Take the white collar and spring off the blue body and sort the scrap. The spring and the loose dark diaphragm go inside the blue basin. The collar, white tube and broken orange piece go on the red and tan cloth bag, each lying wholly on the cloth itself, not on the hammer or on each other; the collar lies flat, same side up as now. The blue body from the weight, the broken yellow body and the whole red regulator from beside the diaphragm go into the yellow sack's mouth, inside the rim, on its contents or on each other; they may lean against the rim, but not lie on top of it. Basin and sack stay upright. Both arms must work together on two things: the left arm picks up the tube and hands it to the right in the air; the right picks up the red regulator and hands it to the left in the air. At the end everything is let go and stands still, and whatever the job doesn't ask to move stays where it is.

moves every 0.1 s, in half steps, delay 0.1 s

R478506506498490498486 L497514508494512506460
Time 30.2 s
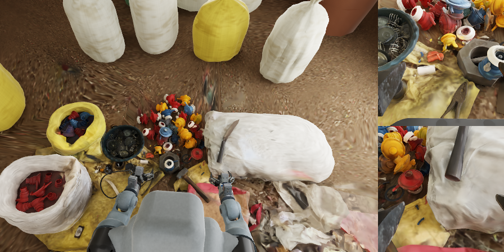C560 R551834358494557582600499507102e576779209 L440835365514558580598501482101e404781219

R455512511496478496486 L493530517487524515460
R445514518494472494490 L486536525485530519460
R445516518494472494500 L488536527487532519476
R443514518494472494500e549500561 L486538527485530519488e418476590
R443516516494472494500e549498565 L488540525485530519500e423470596
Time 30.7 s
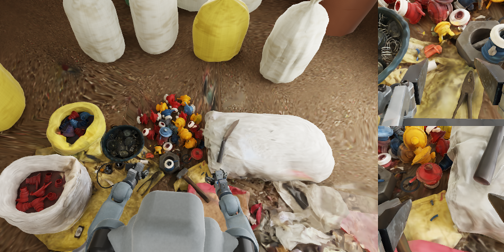C560 R540837360481562576596497526088e583780217 L439842369523568569591510460052e391779232

R443516518494472494500 L490538525485532519500
R443516516494472494500 L488542523483532519500
R445516518494472494500 L484540527485530519500
R447516518494472494500 L484538527485530519500
R447516518496474494500e530494578 L484540525483530519500e473468598
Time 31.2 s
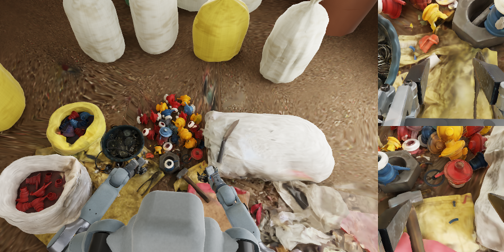C560 R526841364466567566587495549088e591781233 L437852374529580552574516435050e378772255

R447516518496474494500e528492582 L482538527485530519500e483468599
R445516516493472492500 L482538529486532521500
R445516518494472494500 L484540527486532521500
R447514520494472494500 L482536529486528521500
R447518518494474494500 L484536525486528521500
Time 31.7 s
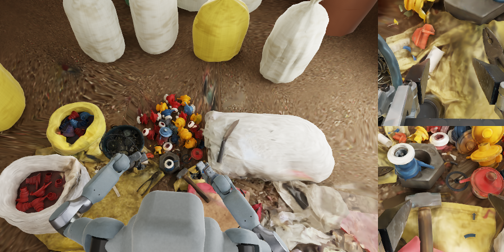C560 R512845367455572553572495569088e595780252 L434862380526591532550516415050e376766277

R445514520494474494500 L486534525486526523500
R445516518494472494500e497486590 L486532525488524527500
R447516520496472494500e495482593 L488528523488522529500
R449518520495472492500 L489526519488522531500
R447518516493472492500 L487524519490520531500
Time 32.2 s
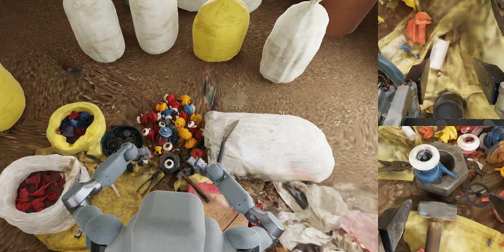C560 R499849371447577537553496585088e593778272 L431870384510598517525514404050e384764296

R447514520494474494500 L487522519492518533500
R453514519494476494500 L487520515492516531500
R463514517496480494500 L491516511494514527500
R471512514498484496500 L489512511496510522500
R484508507498490498500 L490508505497506512500e527510512
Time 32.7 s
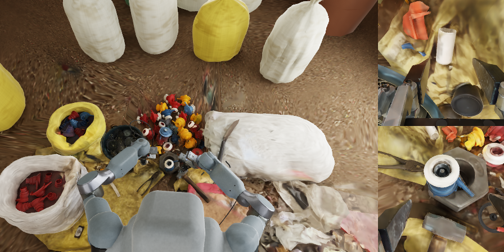C560 R486852374444580521534499594088e586775289 L429875388487599511507512401050e395763309

R486508505498492496500e490486531 L494504504497504510500e523512506
R486508505498492496500e490484533 L494508502497502510500
R482504507498492498500 L500508502497504508500
R486504505498492498500 L494504504497504508500
R486506505498492498500 L490504505499504510500
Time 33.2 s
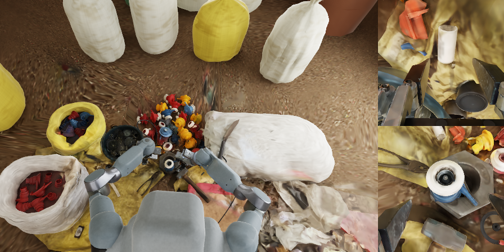C560 R483853375444582515527500596088e582773297 L429876389479597509502509400050e402764312

R486504505498494498500 L496506504499506510500
R488504505498494498500 L496506502497504510500
R494504504 L496502504498502506500e516512499
R498502504 L496498504e506512494
L500502496
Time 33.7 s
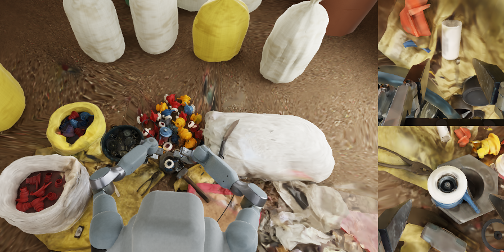C560 R480854376445582512523501597088e579771301 L428877390472596509498509400050e406765314

L498504496
hold
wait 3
R488514501 L494516500
R476526504 L490532503
R472534504 L488542501500502500500
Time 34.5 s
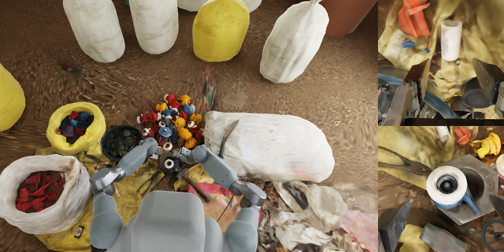C560 R478855377445582512522501597088e577772301 L427879390473596509498509400050e407766314

R478536506 L490540499
R484532503 L490534499
R492520501 L494520498
R494516500 L496516500
R492516503 L496516500
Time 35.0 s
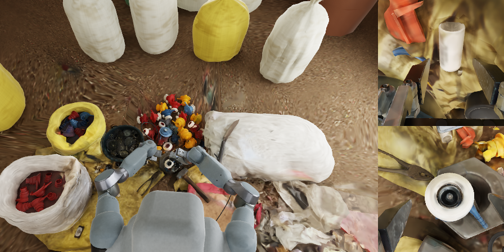C560 R473861378445582512522501597088e571774303 L425886391472596509497509400050e411769313

R490516501 L498518500
R492516503 L496516500e518512495
R494516502e495494510 L498514500e518512495
R494516500e495494510 L498516496
R496512502 L496514498
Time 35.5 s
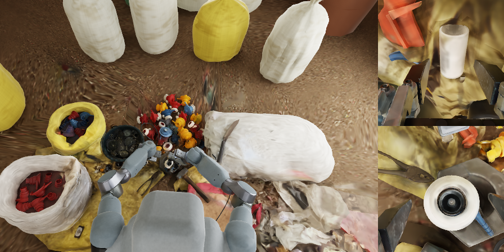C560 R471865378444582511522502597088e568774304 L424890391473596509497509400050e414770313

R496506502502500500460 L498508500500500500460
R498502502502500500460 L500502500500500500460
R500502502500500500460 L502500500500500500460
R500500500500500500460 L502500500500500500474
R500500500500500500460 L502500500500500500474
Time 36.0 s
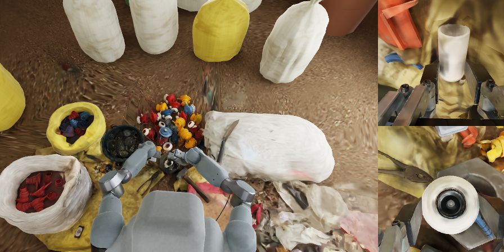C560 R470866378445582512522501598061e567773305 L424891391473596509497509400026e415771313

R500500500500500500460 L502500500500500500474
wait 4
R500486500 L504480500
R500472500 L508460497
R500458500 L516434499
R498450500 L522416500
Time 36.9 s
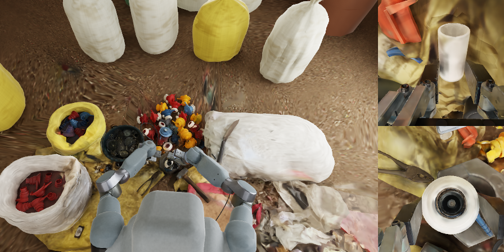C560 R471864378445583512522501597061e569773304 L424887389472596508498508400026e412770312

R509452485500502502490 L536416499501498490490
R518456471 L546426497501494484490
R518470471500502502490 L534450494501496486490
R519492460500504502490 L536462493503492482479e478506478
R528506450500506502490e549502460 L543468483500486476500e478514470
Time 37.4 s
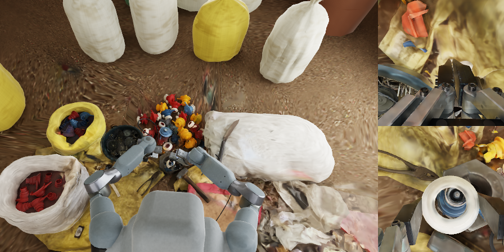C560 R475855374445583513524501597061e577772301 L431870388480598507503508400001e401766311

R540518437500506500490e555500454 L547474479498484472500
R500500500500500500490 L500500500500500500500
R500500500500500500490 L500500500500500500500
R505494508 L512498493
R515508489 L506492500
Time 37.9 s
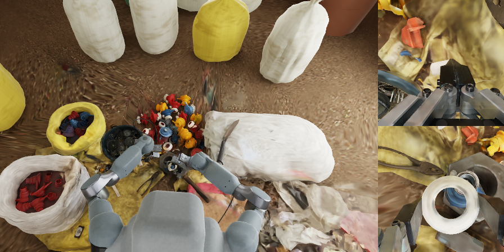C560 R479856368445582515527500596061e583772297 L437868385490599506509507401000e399768307

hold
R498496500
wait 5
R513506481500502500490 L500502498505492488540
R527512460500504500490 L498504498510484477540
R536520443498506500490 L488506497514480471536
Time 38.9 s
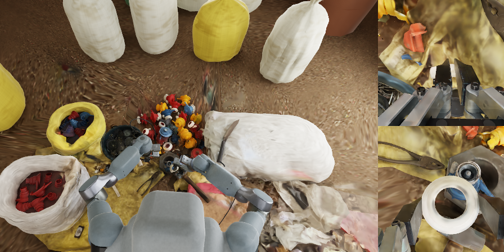C560 R481857366446582516529500596061e586772293 L437867385497600508514508401016e397769304

R532518442498506500490 L494506494514480469517
R530514444 L492506495514480469506
R530514446500504500490 L494506496514480469500e486532425
R532514446500506500490 L492506497514480469500e492532424
R530514444500506502490e539486461 L492506495514478469500
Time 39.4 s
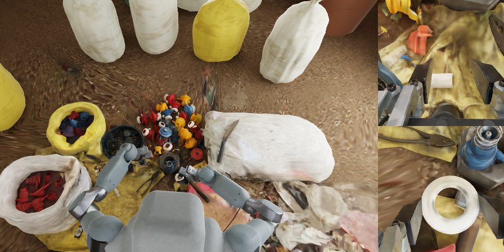C560 R490861353447583519533500594061e595772282 L436868385521595521534513407043e389774287

R532514444500506502490e540482465 L490506495512476471500
R534518443 L488508495512474471500
R530518440498504500490 L488508495510472475500
R532518442 L489510491508470477500
R532516442498506500490 L492508495507466479500
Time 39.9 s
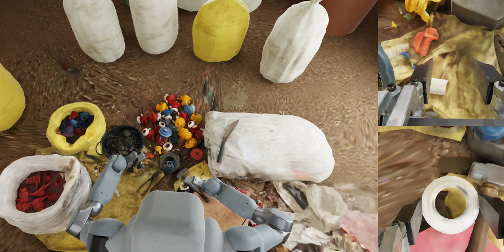C560 R498865340448582521538500593061e604769272 L434869385537585538557512419043e390780270

R534516445500506500490 L489508493503464482500
R530514444500506500490 L490508495499462488500
R534516443 L490506495497462492500
R532516444498504500490 L496504496496462494500
R534516445498506500490 L494504496494462496500
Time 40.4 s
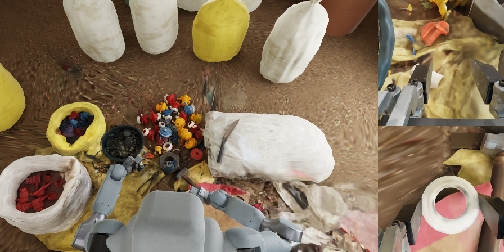C560 R507868327449582524542500591061e610765261 L431871383532580551581504442043e397786259

R532516444498506500490 L496502498492462499500
R534516443500506500490 L496502496492464499500
R534516443 L496502498492464499500
R534518441498504500490e520474476 L492504499492462501500
R534518443498506500490 L494504494488462501500e372438557
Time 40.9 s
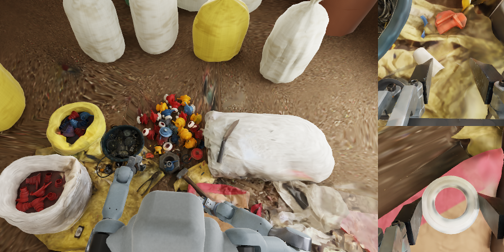C560 R515872315450582527547500588061e615759253 L429872383517583554596499471043e407791255

R534518441498506500490 L485510487484462505500e398446562
R534518439498506500490 L486518479482458505500e455474547
R534518439 L491518481484458503500e504500530
R534518439498504498490 L498506494490464501500
R536518441498506498490 L498502502492464499500
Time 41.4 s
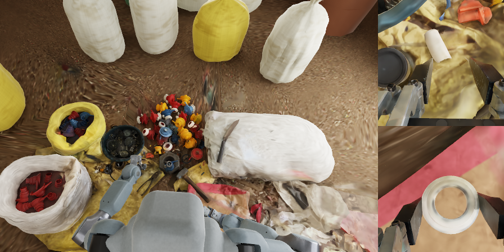C560 R523876302451582529551500586061e619754247 L426874381498588548600499506043e396785263

R521512462 L498502502496478498500
R518520469 L496500502498480500500e503500518
R518526475500502500490 L490502499496476500500e500498522
R522530468 L494502502496478500500
R511518479 L498502504498488500500
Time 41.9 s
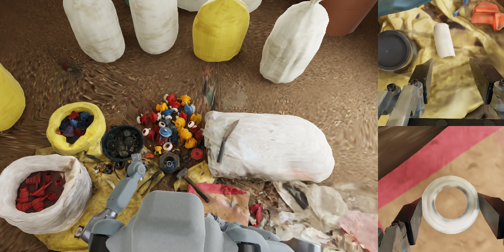C560 R529880294452582530554500584061e620752244 L425875381489590542596499528043e402788265

R505518490 L500502502498490500500e489492519
R502520496 L494500500498488500500e480488524
R504524494 L494500502498490502500
R502520494 L498502502498490500500
R502518494 L500502502498490498500e491492519
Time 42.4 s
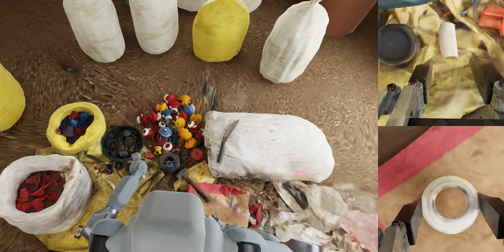C560 R530884292452582530554500584061e619754243 L424875380485591539592499538043e402788269

R502518494 L498500502500490500500e482488521
R502518494 L492498503500492502500
R502514496
R500508496500500500518
R500504496500500500518 Le495496510
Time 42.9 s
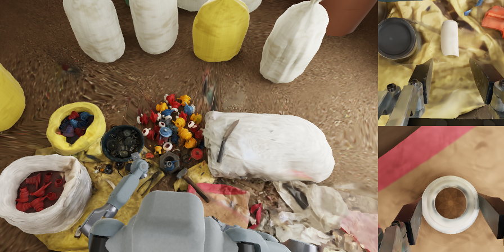C560 R530887292452583530554500584061e618756243 L424876380483591537590498544043e401787271

R500502498500500500516 Le495496510
R502502496500500500506 L496500502
R502502496
hold
hold
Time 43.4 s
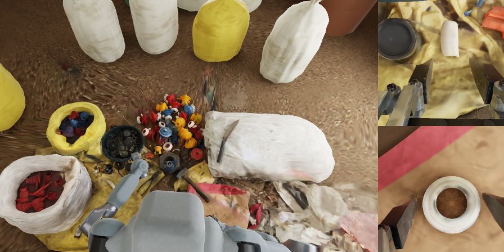C560 R530888292452582530554500584077e617756243 L424876380483591537590498544043e401786274

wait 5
L499514508488502505495
L497528518477502512495
L498532528475502512500
L496532524477502510500e527478590
L491526513483502509500e507474570
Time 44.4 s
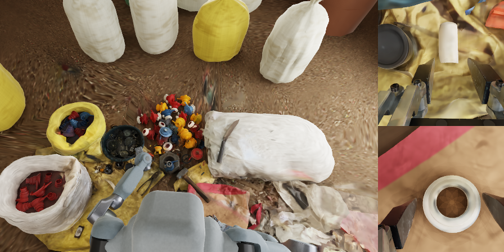C560 R530888292452582530554500584077e617756243 L425882384478595522590511542038e407785284

L485518511493502509500
L490520505
L496522502
L498512502e489484521
L498510502e486482523
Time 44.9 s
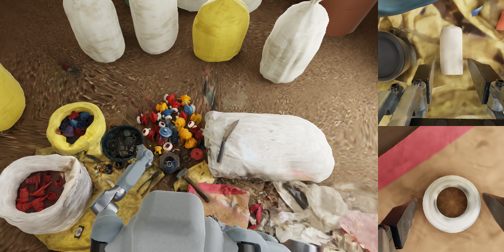C560 R530888292452582530554500584077e617756243 L422886385475595519590515541038e408782293

L492508507
L496514502
L496516502
L500510502e497488516
L500504500498500500461e493488515
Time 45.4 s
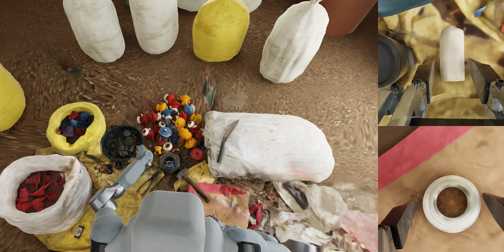C560 R530888292452582530554500584077e617756243 L421889386475595519590515541038e407780296

L498498502498502502461
L500500500500500500472
L502500500500500500474
L502500500500500500474
L502500498500500500474
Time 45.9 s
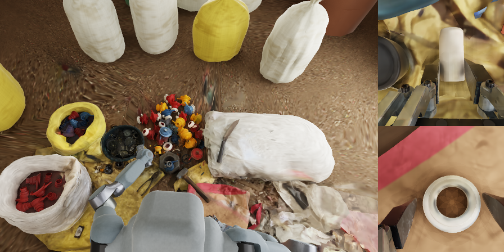C560 R530888292452582530554500584077e618755243 L421889386474595519590516541026e406779297

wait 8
R504472498 L508474495
R510444493 L513448491
R499418512496504506474 L537426487507506491490
R487404535493508513474 L555416482513510485490
R476418556493510517481 L562430475517514481490e431482455
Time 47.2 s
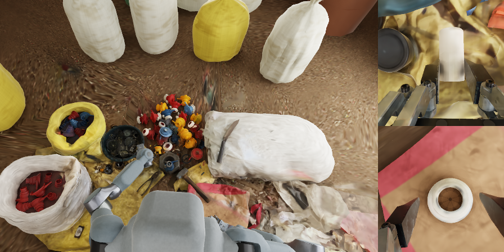C560 R531877291451582529556504583064e622748243 L425878384477595521591513540026e400778293

R472440562493510519495 L569448479520516478490e435478459
R472454562493510519500 L564462475522516478490
R477456564493510517500 L568468471522516476490
R477456564493510515500 L566468471522518476490
R473454564493510517500 L564466473522518476490
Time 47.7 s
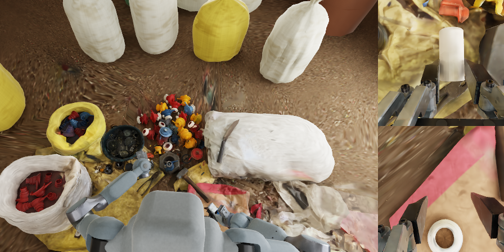C560 R526864305442577528562519576053e623745246 L441867379499591541595488529026e386774280

R470452562493510517500 L562468473522516476490
R472456562493510517500 L560468472522516476490
R472454562493510517500e492518505 L560470472522516476490
R474456562493510517500e490520505 L560470472522516476490
R477456564493512517500 L562472469520516476490
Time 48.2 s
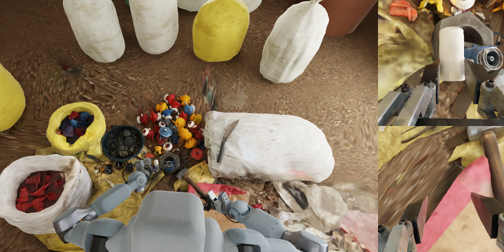C560 R519853319434570528565534568053e622748248 L456857374525578558592463510026e377770269

R476458562491512517500 L560472468520516476490
R477456564491510517500 L560472470520516476490
R476456562493510517500 L558474468520516476490e499502464
R477456564493512517500 L556474470520514476490e504508466
R476456560493510517500 L554476472520514476490
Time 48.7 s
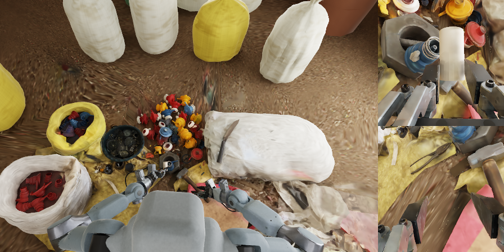C560 R513843333427562529565549558053e620752252 L472848367549557566582444488026e374769261

R476454562493510517500 L554476474522514478490
R476454562491510517500 L554476474522514478490
R478458558493510515500 L552482472519514481490
R484464549495508512500 L543486479515512483490
R487472539497508510500 L533490484511508487490
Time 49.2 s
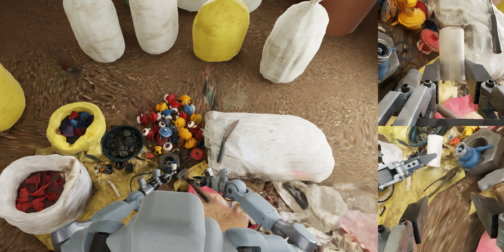C560 R507833346422554531562562548053e616758256 L486840362566532568567433467026e377772257

R492482525498504506500 L517498489506504494490
R493486521498502504500 L515498489506504494490
R493484521496504506500 L517494491508506493490
R492482523498504506500 L517496491506506494490
R493486519498502504500e503492520 L514498493506504496490
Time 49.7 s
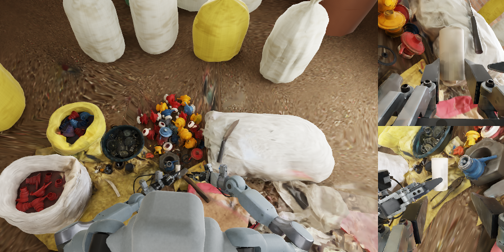C560 R505829351420551533560567544053e615760258 L492837359572522566559431459026e380774257

R493488517498502504500e506490522 L514496495506504496490e514512493
R497490514 L514496495506504496490
R497492512498502502500 L510498495504502496490
R495490512498504504500 L510498495504502496490
R495492508 L506500496
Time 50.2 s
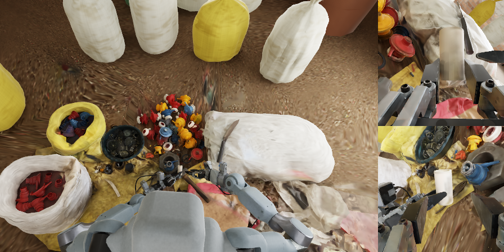C560 R504827355419549533559569542053e615759261 L495835358574516565555430454026e382776256

R498494506e503494508
R500496502e503494508
hold
hold
hold
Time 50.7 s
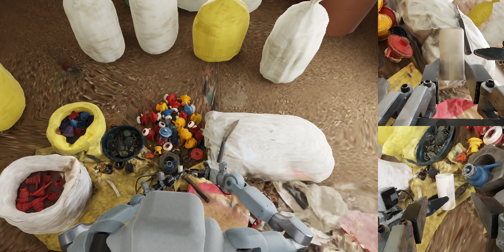C560 R503826356419548534559570541053e614759262 L495836357575515565554430453026e383777256

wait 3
R485504509
R471512516
R461516519
R467518516
R473514514
R484510507e494500523
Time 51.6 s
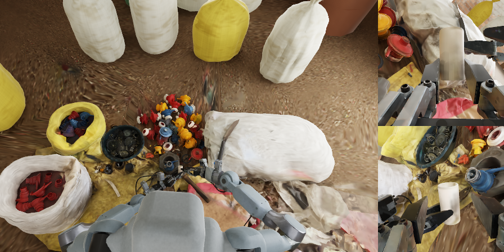C560 R496829359419548534559570541053e610764266 L495836357575515565554430453026e383777256

R486510505e498496522
R488512507
R486512505
R486508505
R486508505
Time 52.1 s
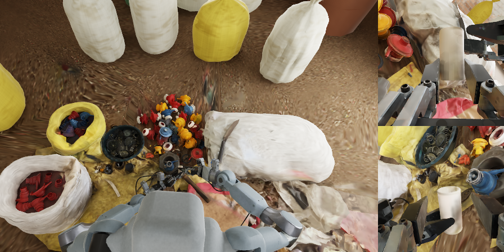C560 R493831361419548534559570541053e608765269 L495836357575515565554430453026e383777256

R486508507
R488508505
R494506502500500500460e499496514
R498504500500500500460e503492512
R502504500500498498460
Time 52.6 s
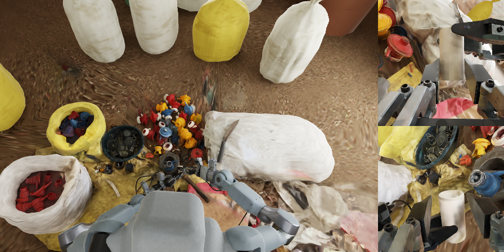C560 R491832362419548534559570541035e607766271 L495836357575514565554430453026e383777256

R500502498500498500474
R500500498500500500474
R500502498500500500474
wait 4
L500500500500500500524
L500500500500500500524
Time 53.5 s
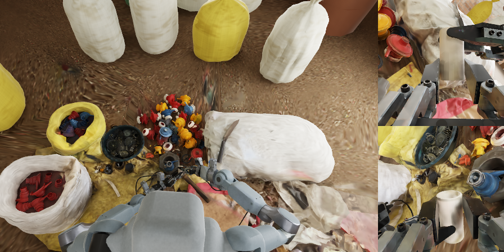C560 R491832362419548534559570541027e607765272 L495836357575514565554430453027e383777256

L500500500500500500521
L500500500500500500507
hold
hold
hold
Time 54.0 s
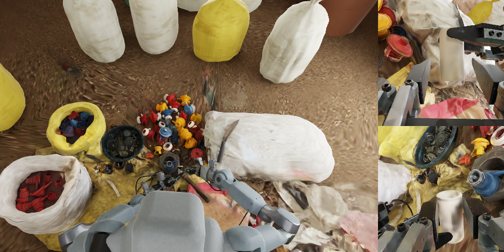C560 R491832362419548534559570541027e608765272 L495836357575514565554430453048e382776255

hold
R519488491 L491498493
R537478483 L483496485
R552488474497500492490 L470496480500502504500
R554500468495502488490 L462498481499502508500
R550516464493502484490 L463504493499504514506
R543530461491500481490 L478504502497506518506
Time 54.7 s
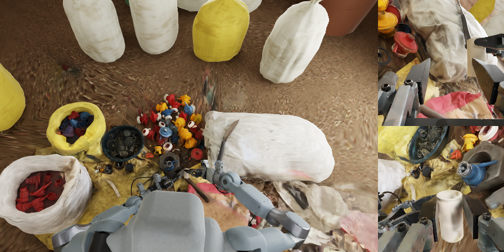C560 R502832356423554533563567539027e614758267 L489836354575518564557432453049e378772255

R541534461490500479490 L481506513498508522505
R541536461490502479490 L487500517499508520500
R541536459491502481490 L489502519501508520500
R541534459491502481490e518470499 L489506517499508520500
R543536459490502479490e516470503 L487506519500508522500
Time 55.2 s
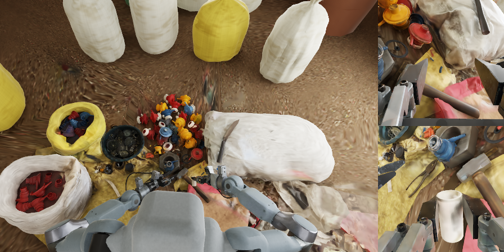C560 R513841347435570529575557532027e618753264 L484840356574534558566443451055e373767259

R541534461492500478490 L489504519500508522500
R541534461491500481490 L489504519499508520500
R543536461491500481490 L489504521499508520500
R543536461490502479490 L487506521500508522500
R543536459490502479490 L489504521500508522500
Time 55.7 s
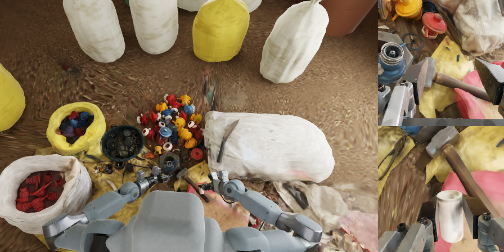C560 R525851338450583524585544527027e621748263 L481843360569550553572455447055e371764264

R541534459491500481490e507484508 L489504519499508520500
R543536459491500481490e507482512 L489504519499508520500
R546536465492502478490 L487508521500508522500
R543536463490502479490 L487506521500508522500e508504522
R541536461491500481490 L489506521497508520500e510506521
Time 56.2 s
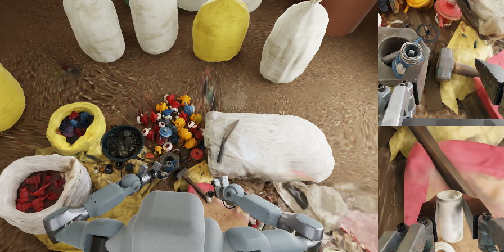C560 R536860328467593518593529523027e622746264 L477847364561564547576469443055e371763270

R539536461491500481490 L492504523499508520500
R545538459490502479490e497498516 L488502527499508520500
R543538459490502479490e497498520 L487508521499508520500
R545538463490500479490 L486510523500506522500
R544536465491502481490 L487510519498506522500e507486548
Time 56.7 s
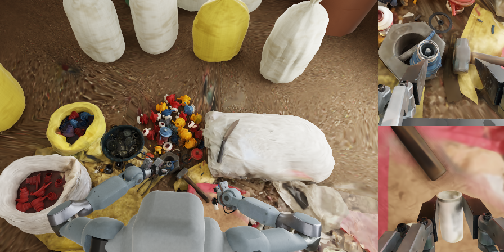C560 R547870318484598510597513520027e621747266 L473849368551576541576483438055e373763277

R526522478495502488490 L495502514499504512500e499480540
R519526481495500490490 L493502515501506512500
R519532483495500490490e492504525 L489510511499506514500
R521534480495500490490e492502529 L491506515499504512500
R518518493497500492490 L497500510500502506500e498478532
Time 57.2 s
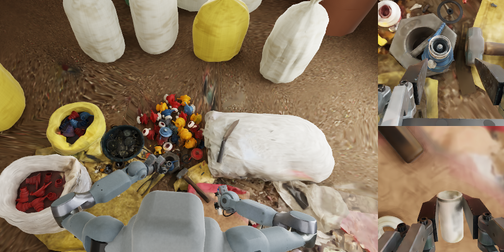C560 R554877313495600505598504519027e619749268 L471852371542582538575492435055e374761285

R508516497 L497502508500502506500e496472534
R502518500 L492504507501504508500
R502522500 L494504506501502508500
R502520498e494500523 L496502506500502506500
R502516498e494496525 L498500506500502504500e500476532
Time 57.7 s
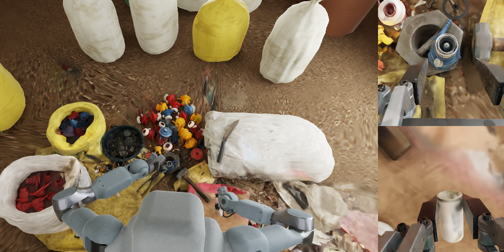C560 R556882312497600504598502519027e618750271 L469853373538585537574496433055e375758290

R502514502 L496500506500502504500e499468536
R500514500 L493502509501502508500
R500512500 L496502506498502506500
R500508500500500498520
R500504498500500498520e497500512 Le499488512
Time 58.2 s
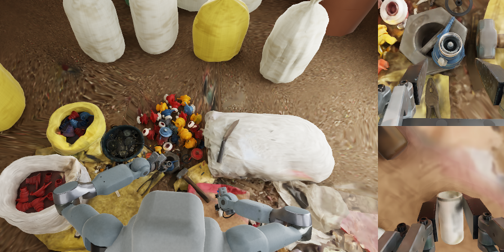C560 R556885312498600504598501519028e617750274 L469853374534587536574499432055e375754295

R500502498500500500517e499496510 Le499488510
R500500502500500500506
hold
hold
hold
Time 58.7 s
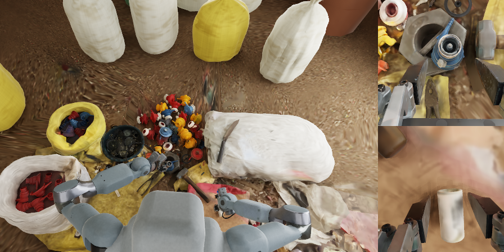C560 R556886311498600504598501519045e617750275 L469853374535587536573499432055e375753297

hold
hold
hold
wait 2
R500480502 L506516506
R500458504 L513530511
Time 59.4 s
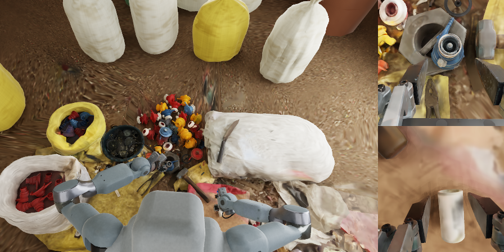C560 R556885311498600504598501519046e617750275 L469853374535587536574499432055e376753297

R499438508 L519538513
R497436510 L517538513e524502530
R495442510 L513534511e520494531
R494466506 L503518508
R496474504e507476512 L504514506
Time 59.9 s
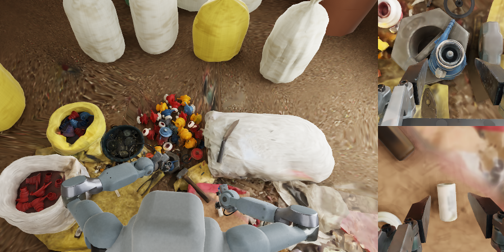C560 R556873313498600504598501518046e621744273 L472861377535587536573499432055e380755302

R500472502e507474514 L508514505
R502470506 L508516505e511492519
R500476502 L506514504e508486522
R498482500 L502510504
R498482500 L504508504
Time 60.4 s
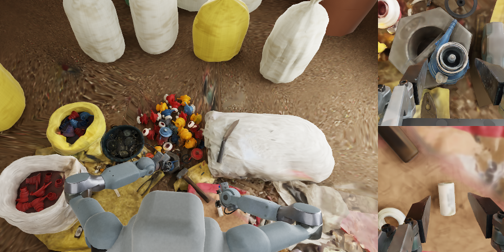C560 R556867314498600504598501518046e622739275 L473864379535587536574499432055e383754306

R498482502e503482510 L506508502
R500482502e503480512 L508508501
R502484502 L506508502e507490516
R500492500 L504506500500500500460e505488516
L500502500502502500460
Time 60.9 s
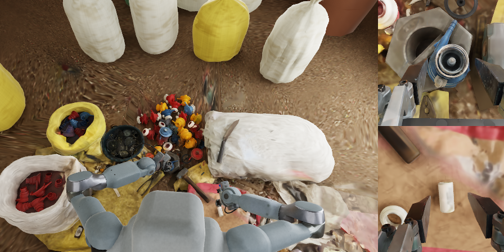C560 R556863314498600504598501518046e623736276 L474866379535587536574499433050e384754308

L504500500500502500460
L502502498500500500464
L502500500500500500464
L504500498500500500464
L502500496
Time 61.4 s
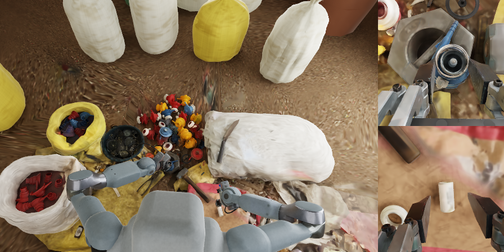C560 R556863314498600504598501519046e623736276 L474866380535586537574499432036e384753308

hold
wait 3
L500486500
L500472500
L500460504
L500452506
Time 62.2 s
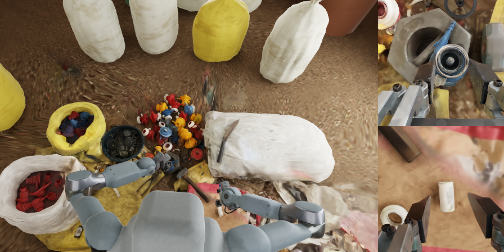C560 R556863314498600504598501519046e623736276 L474863379534587536574499432036e383751308

L481448511500494500490e476462504
L461444519502488498490e470456498
L442466528504484500490
L436492525502482500490
L433506523500482500490
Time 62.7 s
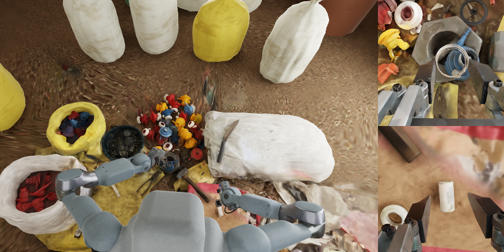C560 R556863314498600504598501519046e623736276 L466853382531586540579499439036e377745307

L428508525500480500490
L426508527500480502490
L428508527500480502490
L428508527502480500490
L426510527502478500490
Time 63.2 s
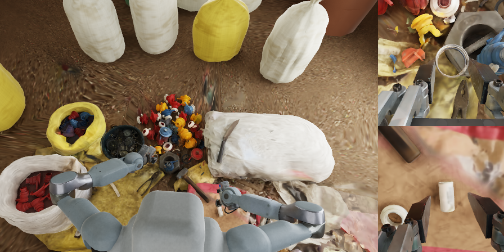C560 R556863314498600504598501519046e623736276 L450855388525586544588499453036e373743303

L424512526500478500490
L426510525500480500490
L424508526500480502490
L426508525500480502490
L426508527502480500490
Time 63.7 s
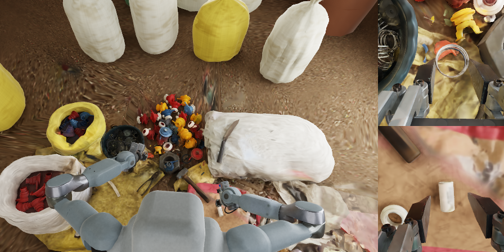C560 R556863314498600504598501519046e623736276 L432857394516586548595499469036e371743300

L424508528502480500490
L422510526500478502490
L426508525500478502490
L426508525502480500490
L426508525502480500490
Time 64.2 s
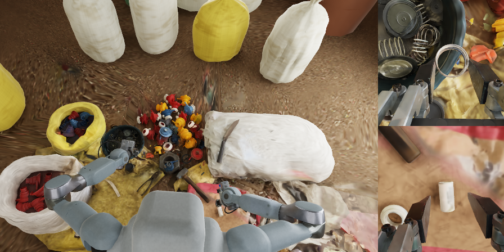C560 R556863314498600504598501519046e623736276 L415859400508586550599499487036e370743298

L422508526500480502490
L424508528500480502490
L426508527502478500490
L426508525502478500490
L424508524500480502490
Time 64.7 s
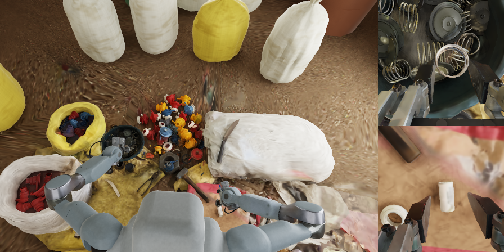C560 R556863314498600504598501519046e623736276 L398861406499586551600499504036e371744298

L426508525500480502490
L453504517500488500490e508514499
L461512515502490500490e510518501
L463522513502490500490
L461524509500488500490
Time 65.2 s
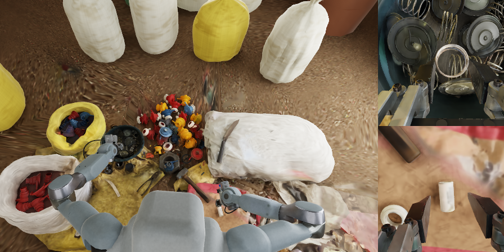C560 R556863314498600504598501519046e623736276 L385864411493586551599499516036e373747299

L472512506500492500490
L486514505
L496520504
L496524500
L492520499
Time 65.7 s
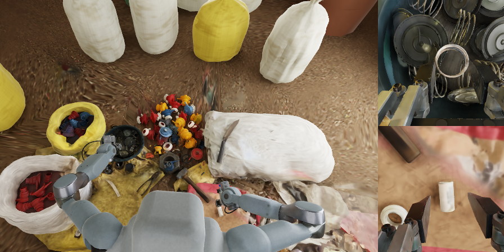C560 R556863314498600504598501519046e623736276 L381868412491586551598498521036e376750301

L492518501
L494516500
L494516500
L494516500
L494510500500498502514
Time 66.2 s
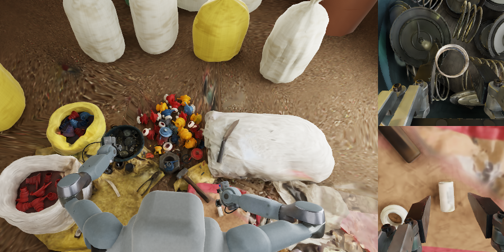C560 R556863314498600504598501519046e623736276 L380872412491586551598498521036e378752302

L496504500500498502514
L496500500500500500513
L498500500500500500505
hold
hold
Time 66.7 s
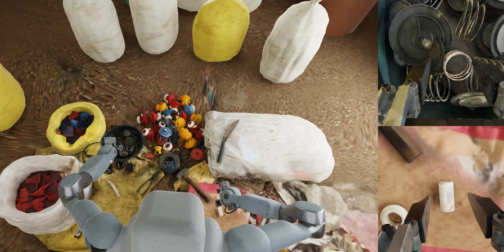C560 R556863314498600504598501519046e623736276 L380873412490586551598499521049e379752302

hold
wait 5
L502472496
L503446490
L529434484500506500500
L557438480498510498500
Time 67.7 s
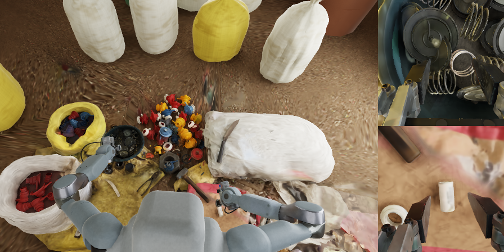C560 R556863314498600504598501519046e623736276 L378867410488586550598500522049e375749300

L578462476496514496500
L581476480496514498500
L579488478494514500500
L577490478494514498500
L575490479494514498500
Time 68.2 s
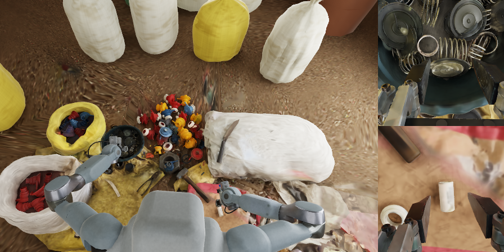C560 R556863314498600504598501519046e623736276 L395861404494588547599501512049e371745297

L574490477494514500500
L574490477494514500500
L579490478494514498500
L577490478494514498500
L575490479494514498500
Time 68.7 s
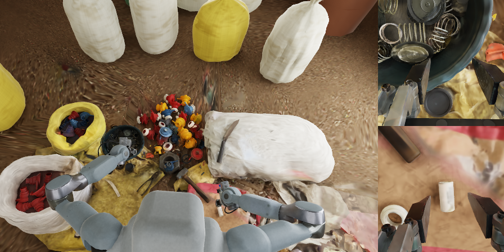C560 R556863314498600504598501519046e623736276 L411859398498591542600502501049e371745299

L574490477494514500500
L574490477496514500500
L576490476496514498500
L574492475494514498500
L572490477494512500500e516492527
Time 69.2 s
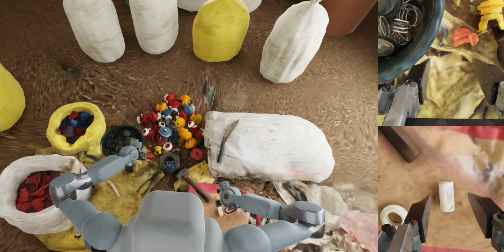C560 R556863314498600504598501519046e623736276 L428857392503593538599502490049e374746302

L574490477494512500500e518488531
L573488479494514500500
L572488477494514500500
L570490477496514500500
L574490477494514498500
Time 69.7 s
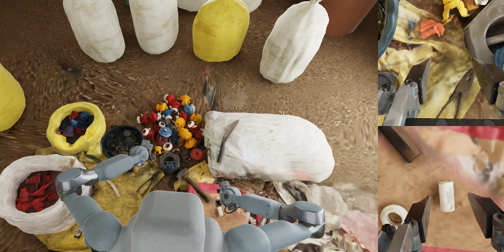C560 R556863314498600504598501519046e623736276 L445855386505595532598501479049e379745308

L572490475494514498500e527482538
L571488479496514500500e529476544
L539492489498510502500
L537494489498508500500
L539494485496508500500
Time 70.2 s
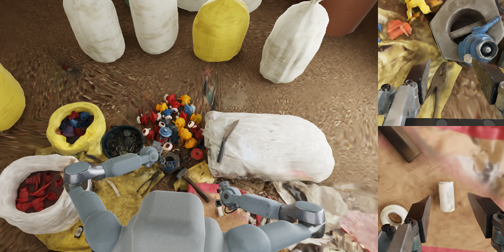C560 R556863314498600504598501519046e623736276 L460854380508596527595500470049e384743315

L545494485496508500500e525478534
L527494492e518468533
L518494499500506502500
L520496495
L525496492498504500500
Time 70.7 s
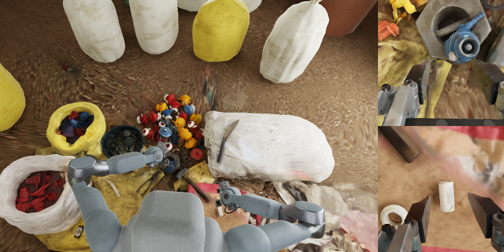C560 R556863314498600504598501519046e623736276 L467853378509597524594500465049e388740320

L520496493498504500500e516474523
L518496495e516466527
L512494499500504500500
L514496497
L516498495498504500500
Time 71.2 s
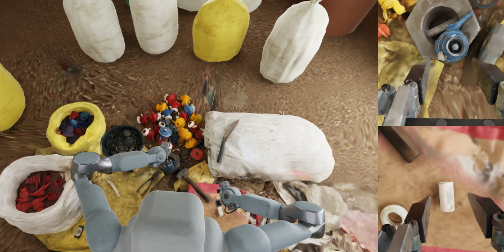C560 R556863314498600504598501519046e623736276 L471853376510597523593499463049e392736324

L512498497e513482515
L504498500e507482512
L498496504
hold
hold
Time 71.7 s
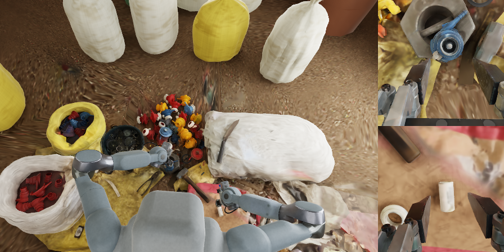C560 R556863314498600504598501519046e623736276 L472852376510597522592499462049e394734326

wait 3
L502516504
L505534508
L503546508
L498544506e525506512
L498536506e525500514
L496520506
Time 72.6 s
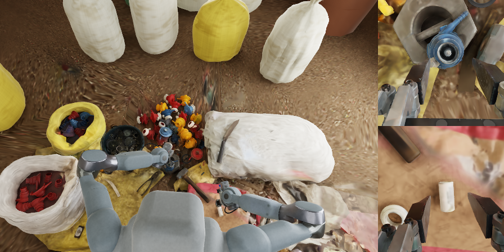C560 R556863314498600504598501519046e623736276 L474860377511597522592498462049e397737328

L499516508
L500516506
L500518504
L498520502e517494511
L500518502e517492513
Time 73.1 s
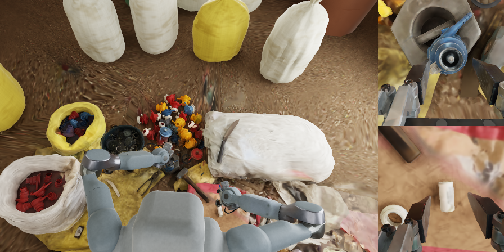C560 R556863314498600504598501519046e623736276 L474864379510597522592499462049e400737329

L496516504
L498512506
L500508502500500500460
L500506498500500500460
L498504498500500500460
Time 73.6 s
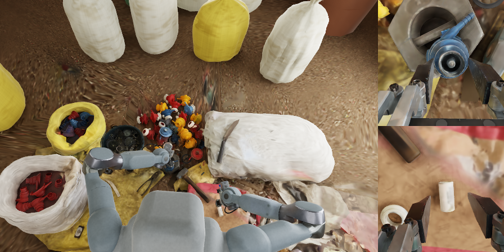C560 R556863314498600504598501519046e623736276 L474866379510597522592499462033e403737330

L498504498500500500474
L500504498500500500474
L500504498500500500474
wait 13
L498474498
L496446500
L475418514506492502490
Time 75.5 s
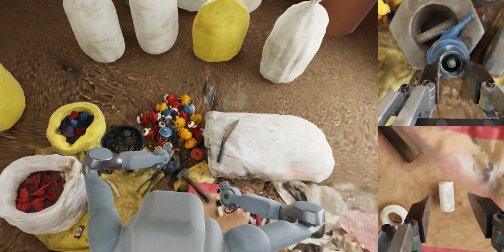C560 R556863314498600504598501519046e623736276 L473865378510597521593499462027e401735330

L456404527512484501490
L434410529512480501490
L428416529512478501490
L424420532514476501490
L424420532516476501490
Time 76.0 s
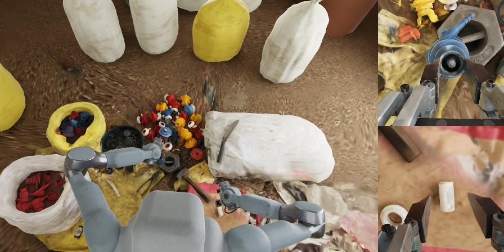C560 R556863314498600504598501519046e623736276 L457845385503595531597504478027e388725325

L424420532514476503490
L424418534514476503490
L434428533514478501490e457486461
L440438526512482501490e463494463
L445452522510484501490
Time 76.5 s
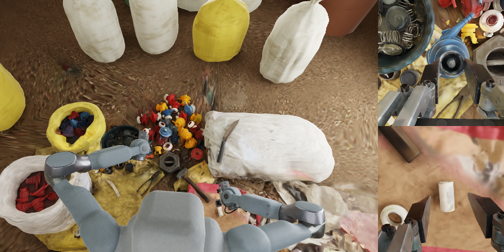C560 R556863314498600504598501519046e623736276 L437828392492591542600508500027e376719316

L445458522510484501490
L444460526510484501490
L440464526510484501490
L438470527510482501490
L434474529510482501490
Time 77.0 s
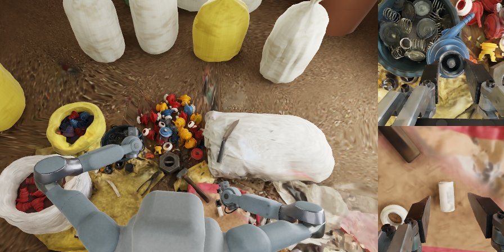C560 R556863314498600504598501519046e623736276 L422820397485587547598509515027e370717309

L432480531510484501490e484510477
L428484531510484503490e484514477
L430492525508482503490
L430494525510482503490
L428492527510484501490
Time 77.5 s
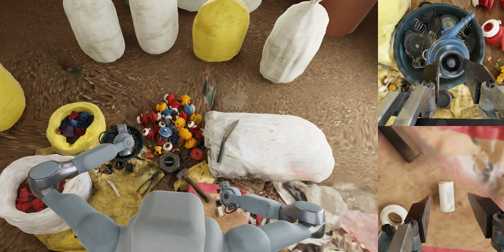C560 R556863314498600504598501519046e623736276 L406817403476583551595509530027e367718305

L428494525508484501490
L426492525508484503490
L428492525510484503490
L426492523508484501490e493514484
L427494521508484501490e493516486
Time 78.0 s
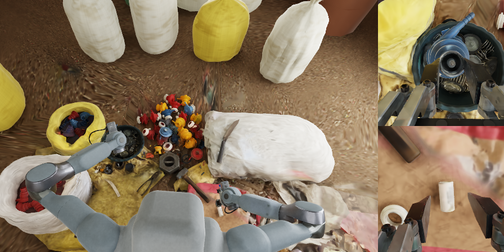C560 R556863314498600504598501519046e623736276 L388816409467578553590508543027e365719302

L425492521508486501490
L425494520508486503490
L423492520508486503490
L425494520508486501490
L423492518508486501490
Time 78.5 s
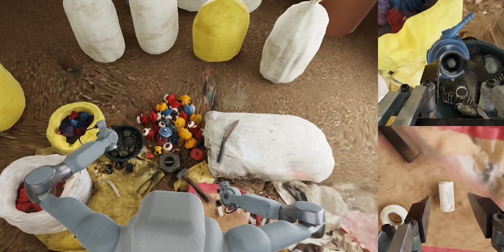C560 R556863314498600504598501519046e623736276 L371815414460575553584507554027e364721300

L421492516508486501490
L423492516506486502490
L423492514506486504490e500516494
L425492514506488504490e500518494
L427498511506488502490
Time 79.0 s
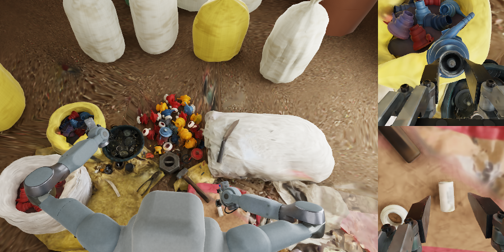C560 R556863314498600504598501519046e623736276 L353814417453571553578505563027e364722299

L423496512506488502490
L423492512508488501490
L424492510506488502490
L424494508506488502490
L424498510506490502490
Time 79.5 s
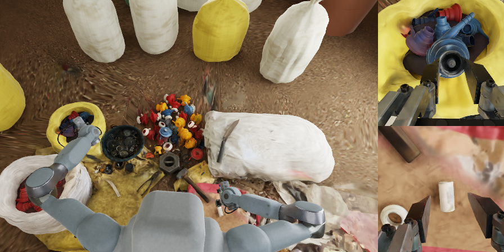C560 R556863314498600504598501519046e623736276 L335813419447567552571502570027e364725299

L424502508506490502490
L424512508504490500490e511526509
L426520507504490500490e517532513
L434534507504492502490
L438542507502494502490
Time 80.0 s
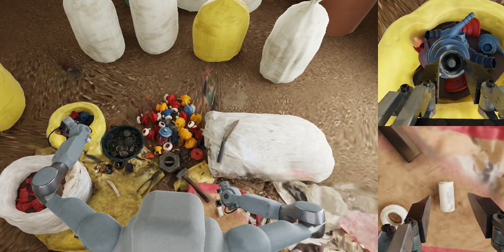C560 R556863314498600504598501519046e623736276 L318817422444565551566499575027e367729302

L452548505
L460544503
L470538500
L480520499
L484516499
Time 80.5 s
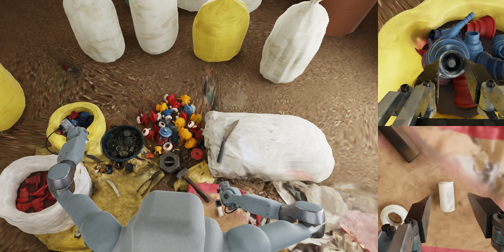C560 R556863314498600504598501519046e623736276 L310828424443565550565499576027e375737308

L486516501
L490520501
L490516501
L490514499
L490512501
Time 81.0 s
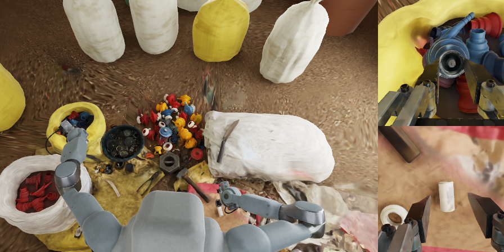C560 R556863314498600504598501519046e623736276 L308832425442565550565499576027e379740312

L490512501
L490512501
L492506499500496502524
L494500496500496502524
L496498498500498500521
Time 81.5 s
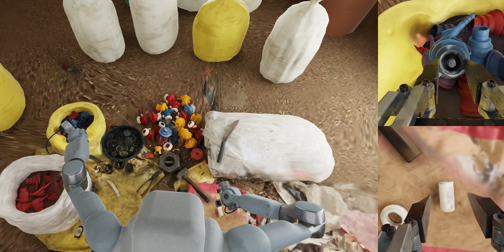C560 R556863314498600504598501519046e623736276 L307835425442564550564499576035e384743314

L500500500500500498507
hold
hold
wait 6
R495498510502500500500 L511476491
R487496521504502500500 L523454482
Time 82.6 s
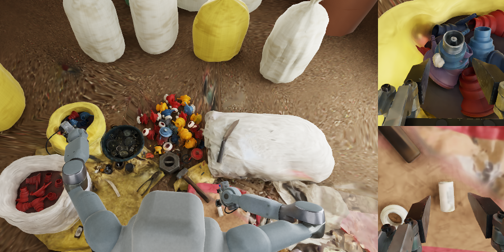C560 R556863314498600504598501519046e623736276 L306833423441565548563500577049e381741312

R482496531506502502500 L543442485
R482496533506502502500 L568450491502506498500
R490496527 L562462495502506498500
R486496529506502500500e492498525 L562474495500506498513
R485496535508504499500e490498527 L568480493498506498513
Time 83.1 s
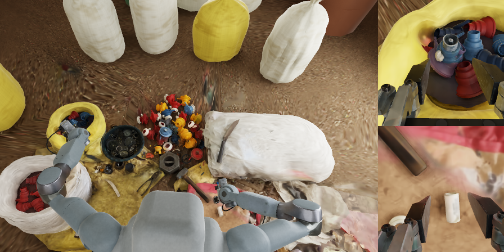C560 R552862320498600508599501517046e621738279 L314822419441564549564499577051e368732302

R483494535508502499500 L578488496498508496510
R485496535506502500500 L580496498498508496500
R483496537506504502500 L578502498498508496500e495510488
R481494541508504501500 L578506498496508496500e497512490
R483494539508504499500 L576512494496508496500
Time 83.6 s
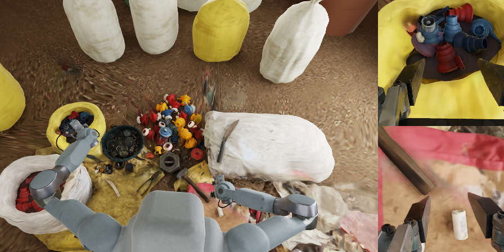C560 R548861328498599514599500514046e619739284 L331820418446567551568499573062e365730298

R481496538508502499500 L576514494496510498500
R481496540508502499500 L576514494496510498500
R483496539508504499500 L574516493494510496500
R483494541508504501500 L574518495494510496500
R483496539508502501500 L576518494494510496500
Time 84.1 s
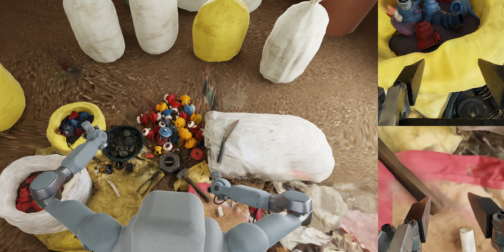C560 R543860337498598520599499512046e616741288 L349822417451570552573500568062e365731298

R483496539508502501500 L576520492494512494500
R481496540506504502500 L576522492494514494500e504518498
R483496541508504499500 L572524493494514496500e506522500
R483496541508504499500 L576526492494512494500
R483496537508502499500 L574526493492512495500
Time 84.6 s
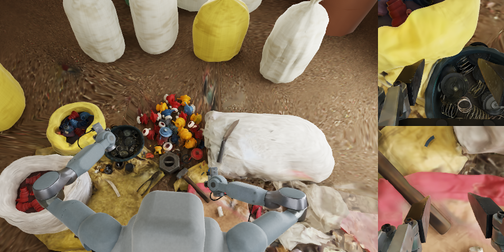C560 R539859346498596526600500509046e613744291 L366826416460574553580500560062e366734298

R485496539508502499500 L572526493492514495500
R485496541508504501500 L570528493492516495500
R485496541508504501500 L570530491492516495500
R485498541508504499500 L570532491492516495500
R483498539506502500500 L572534491491516493500
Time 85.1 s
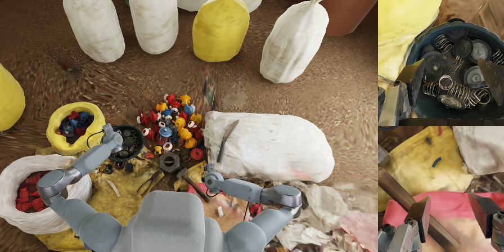C560 R535859354498595532600500506046e609746295 L383832415470580552587500550062e369736301

R485498541506502500500 L569536489491516493500e512524505
R487498541508504501500e484518507 L567536489489518493500e514526505
R485498541508504501500e482520505 L568536491489518493500
R485500535506504500500 L562532495492516495500
R485500539508504499500 L560534494492516495500
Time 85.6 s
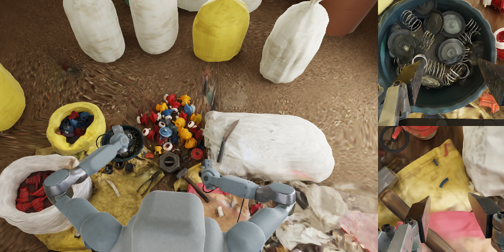C560 R531858364499593538600500504046e605750298 L401840413483585549593497536062e372740303

R485500539508504501500 L562536491492516495500
R487502537508504501500 L560536492492516495500
R485502539508502499500 L562536491492518495500
R485502537506502500500 L560536492490518495500
R485500539506504502500 L560536494490516495500
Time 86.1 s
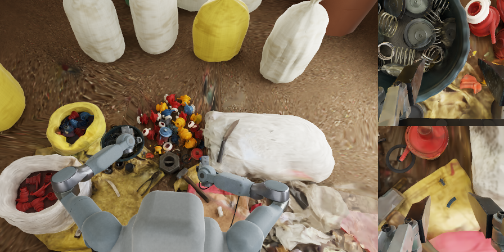C560 R527858373500590544600499502046e600752301 L417847411496590544597493522062e377743307

R487500541508504501500 L558532496492516495500
R487502541508504501500 L558532496492516495500
R487502539506502502500e478520504 L558534496492516495500
R487502539506502500500e478520504 L558534496492516495500
R487504537506504500500 L554538496494514496500
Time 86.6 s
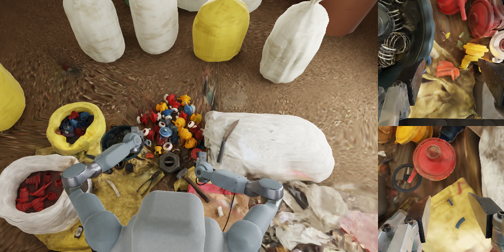C560 R524858383500587549600500499046e595755304 L434855410508593537599488508062e384746313

R487504539508504501500 L550542496494512496500
R496504524 L528530496496508498500
R497504520504502500500 L516532497496504500500e524498520
R492504523 L516538497498504500500e526498522
R490502525504502500500 L524538498498506500500
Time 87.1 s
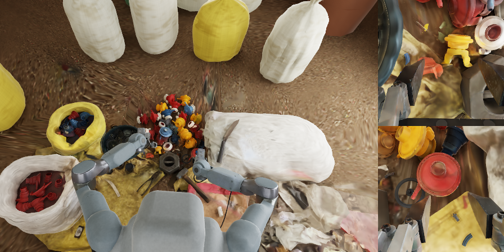C560 R522859389501585553600501497046e591758305 L444863409514594532599485501062e391749317

R495500516 L510524497
R497500514 L504520500
R497502514502502502500 L506524498
R497500514 L508526495e517498513
R497500512 L504524494e515494513
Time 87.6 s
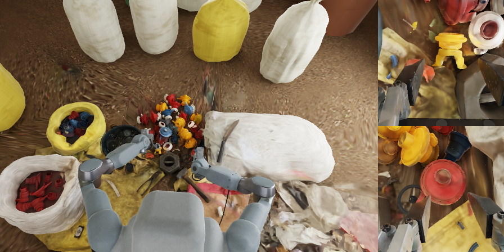C560 R521860393502584555600501496046e588759307 L448869409515594531599485499062e396750320

R495500510502500500500 L500516500
R495500510 L504514502
R495500510504500500500 L506516500
R497500510 L504518498
R496502504 L502514496
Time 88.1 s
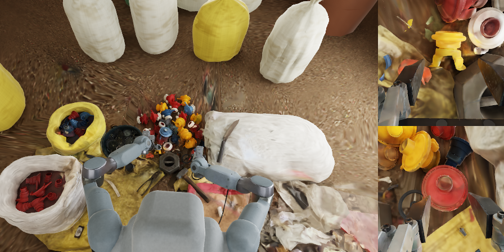C560 R520860395502582557600501495046e587759307 L449872409515594531599485499062e398750322

L500508496e504494506
L498504498e502492506
hold
hold
hold
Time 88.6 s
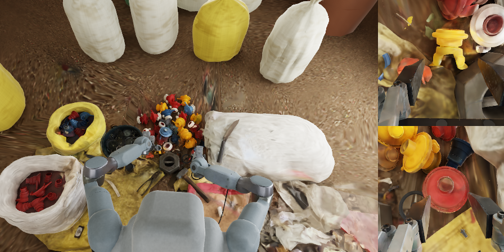C560 R520860396502582557600501495046e586759308 L449873409514594531599485499062e400750323

hold
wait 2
R499514510 L502518506500502500500
R497528520 L505532514500504500500
R502536524 L501542514
R506534524 L495542512498502502500
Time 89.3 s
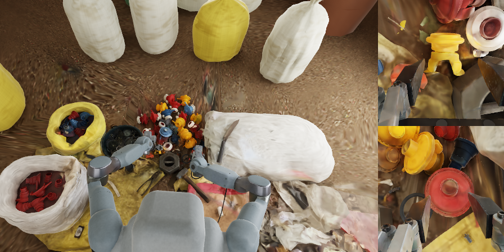C560 R519863398501582557600502496046e584760308 L451877411516594531599484497062e404751324

R505530520 L493536511
R505518510 L492522505
R505514508 L492518503
R503514510 L496518502
R503514510 L500520502
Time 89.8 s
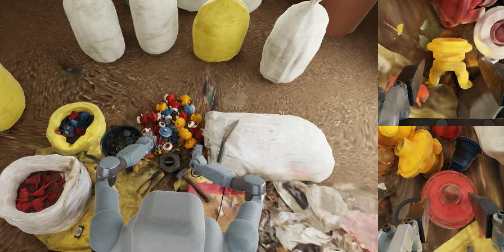C560 R519868402502582557600501495046e580762310 L451883413516594531599485496062e412755325

R505514508 L496518500
R505514508 L496518500e525502506
R503514508 L496518502e527502506
R502512506 L496512506
R502508502500502500460 L494504506500500500460
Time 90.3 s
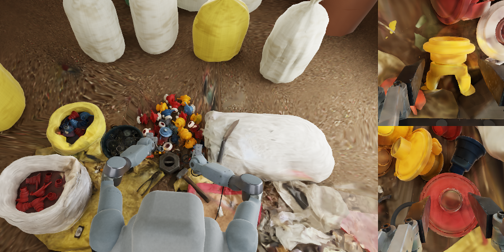C560 R519872404502582557600501495046e577763310 L452887414516594530599485496062e418757326

R502504500500502500460 L494504498500500500460
R500500500498500500465 L496504496500500502460
R500500500498500500475 L498504496500500502460
R500500500500500500475 L498504496498500500460
R500500500500500500475 L496504496498500500460
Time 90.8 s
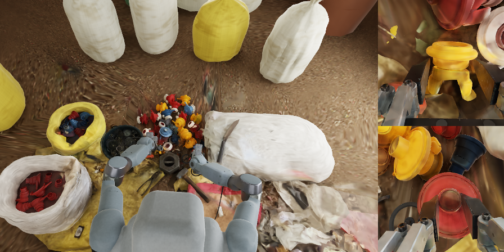C560 R519872404502582557600501495026e576764310 L452887415516594531599485496050e419757326

L496504496
L498504494
L498504494
L498504496
L498504496
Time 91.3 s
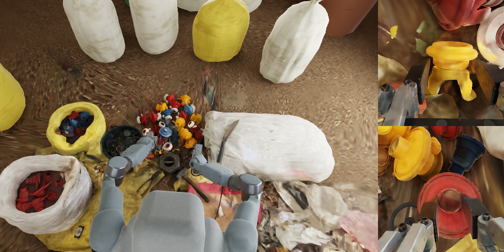C560 R519872404502582557600501495026e577763310 L452887415516594531599485496050e418756326

L498504496
L498502496
L498502496
L498502496
L498502496
L498502496
L498502496
L498502498
L498502498
R500484496 L500474498
R499468490 L500446498
R495444486 L496408506504500500490
R487426489502498504490 L501382516508498497490
R473432492503494508490 L495392516510496497490
R465446493503494508490 L485414513512494497490
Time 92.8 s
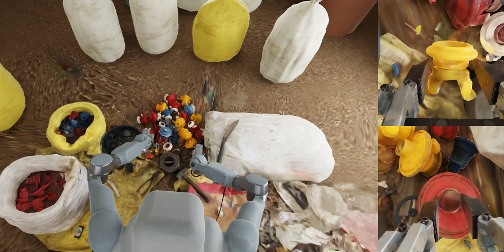C560 R519864400501583555600502496026e582761309 L445872413511594531599488498050e403747325

R465456493503494508490e517496491 L475428510512492499490
R478470498502496506490e511500491 L487452511508496499490
R482478499502496506490 L487452515508496499490
R478480498500494506490 L469448514510492501490
R470476498501492508490 L449438516514488503490
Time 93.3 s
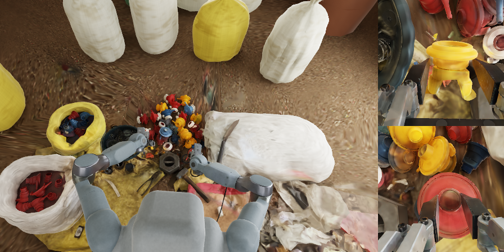C560 R513857397494583555600507500026e586759308 L437861413508592537600491503050e391740322

R478480504502496506490 L475456514510492499490
R480480503502496506490 L483456511508494499490
R474480500500494506490 L469448514512492501490
R468476500501494508490 L449436518514488503490
R478478504502496506490 L475456514510494499490
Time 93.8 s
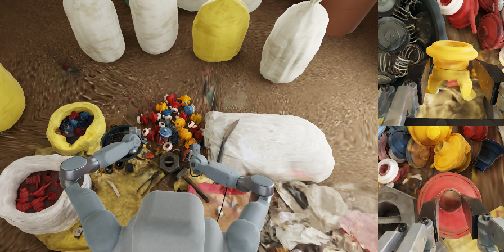C560 R507854396487583554599511505026e587758308 L425851413500589545599494511050e382736316

R478480504502496506490 L481456515510494499490
R476480502503494508490 L465448515512492501490
R468476500503494510490 L447436516514488503490
R480480501502496506490 L473454516510492501490
R480480501500496506490 L479456516510494501490e483496481
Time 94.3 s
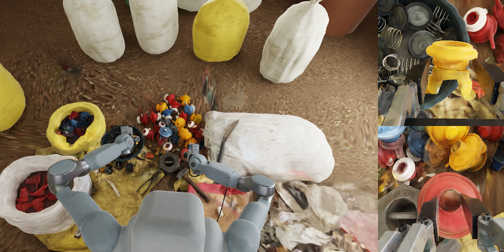C560 R502851395480582553598517510026e588758308 L413842414494586551598496518050e374731310

R476478502500494506490e502504494 L465448515512492501490e476494474
R468474502503492508490e502506494 L447440512512488503490
R478482502503496508490 L471460510508494501490
R478484498500496506490 L479456514510496501490
R476480498500496506490 L463446515514492501490
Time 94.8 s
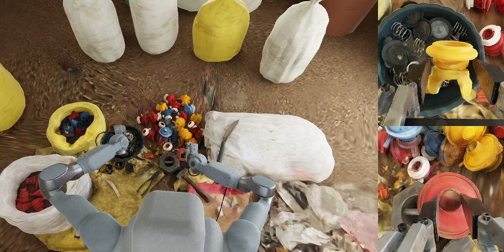C560 R497849394474582552597521514026e588758307 L404834414487583555597499524050e369729305

R466474498501494510490 L447438516514488503490
R458470499503490512490 L449440516514488503490
R456468497503490512490 L453440517514490503490
R454468495501490512490 L447444514514490503490
R454466495501490512490 L445446514514490503490e484496471
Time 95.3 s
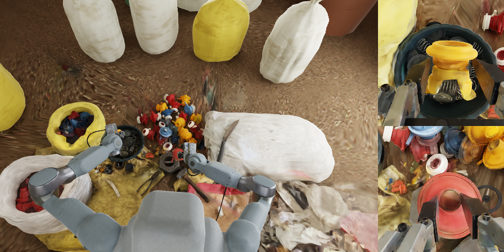C560 R488845391464580549593529521026e588758307 L390823415479577561594500533050e364726299

R452466498501490512490 L443454514514490503490e486502473
R450466496501488514490 L441466512512488503490
R449466494501488514490e494508498 L437476517512490503490
R454466495501490512490e494508498 L433478523512490503490
R449466494501490514490 L428482527510490503490
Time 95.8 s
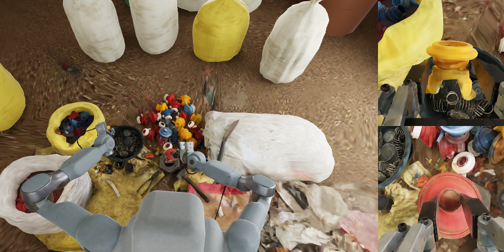C560 R478839389452576544588538529026e587758308 L374816417470570565591500541050e361725294

R447466492501490514490 L430484531510490503490
R452468496501490512490 L430482535512490503490
R452466498501490512490 L435484537510492503490
R452466498503490514490 L435486541510492503490
R454468495501490514490 L435484541510492503490e511520511
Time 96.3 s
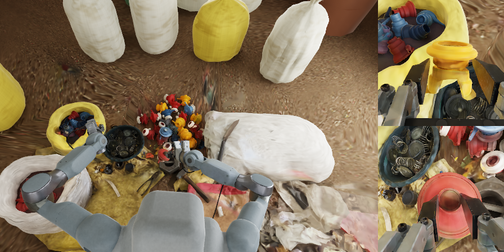C560 R466833386441571539580547537026e585759309 L357815422463564567588501548050e362726294

R454470495501490512490 L435486541510492503490e511522511
R454468497501490512490 L435488541510492501490
R452466498501490514490 L435494543508492501490
R454466497501490514490 L433498543508492503490
R456468497501490512490 L439514539508494503490
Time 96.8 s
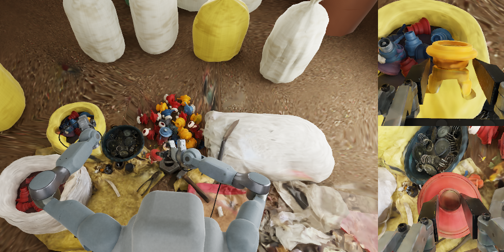C560 R455828383430564532571556543026e582759311 L342815431458560568585500553050e365731298

R454466497503490512490 L442528532508494501490
R454466497503490512490 L450542526506494502490
R454468495501490512490e481488519 L456548523504496502490
R458470495501490512490e484486521 L465548519
R464474497501492510490 L469540512
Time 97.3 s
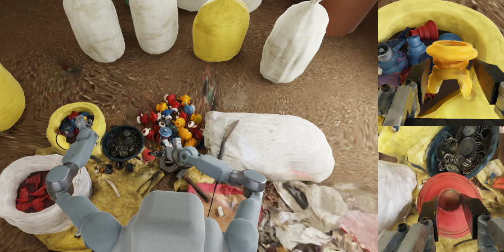C560 R444822380422557525561562549026e578758314 L332826437455557569584499555050e373738306

R470478498501494508490 L475530510e535536517
R482484501500496506490 L485512509
R484484501 L488510507
R484486501502498504490 L491508511
R480484497502496506490e493486515 L495510510
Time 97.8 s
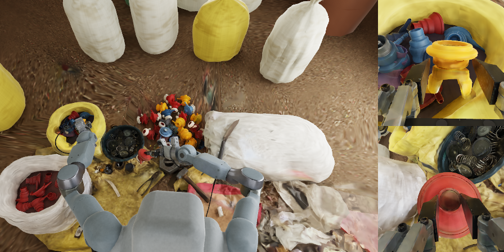C560 R440819379418554521556565551026e575757316 L327834438454557568583500555049e380745310

R484484499500496506490e495482514 L495506510
R490486503 L493504511
R488486503502498504490 L493502511
R486486499 L495502508
R486488499500498504490 L495502508
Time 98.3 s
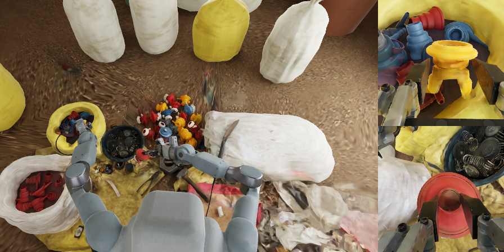C560 R437818379417552519553566553026e574755318 L326838439454557569583500555049e386748313

R490490501 L497498508504498500519
R494490502 L499492508504498500519
R496490502 L501490508504500500517
R494490502 L501490508502500500506
R496490500 L501492508
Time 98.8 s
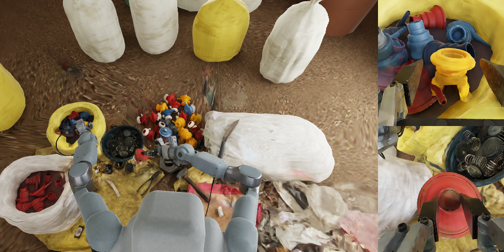C560 R436817379416551519552567553026e573756318 L326839439454556568583500556066e388750314

R496492500 L503492510
R498494500 L503492510
L502494506
L500496502
hold
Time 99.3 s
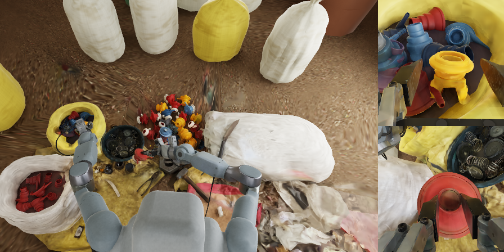C560 R435816379416550519552567553026e573755318 L326839439454556569583499556067e388749314

hold
hold
L509474487
L520452474
L550428476
L585420486502506496500
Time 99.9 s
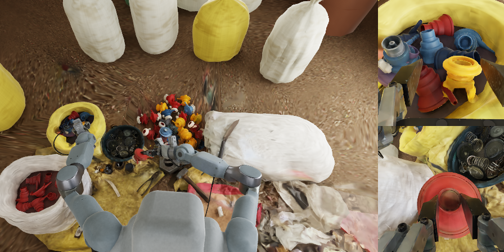C560 R435816378416550519552567553026e573755318 L324832435451555567581501558067e378744308

L597434489504510498517
L587458484504512502517
L582488474504514504513
L578504464504514506500e479504461
L575518456503514508500e483510463
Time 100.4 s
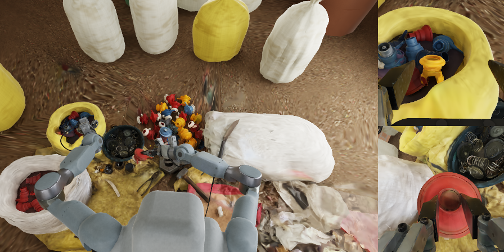C560 R435816378416550519552567553026e573755318 L342818430455551573585500552084e366735297

L573520457504514506500
L571518457505516508500
L567518455505516510500
L569518453505516510500
L569518451505516510500
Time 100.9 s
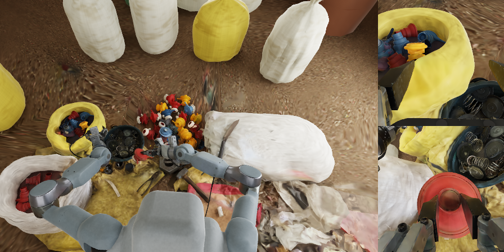C560 R435816378416550519552567553026e573755318 L360820420461542582591505541084e362736289

L566518449505518510500
L564518447505518510500
L560516445505518512500
L562516447505520512500
L560516445507520512500e494512474
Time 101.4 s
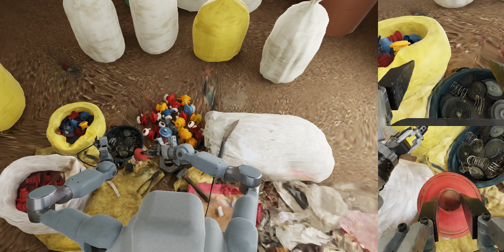C560 R435816378416550519552567553026e573755318 L374821410469533589595512528084e361736285

L558514444507520512500e496514472
L556516442507518512500
L556510444507518512500
L558514442507520512500
L556512442507522514500
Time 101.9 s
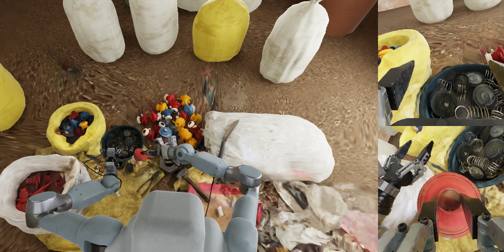C560 R435816378416550519552567553026e573755318 L390822397484521596597522511084e360739280

L552514442507520514500
L552512442507520514500
L554512442507520514500e500516474
L556512442507520514500e500518474
L552512442507520514500
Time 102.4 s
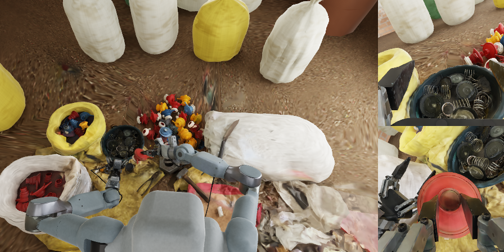C560 R435816378416550519552567553026e573755318 L402822385499512599594534497084e360741277

L554510444507520514500
L552512444507520514500
L554512444507520514500
L550512446507520514500
R496498498 L549514452505518510500e503514482
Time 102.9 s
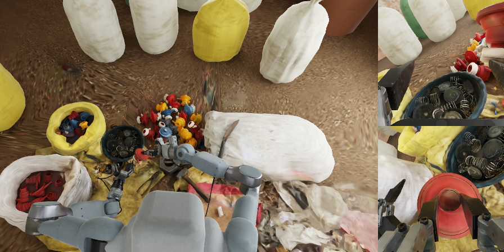C560 R436817379416551519552567553027e573755318 L414822373515504599588546485084e360744274

R494498496 L539512461503514508500e503514482
L514508479500506506500
L513506483502504504500
L517504483502506504500
L517508481502506506500
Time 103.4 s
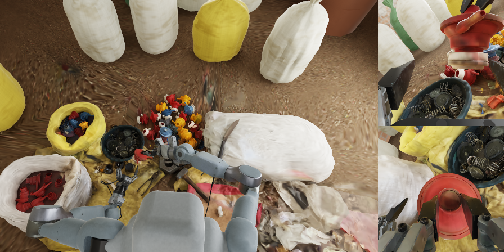C560 R435816378416550519552567553026e573755318 L422823366524501597583551479084e361746272

L513506483502506506500
L511506483500504504500
L509506485500504502500
L511506485500506502500
L513506485500506504500
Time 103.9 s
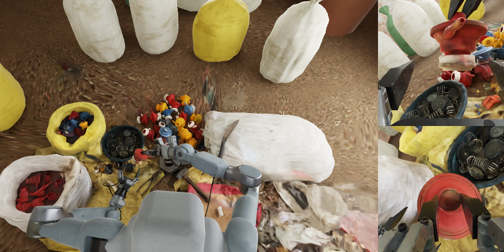C560 R435816379416550519552567553026e573755318 L425823363528500596581554476084e361746271

L507506487e499506486
L501504492e499506486
L500504496
hold
L502502496
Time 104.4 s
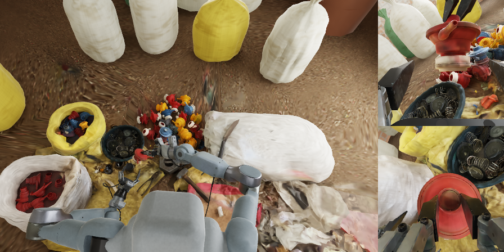C560 R435816379416550519552567553026e573755318 L426823362530500595579555475084e361747270

L502502496
hold
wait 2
L507504520
L515506539
L516502553
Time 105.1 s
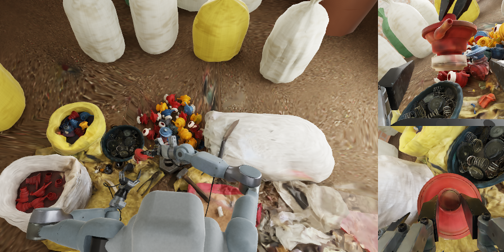C560 R435816379416550519552567553026e573755318 L428825364531501595579555474084e361748271

L512498549
L509498541
L504498526
L504498522
L504500522
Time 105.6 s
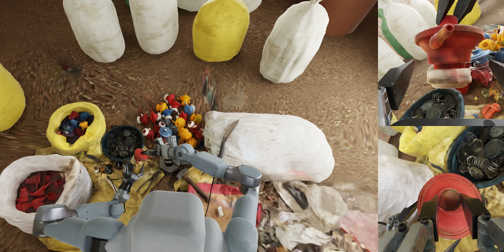C560 R435816379416550519552567553026e573755318 L431825372531501595579555474084e363750273

L504498524
L502498522
L501498520
L501498520e506510498
L501498520e506512498
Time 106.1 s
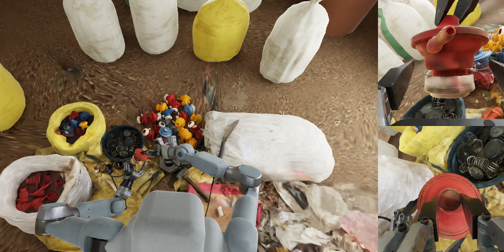C560 R435816379416550519552567553026e573755318 L432825376531501595579555474084e364751275

L499500512
L498502506500498500460
L498504502500498500460
L498502502500498500460
L502500500500500498460
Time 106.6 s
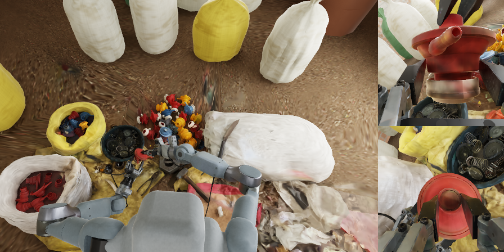C560 R435816379416550519552567553026e573755318 L432825378530501596579556475058e365753274

L502500502500500498460
L502500502500500500460
L500498500
L500500500
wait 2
R500498498500498500525
R500498498500498500525
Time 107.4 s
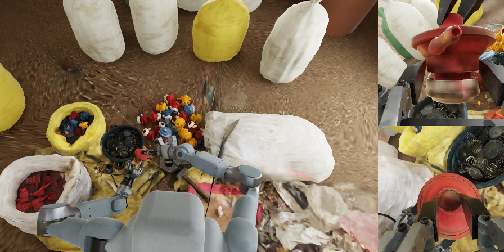C560 R435816379416550519552567553027e573755318 L432825378529501596579556475058e365753274

R500500500500500500521
R504506504500502498507 L498496500502500498460
R504506506 L498496500502500498460
R504502504 L498500502500500500460
R502502502 L500500500
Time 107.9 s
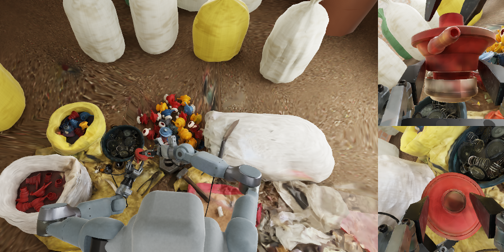C560 R435816378415550518551567553049e573755318 L432825378530500595579555475057e365753274

hold
R518492499 L488498479500498498490
R534482494 L477498458500496498490
R546476493 L460498479493486492490
R545472489502500500500 L449494512489478485490
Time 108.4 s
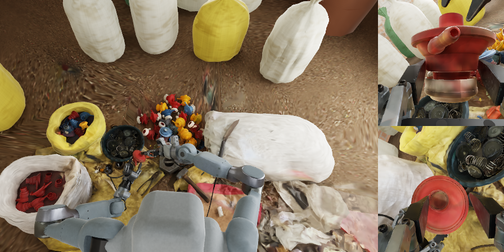C560 R439814378416551518552567553049e577754317 L428825374527501596581554477057e364751273

R549478486504502498500 L445480538491474483490
R551484486504504496500 L447480544491474483490
R553492484504506494500 L449478548491474483490
R553496486505508492500 L449478548491476483490
R551500484505510492500 L449478548491476485490e496494494
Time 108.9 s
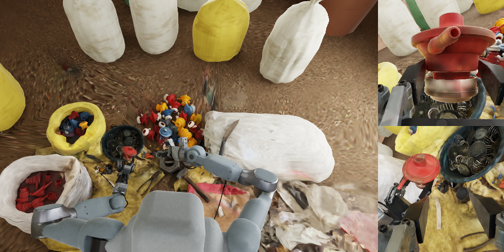C560 R453811376419554523557563553049e589751312 L413823382504509599592539493057e362749272

R551502482503508492500 L447478548493474484490e498498496
R551504480503508492500 L447478546493474482490
R553504484505508490500 L447482546491474483490
R551506480505508490500 L450476552491476483490
R553506482505508492500 L448474552493476484490
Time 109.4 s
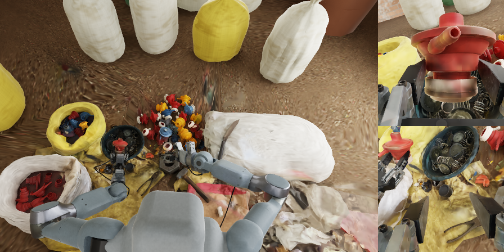C560 R467812373426559533566556550049e599748305 L399821393482521596596525513057e362747273

R553506480503508492500 L446474550493476484490
R553508482503510490500 L443476548493476484490
R551504482505510490500 L441476548493476486490
R551506480505508490500 L439476547493476486490e507508510
R553506482503508490500 L437478545493476486490e507510510
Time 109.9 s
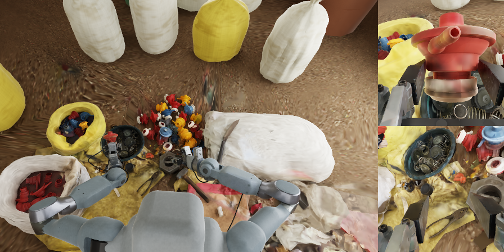C560 R480813370435563542575547546049e607745298 L384818403465533588594515532057e362746277

R553506482503508492500e527498460 L435480541493476486490
R553506484505508492500e527500458 L433482539493478486490
R553508482505510492500 L431478539495478486490
R553504484505510492500 L429480537495478488490
R553504482503508490500 L428482535495480488490
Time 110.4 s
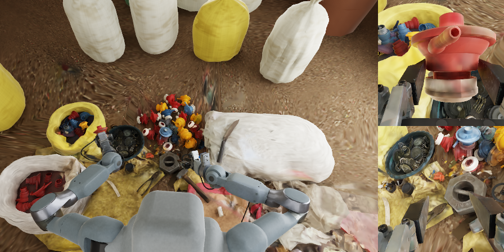C560 R494815367444566550583538541049e614743289 L368816411453545576587506550057e364748280

R553506484503508490500 L426482531495480490490
R551506484505510490500 L424482530495480490490
R553508482503510490500 L424486526495482490490
R553508480503508492500 L422486524495484490490
R555506484505508492500e519492460 L419486520495484492490e511508515
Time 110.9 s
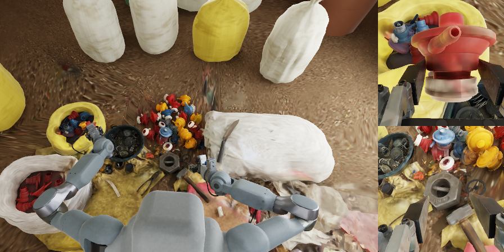C560 R508816364455569557589529535049e619740282 L351815417447555564578502563056e366748286

R555508482503510490500e515494461 L421486518497486492490e511510515
R551506484503510490500 L423494514497488492490
R551504486505510492500 L419498510498486494490
R553506484505510492500 L423506512498488494490
R555510482503508490500 L429518513498490494490
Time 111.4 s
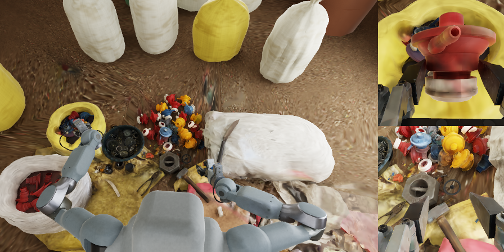C560 R522817362466569564594520528049e623737274 L333815420444561556571500571056e369749290

R553508482503508490500 L433532511498490494490
R555506484503510490500 L438542509498492496490
R553508482503510492500 L448554508498494498490
R553508484503510492500 L454560505
R551508484503508490500 L464558505
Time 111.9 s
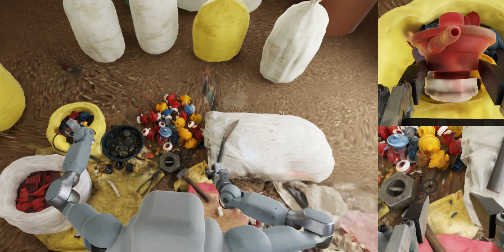C560 R536819359478569569597511521049e626733267 L320825423443564552567499575056e374751298

R541506487503506492500 L472550504
R533506488502506494500 L476538502
R519504491 L484520501
R514502493502502498500e501502486 L486514503
R516502495502502498500e501502484 L488514505
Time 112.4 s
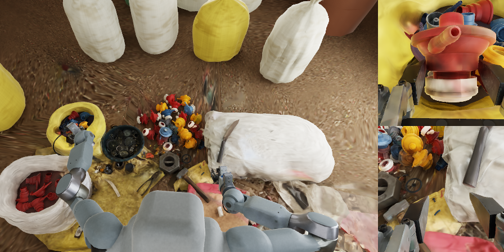C560 R545820357485568572599505516049e627730264 L316836424443564551566499575056e381754304

R518504493500504498500 L492518505
R516500497502504498500 L492514503
R512500497 L490510503
R512502495500502498500 L490508503
R512502495500502496500 L490510503
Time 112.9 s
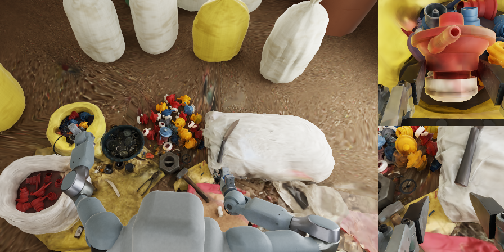C560 R548820356488568573599503513049e628730261 L315840425443564551566499575056e385754308

R512502495 L490510503
R506502494 L492504501500498500522
R502502496 L494500498500498500522
L496500498500500500519
L498500498500500500507
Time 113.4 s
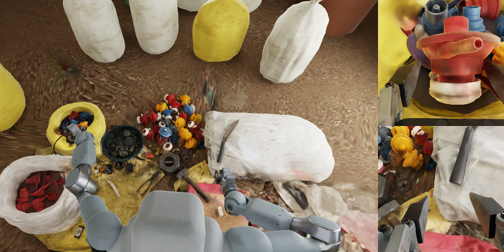C560 R550821356490568573599501512049e628730261 L314842425442564551565499576073e388754311

hold
hold
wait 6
L511478491
L523452482
L543420483
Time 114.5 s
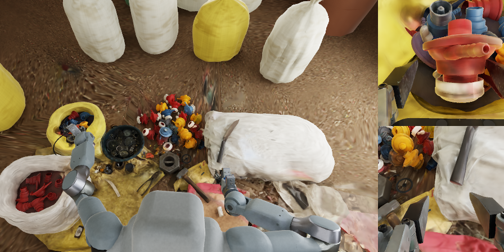C560 R550821355490568573599501513049e628730261 L313839423441564550564499577077e384754307

L563404487
L580418496500510498460
L582438500500514498460
L582468498498516500460
L580484496498516500478e488506471
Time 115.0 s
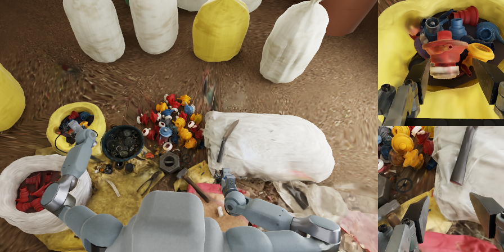C560 R550821355490568573599501513049e628730261 L327821419444565552568500573043e370750292

L580500494496518500490e494510474
L578506494496520500500
L574508495496520500500
L574508495496518500500
L576512494496520500500
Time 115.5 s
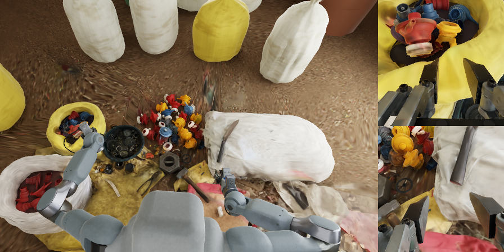C560 R550821355490568573599501513049e628730261 L346822417453567558578502562028e368751286

L576512494496520500500
L572514493496520500500
L574514493496522500500
L574516491496522502500
L574516491496520502500e503514490
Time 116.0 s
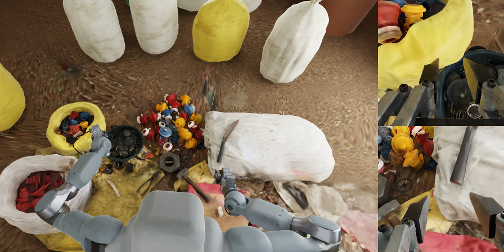C560 R550821355490568573599501513049e628730261 L364825416463569563588504547028e367751284

L576518490496522500500e505514492
L576518492496522498500
L572516493496522500500
L572518491494522500500
L573522489494522500500
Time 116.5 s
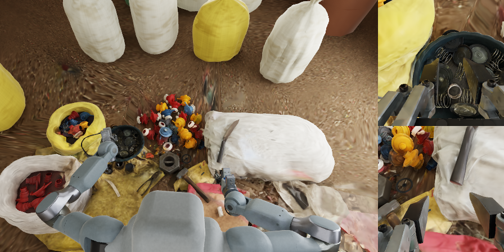C560 R550821355490568573599501513049e628730261 L381829413475571566595506530028e367752283

L574522491496522500500
L574522491496524500500
L572522491494524500500
L572522491494522500500
L574518495496522500500
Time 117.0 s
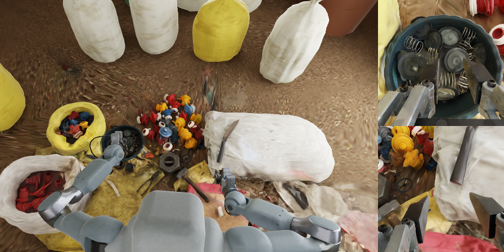C560 R550821355490568573599501513049e628730261 L399835410488574566599507510028e368753283

L574520493496524500500
L572520493496524500500
L570518493496522500500e506494522
L570518493496522500500e506492526
L570518493496524500500
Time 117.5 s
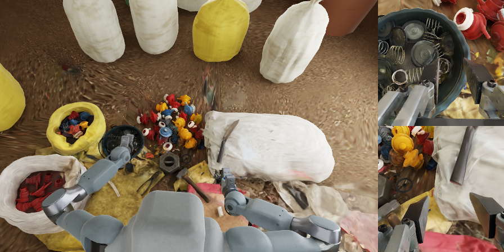C560 R550821355490568573599501513049e628730261 L417841408501577564599507489028e370754287

L570520493496524500500
L568522493496522502500
L566522493496522502500
L568522493496522500500e514496533
L564520493496522500500e515492535
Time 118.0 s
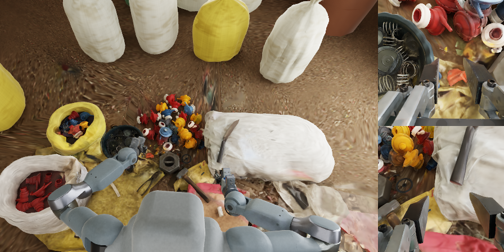C560 R550821355490568573599501513049e628730261 L435847404514580559595507469028e373755292

L566518495496524502500
L566520495496524502500
L566522495496522500500
L564522495496522500500
L564522495496522502500e527492542
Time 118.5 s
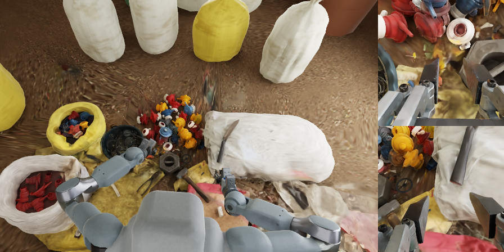C560 R550821355490568573599501513049e628730261 L454853401527582550585505448028e379755300

L564520495496522502500e529488546
L566520495496522502500
L564520495496522502500
L564522495496522502500
L562520497496522502500
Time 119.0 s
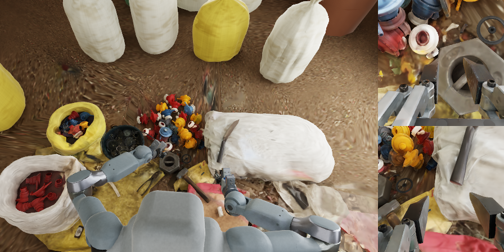C560 R550821355490568573599501513049e628730261 L470858398534584541574503433028e386755309

L562522497496522500500e543490545
L562522497496522500500e547488545
L556528500496520502500
L556532500498518502500
L546538501498514502500
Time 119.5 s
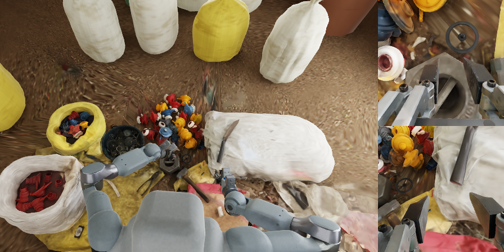C560 R550821355490568573599501513050e628730261 L487864396542586530560499420028e398755318

L532538502500508502500
L521534507500506502500
L510522503
L506520504
L506520504
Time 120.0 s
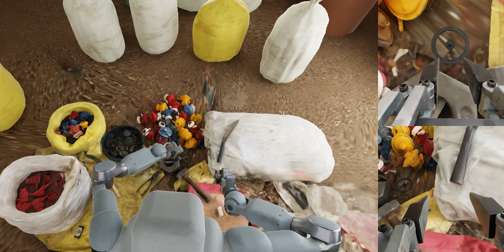C560 R550821355490568573599501513050e628730261 L494871395543586526554499416028e407757321

L510522499e521500509
L506518500e519498509
L502514506
L505510510
L506512506
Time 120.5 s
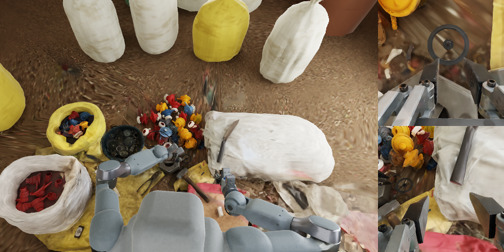C560 R550821355490568573599501513050e628730261 L496876395543586526554499416028e411758322

L506514502
L502510500
L500504500
hold
hold
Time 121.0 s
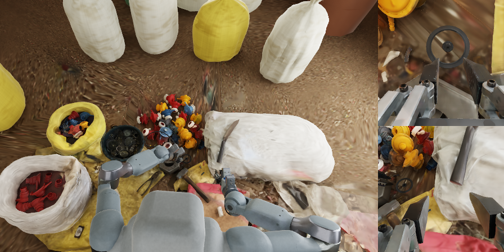C560 R550821355490568573599501513050e628730261 L497878395543586526554499416028e414760322

L509516507
L515530515
L517540515
L509538515
L505534514
L501520510
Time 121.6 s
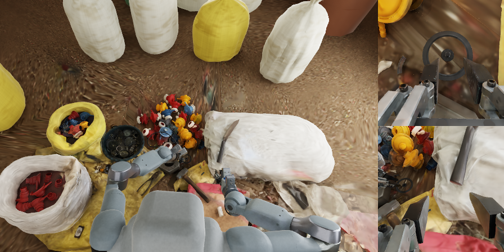C560 R550821355490568573599501513050e628730261 L502884397544586526554498416028e423763323

L499516508
L501516508
L504516506
L504516506
L503514508
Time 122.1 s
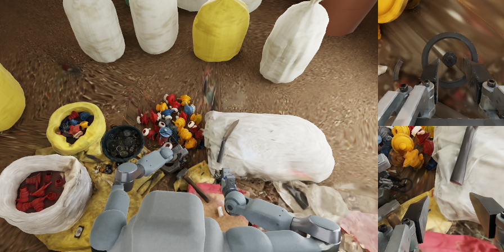C560 R550821355490568573599501513050e628730261 L503889399543586526554499416028e431765322

L502514506
L500514506
L498508504500502502471
L498504502500502502471
L498500504500500500482
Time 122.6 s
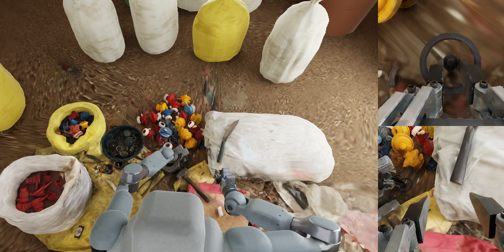C560 R550821355490568573599501513050e628730261 L504891399543586526554498416012e436766322

L500498504500500500494
L498498504502500500494
L498498504502500500494
L500498502
hold
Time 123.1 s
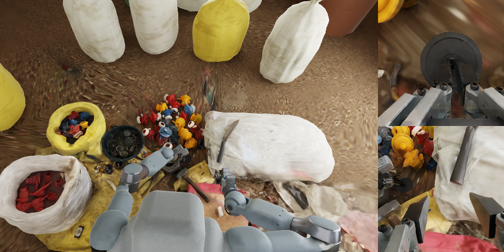C560 R550821355490568573599501513050e628730261 L504891400543586526553499415006e434765322

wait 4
L500470500
L500442500
L508404503
L518384499
L506386502500498496494
L486398505500492498494
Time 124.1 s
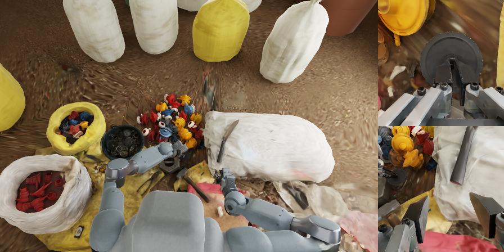C560 R550821355490568573599501513050e628730261 L501874400542587527555499416006e419759325

L462438507500486498494
L451466510500482498494
L439488511500480500494
L436494509500478498494
L434496509498478498494
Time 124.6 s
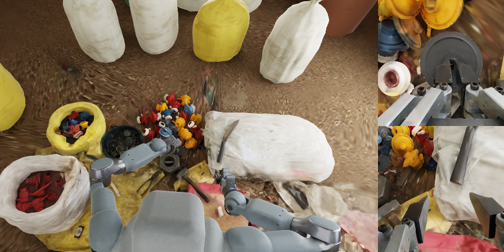C560 R550821355490568573599501513050e628730261 L489862404538586534567500425006e404753322

L432498509498478500494
L435496513500478500494e467486488
L437496511498480498494e469484490
L433496513500480500494
L431494517500478500494
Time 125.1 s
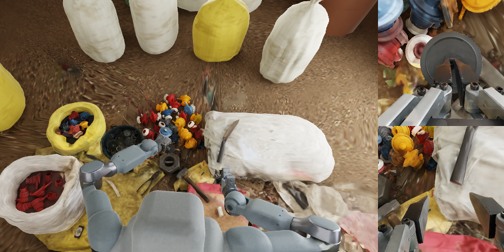C560 R550821355490568573599501513050e628730261 L472861408531586540580499440006e395752318

L435500511498478500494
L433502511498478500494
L433500511500478500494e477488490
L431502511500478500494e477486492
L431500513500480500494
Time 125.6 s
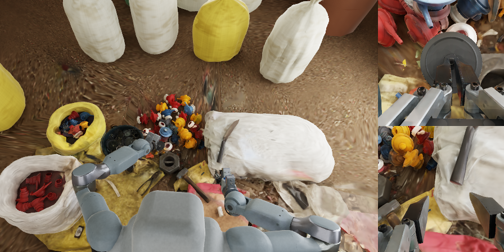C560 R550821355490568573599501513050e628730261 L454861411522586545590499457006e389751314

L431500517500478500494
L427502517500476500494
L429506513498478500494
L427506513500478500494
L425504516500476500494
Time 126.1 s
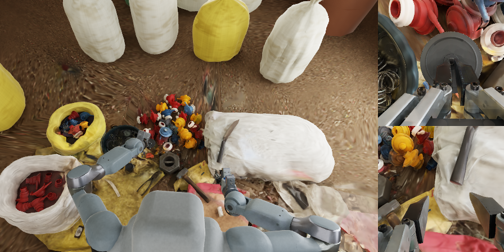C560 R550821355490568573599501513050e628730261 L438860416514586549597499474006e386750312

L425506514498476500494e492494497
L427506515500478500494e494494498
L423504518500478502494
L423506516500476500494
L425506516500476500494
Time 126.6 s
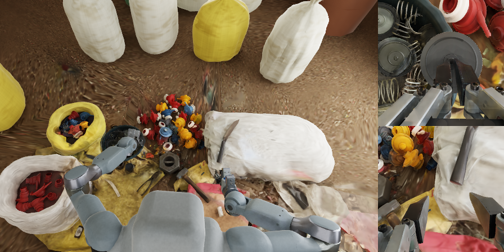C560 R550821355490568573599501513050e628730261 L420861420504586550600499493006e384750311

L425510512498478500494
L452508507498486500494
L464516507500488500494
L470524504500488500494
L464528503498488500494
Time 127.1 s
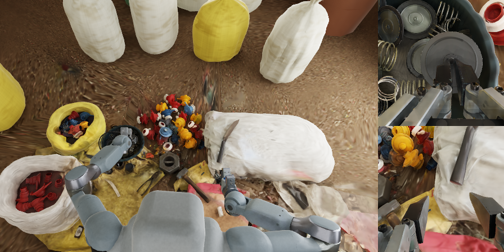C560 R550821355490568573599501513050e628730261 L407863423497586551600499508006e385751311

L476516502498494500494
L490518501
L498524498
L496526496
L494524496
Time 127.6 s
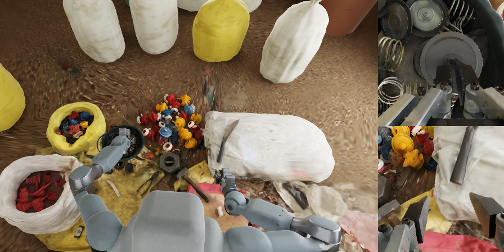C560 R550821355490568573599501513050e628730261 L403868423495587550599499511006e388753312

L494520498500498500494
L498520496
L498520496
L498518498
L498512498500498500519
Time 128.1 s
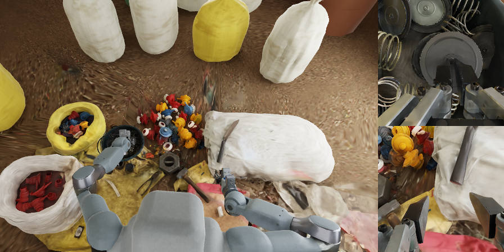C560 R550821355490568573599501513050e628730261 L403872424495586550599499512006e390755312

L498508496500498500519
L500504496498500500516
L500504498498500500506e500494506
hold
hold
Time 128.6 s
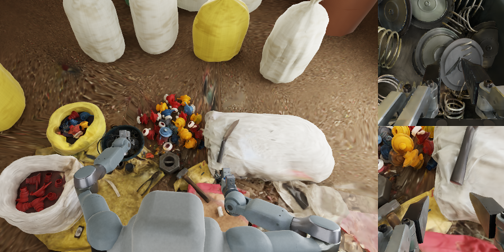C560 R550821355490568573599501513050e628730261 L402873423494587550599499513024e391755313

hold
hold
hold
hold
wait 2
L502472494
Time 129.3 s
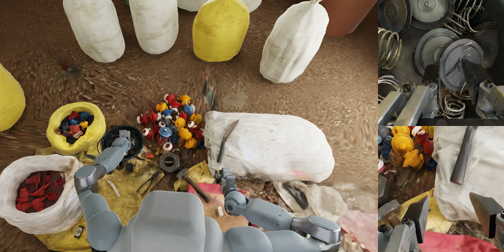C560 R550821355490568573599501513050e628730261 L402873423494587550599499513024e390754313

L503444488
L521424482500516504537
L542422477496530506537
L550440474495538508527
L547456479495538508509
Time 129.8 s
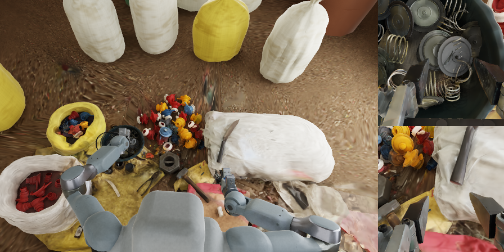C560 R550821355490568573599501513050e628730261 L405860419497588548600503500055e381747309

L544468477495538510500
L540468477495538510500
L540472477495538510500
L537476479495538510500e495454520
L537484479493538511500e502452526
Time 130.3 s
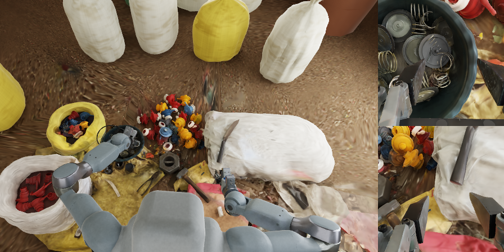C560 R550821355490568573599501513050e628730261 L416852413505590543594511467060e377738310

L529486484495538512500
L529494482495538512500
L531498480493538513500
L527504484493538513500e520466533
L525508486495538510500e525464534
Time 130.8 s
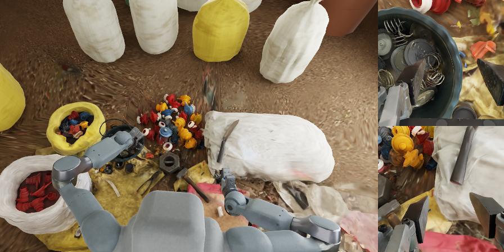C560 R550821355490568573599501513050e628730261 L424850408509593536576517437060e379730316

L515516489495538512500
L511522489495536512500
L513528491495536512500
L513532491493536513500
L509538491493536513500
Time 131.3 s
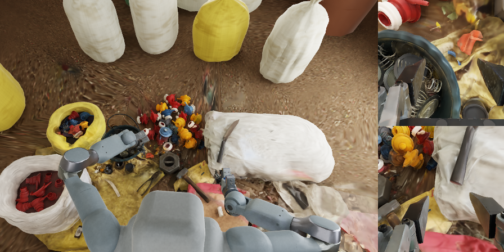C560 R550821355490568573599501513050e628730261 L430856404511596526546518413060e387726324

L508540493495536512500
L504548494495536512500
L503552492495538512500
L501552490495534512500
L497544492495528510500
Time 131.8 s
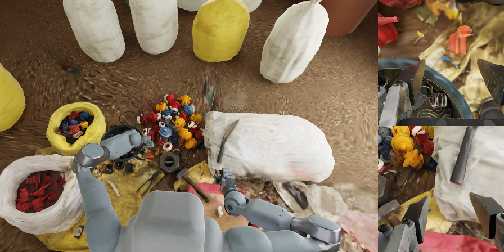C560 R550821355490568573599501513050e628730261 L433866403509598519516518403060e397728330

L500536494495522508500
L496522496498512504500
L496518496498510504500
L498520496498510504500
L502520496498512504500
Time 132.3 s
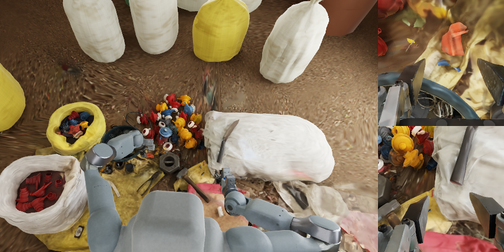C560 R550821355490568573599501513050e628730261 L434872402507599515500515401060e404732332

L500520494498512504500
L498518494496510504500
L500518494496510504500
L500516496498508504500
L498510496
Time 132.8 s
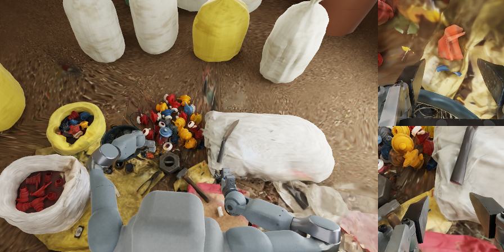C560 R550821355490568573599501513050e628730261 L434875402506599513490513401060e409735333

L498506496
L498504496
L498504496
L500504496
L500504496
L500504496
hold
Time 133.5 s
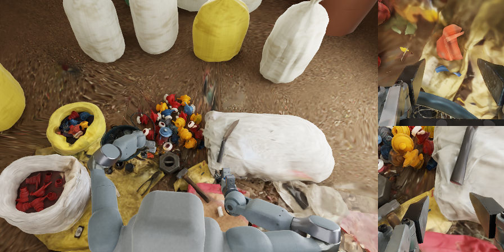C560 R550821355490568573599501513050e628730261 L434876402505599513489513401060e410736333

hold
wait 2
L500516502
L500534504500502500500
L500544504
L498540506
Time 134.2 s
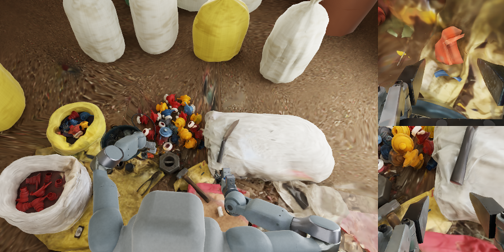C560 R550821355490568573599501513050e628730261 L435881402505599512488513402060e412739333

L497532508
L498518506
L498514506
L500514506
L502516504
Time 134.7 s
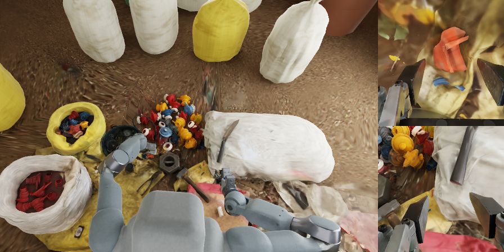C560 R550821355490568573599501513050e628730261 L435887403505599512487513402060e418747331

L500514502
L500514504
L500514504
L500512504
L498506502500500498460
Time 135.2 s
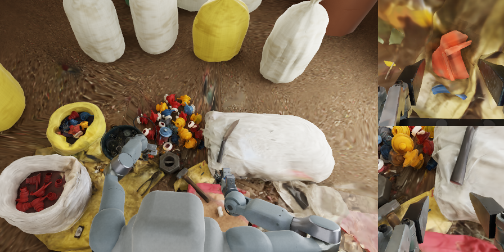C560 R550821355490568573599501513050e628730261 L435891403505599512487513402060e423752330

L500500502502500498460
L501500508504498500460
L505500516506498500460
L501498518506498500460
L501498518506500500460
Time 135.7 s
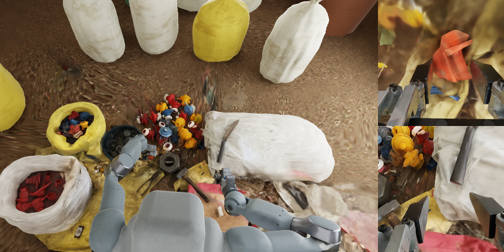C560 R550821355490568573599501513050e628730261 L434892401505599510487510401041e423753329

L501498518
L503498518
L503498518
L501498518
L501498518
L503498518
L503498518
L501498518
L501498518
L503498518
L503498518
L501498518
L501498518
L501468516
L501438516
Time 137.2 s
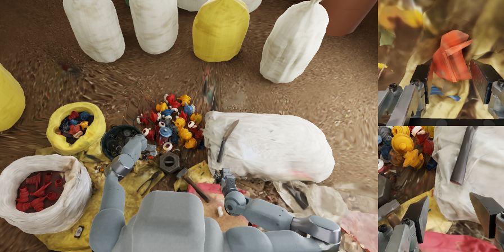C560 R550821355490568573599501513050e628730261 L434891401505599510487511401041e422751330

L509402509
L520390495
L542422467498508494490
L555454454498510494490e456454497
L558486442498510496490e471480494
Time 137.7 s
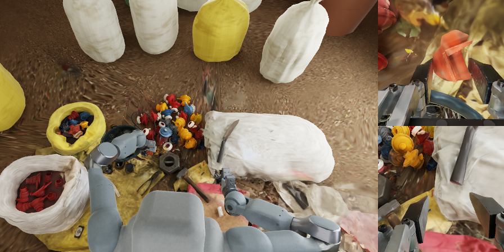C560 R550821355490568573599501513050e628730261 L437872400506599513486513402041e407732334

L564496443498510494490
L560498445498510494490
L554500448498508496490
L552500448500508496490
L554500446500510496490
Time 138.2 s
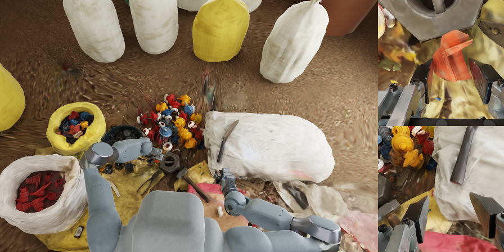C560 R550821355490568573599501513050e628730261 L450872386510599510479512403041e404729333

L554500444498510496490
L554502446498510496490
L554502448498510496490e498510496
L554502446498510496490e498514496
L556502442498508496490
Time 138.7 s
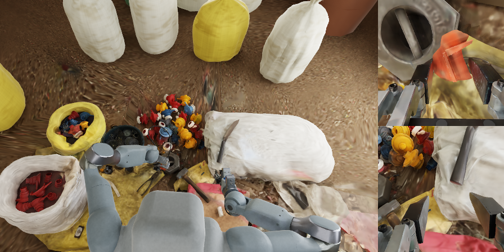C560 R550821355490568573599501513050e628730261 L463873373513599508471512405041e404730333

L554502444498508496490
L558502442498510496490
L556502444500510496490
L556504442498510494490
L556504442498510496490
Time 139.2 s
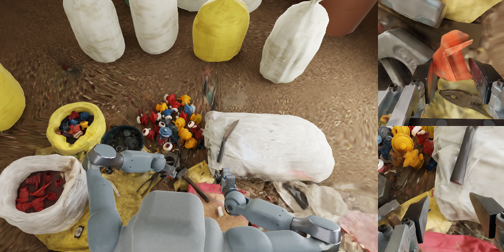C560 R550821355490568573599501513050e628730261 L475874360516598506464512407041e406732333

L554502446498508496490
L556502444498510496490
L554502444498510496490
L554502444498510496490
L554502444500508496490
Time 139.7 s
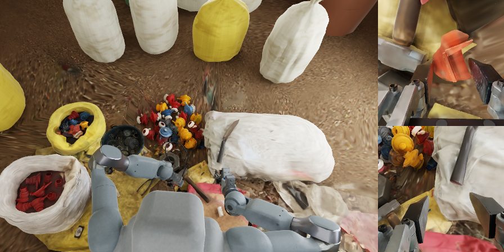C560 R550821355490568573599501513050e628730261 L488875347520598503457511411041e411736334

L554502444500508496490
L556504440498510496490
L554504444498510496490
L552502446498508496490
L552502446498508496490
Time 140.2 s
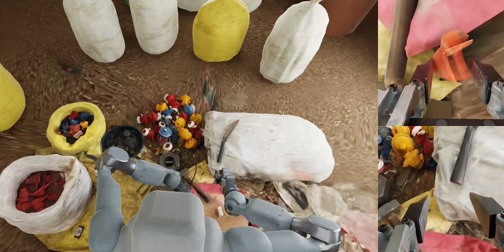C560 R550821355490568573599501513050e628730261 L501876333522597500450512414041e417740334

L554502444498510496490
L554502444500510496490
L552502446500508496490
L552502444498508496490
L534500465498506498490
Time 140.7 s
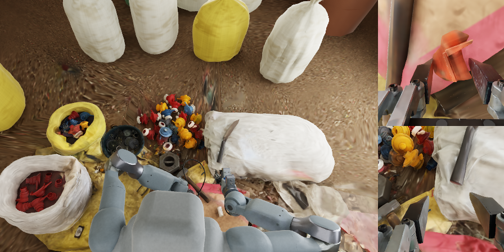C560 R550821355490568573599501513050e628730261 L513877320525597498444512418041e425745334

L528506474500504498490
L526512476500504498490
L530514470498506498490
L517508485
L506514496e497522488
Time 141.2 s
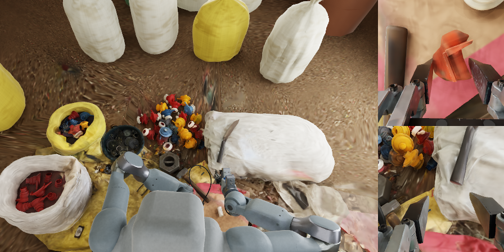C560 R550821355490568573599501513050e628730261 L521878313527596495441512421041e431749333

L502522498e493526484
L502524496
L502518500
L504514502
L502514500
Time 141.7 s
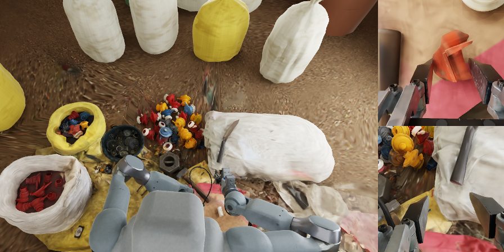C560 R550821355490568573599501513050e628730261 L521883312527596495440512421041e432754330

L502516500
L502514500e495518488
L502508500500500498516e491514491
L500504500500498498516
L498502502500500500514
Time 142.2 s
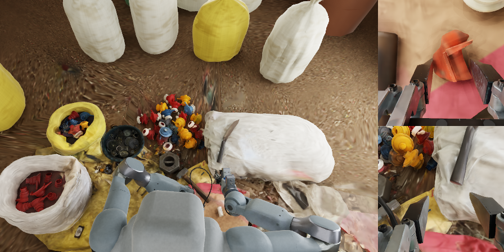C560 R550821355490568573599501513050e628730261 L522886311527596495440513421046e432756329

L498500500500500502505
hold
hold
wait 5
L500480500
L500458500
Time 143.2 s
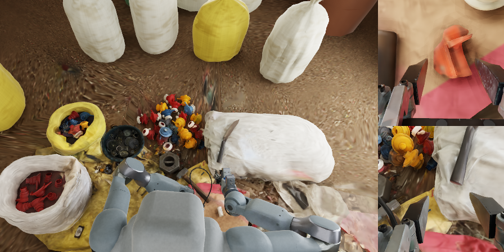C560 R550821355490568573599501513050e628730261 L522885311526596495440512421055e430755329

L497430508
L493416515
L486412529e453448519
L481414536e449444518
L475416544
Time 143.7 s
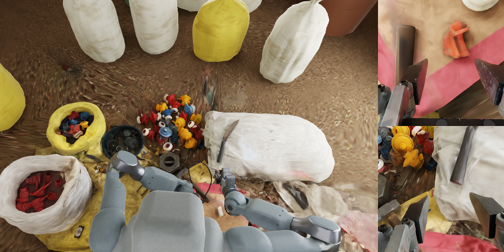C560 R550821355490568573599501513050e628730261 L519868315526596495440512421055e425746333

L475416544
L486448527
L499480510
L502498494
L500500496
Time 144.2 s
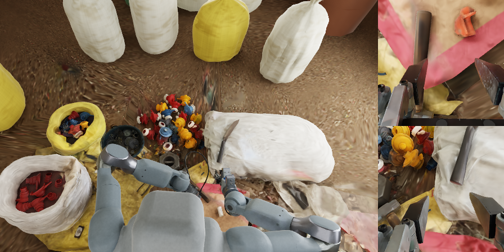C560 R550821355490568573599501513050e628730261 L515856322527596496440513421055e418736336

hold
hold
hold
hold
hold
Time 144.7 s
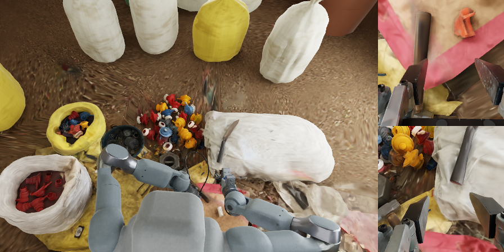C560 R550821355490568573599501513050e628730261 L515856322527596495440513421055e418736336

hold
hold
hold
hold
hold
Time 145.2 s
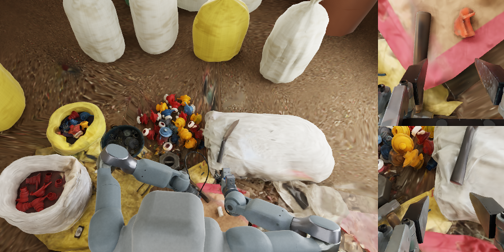C560 R550821355490568573599501513050e628730261 L515856322527596495440513421055e417736336

hold
hold
hold
hold
hold
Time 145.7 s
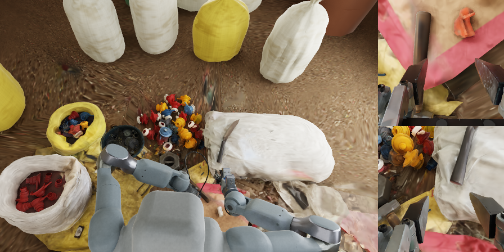C560 R550821355490568573599501513050e628730261 L515856322527596495440513421055e417736336

done
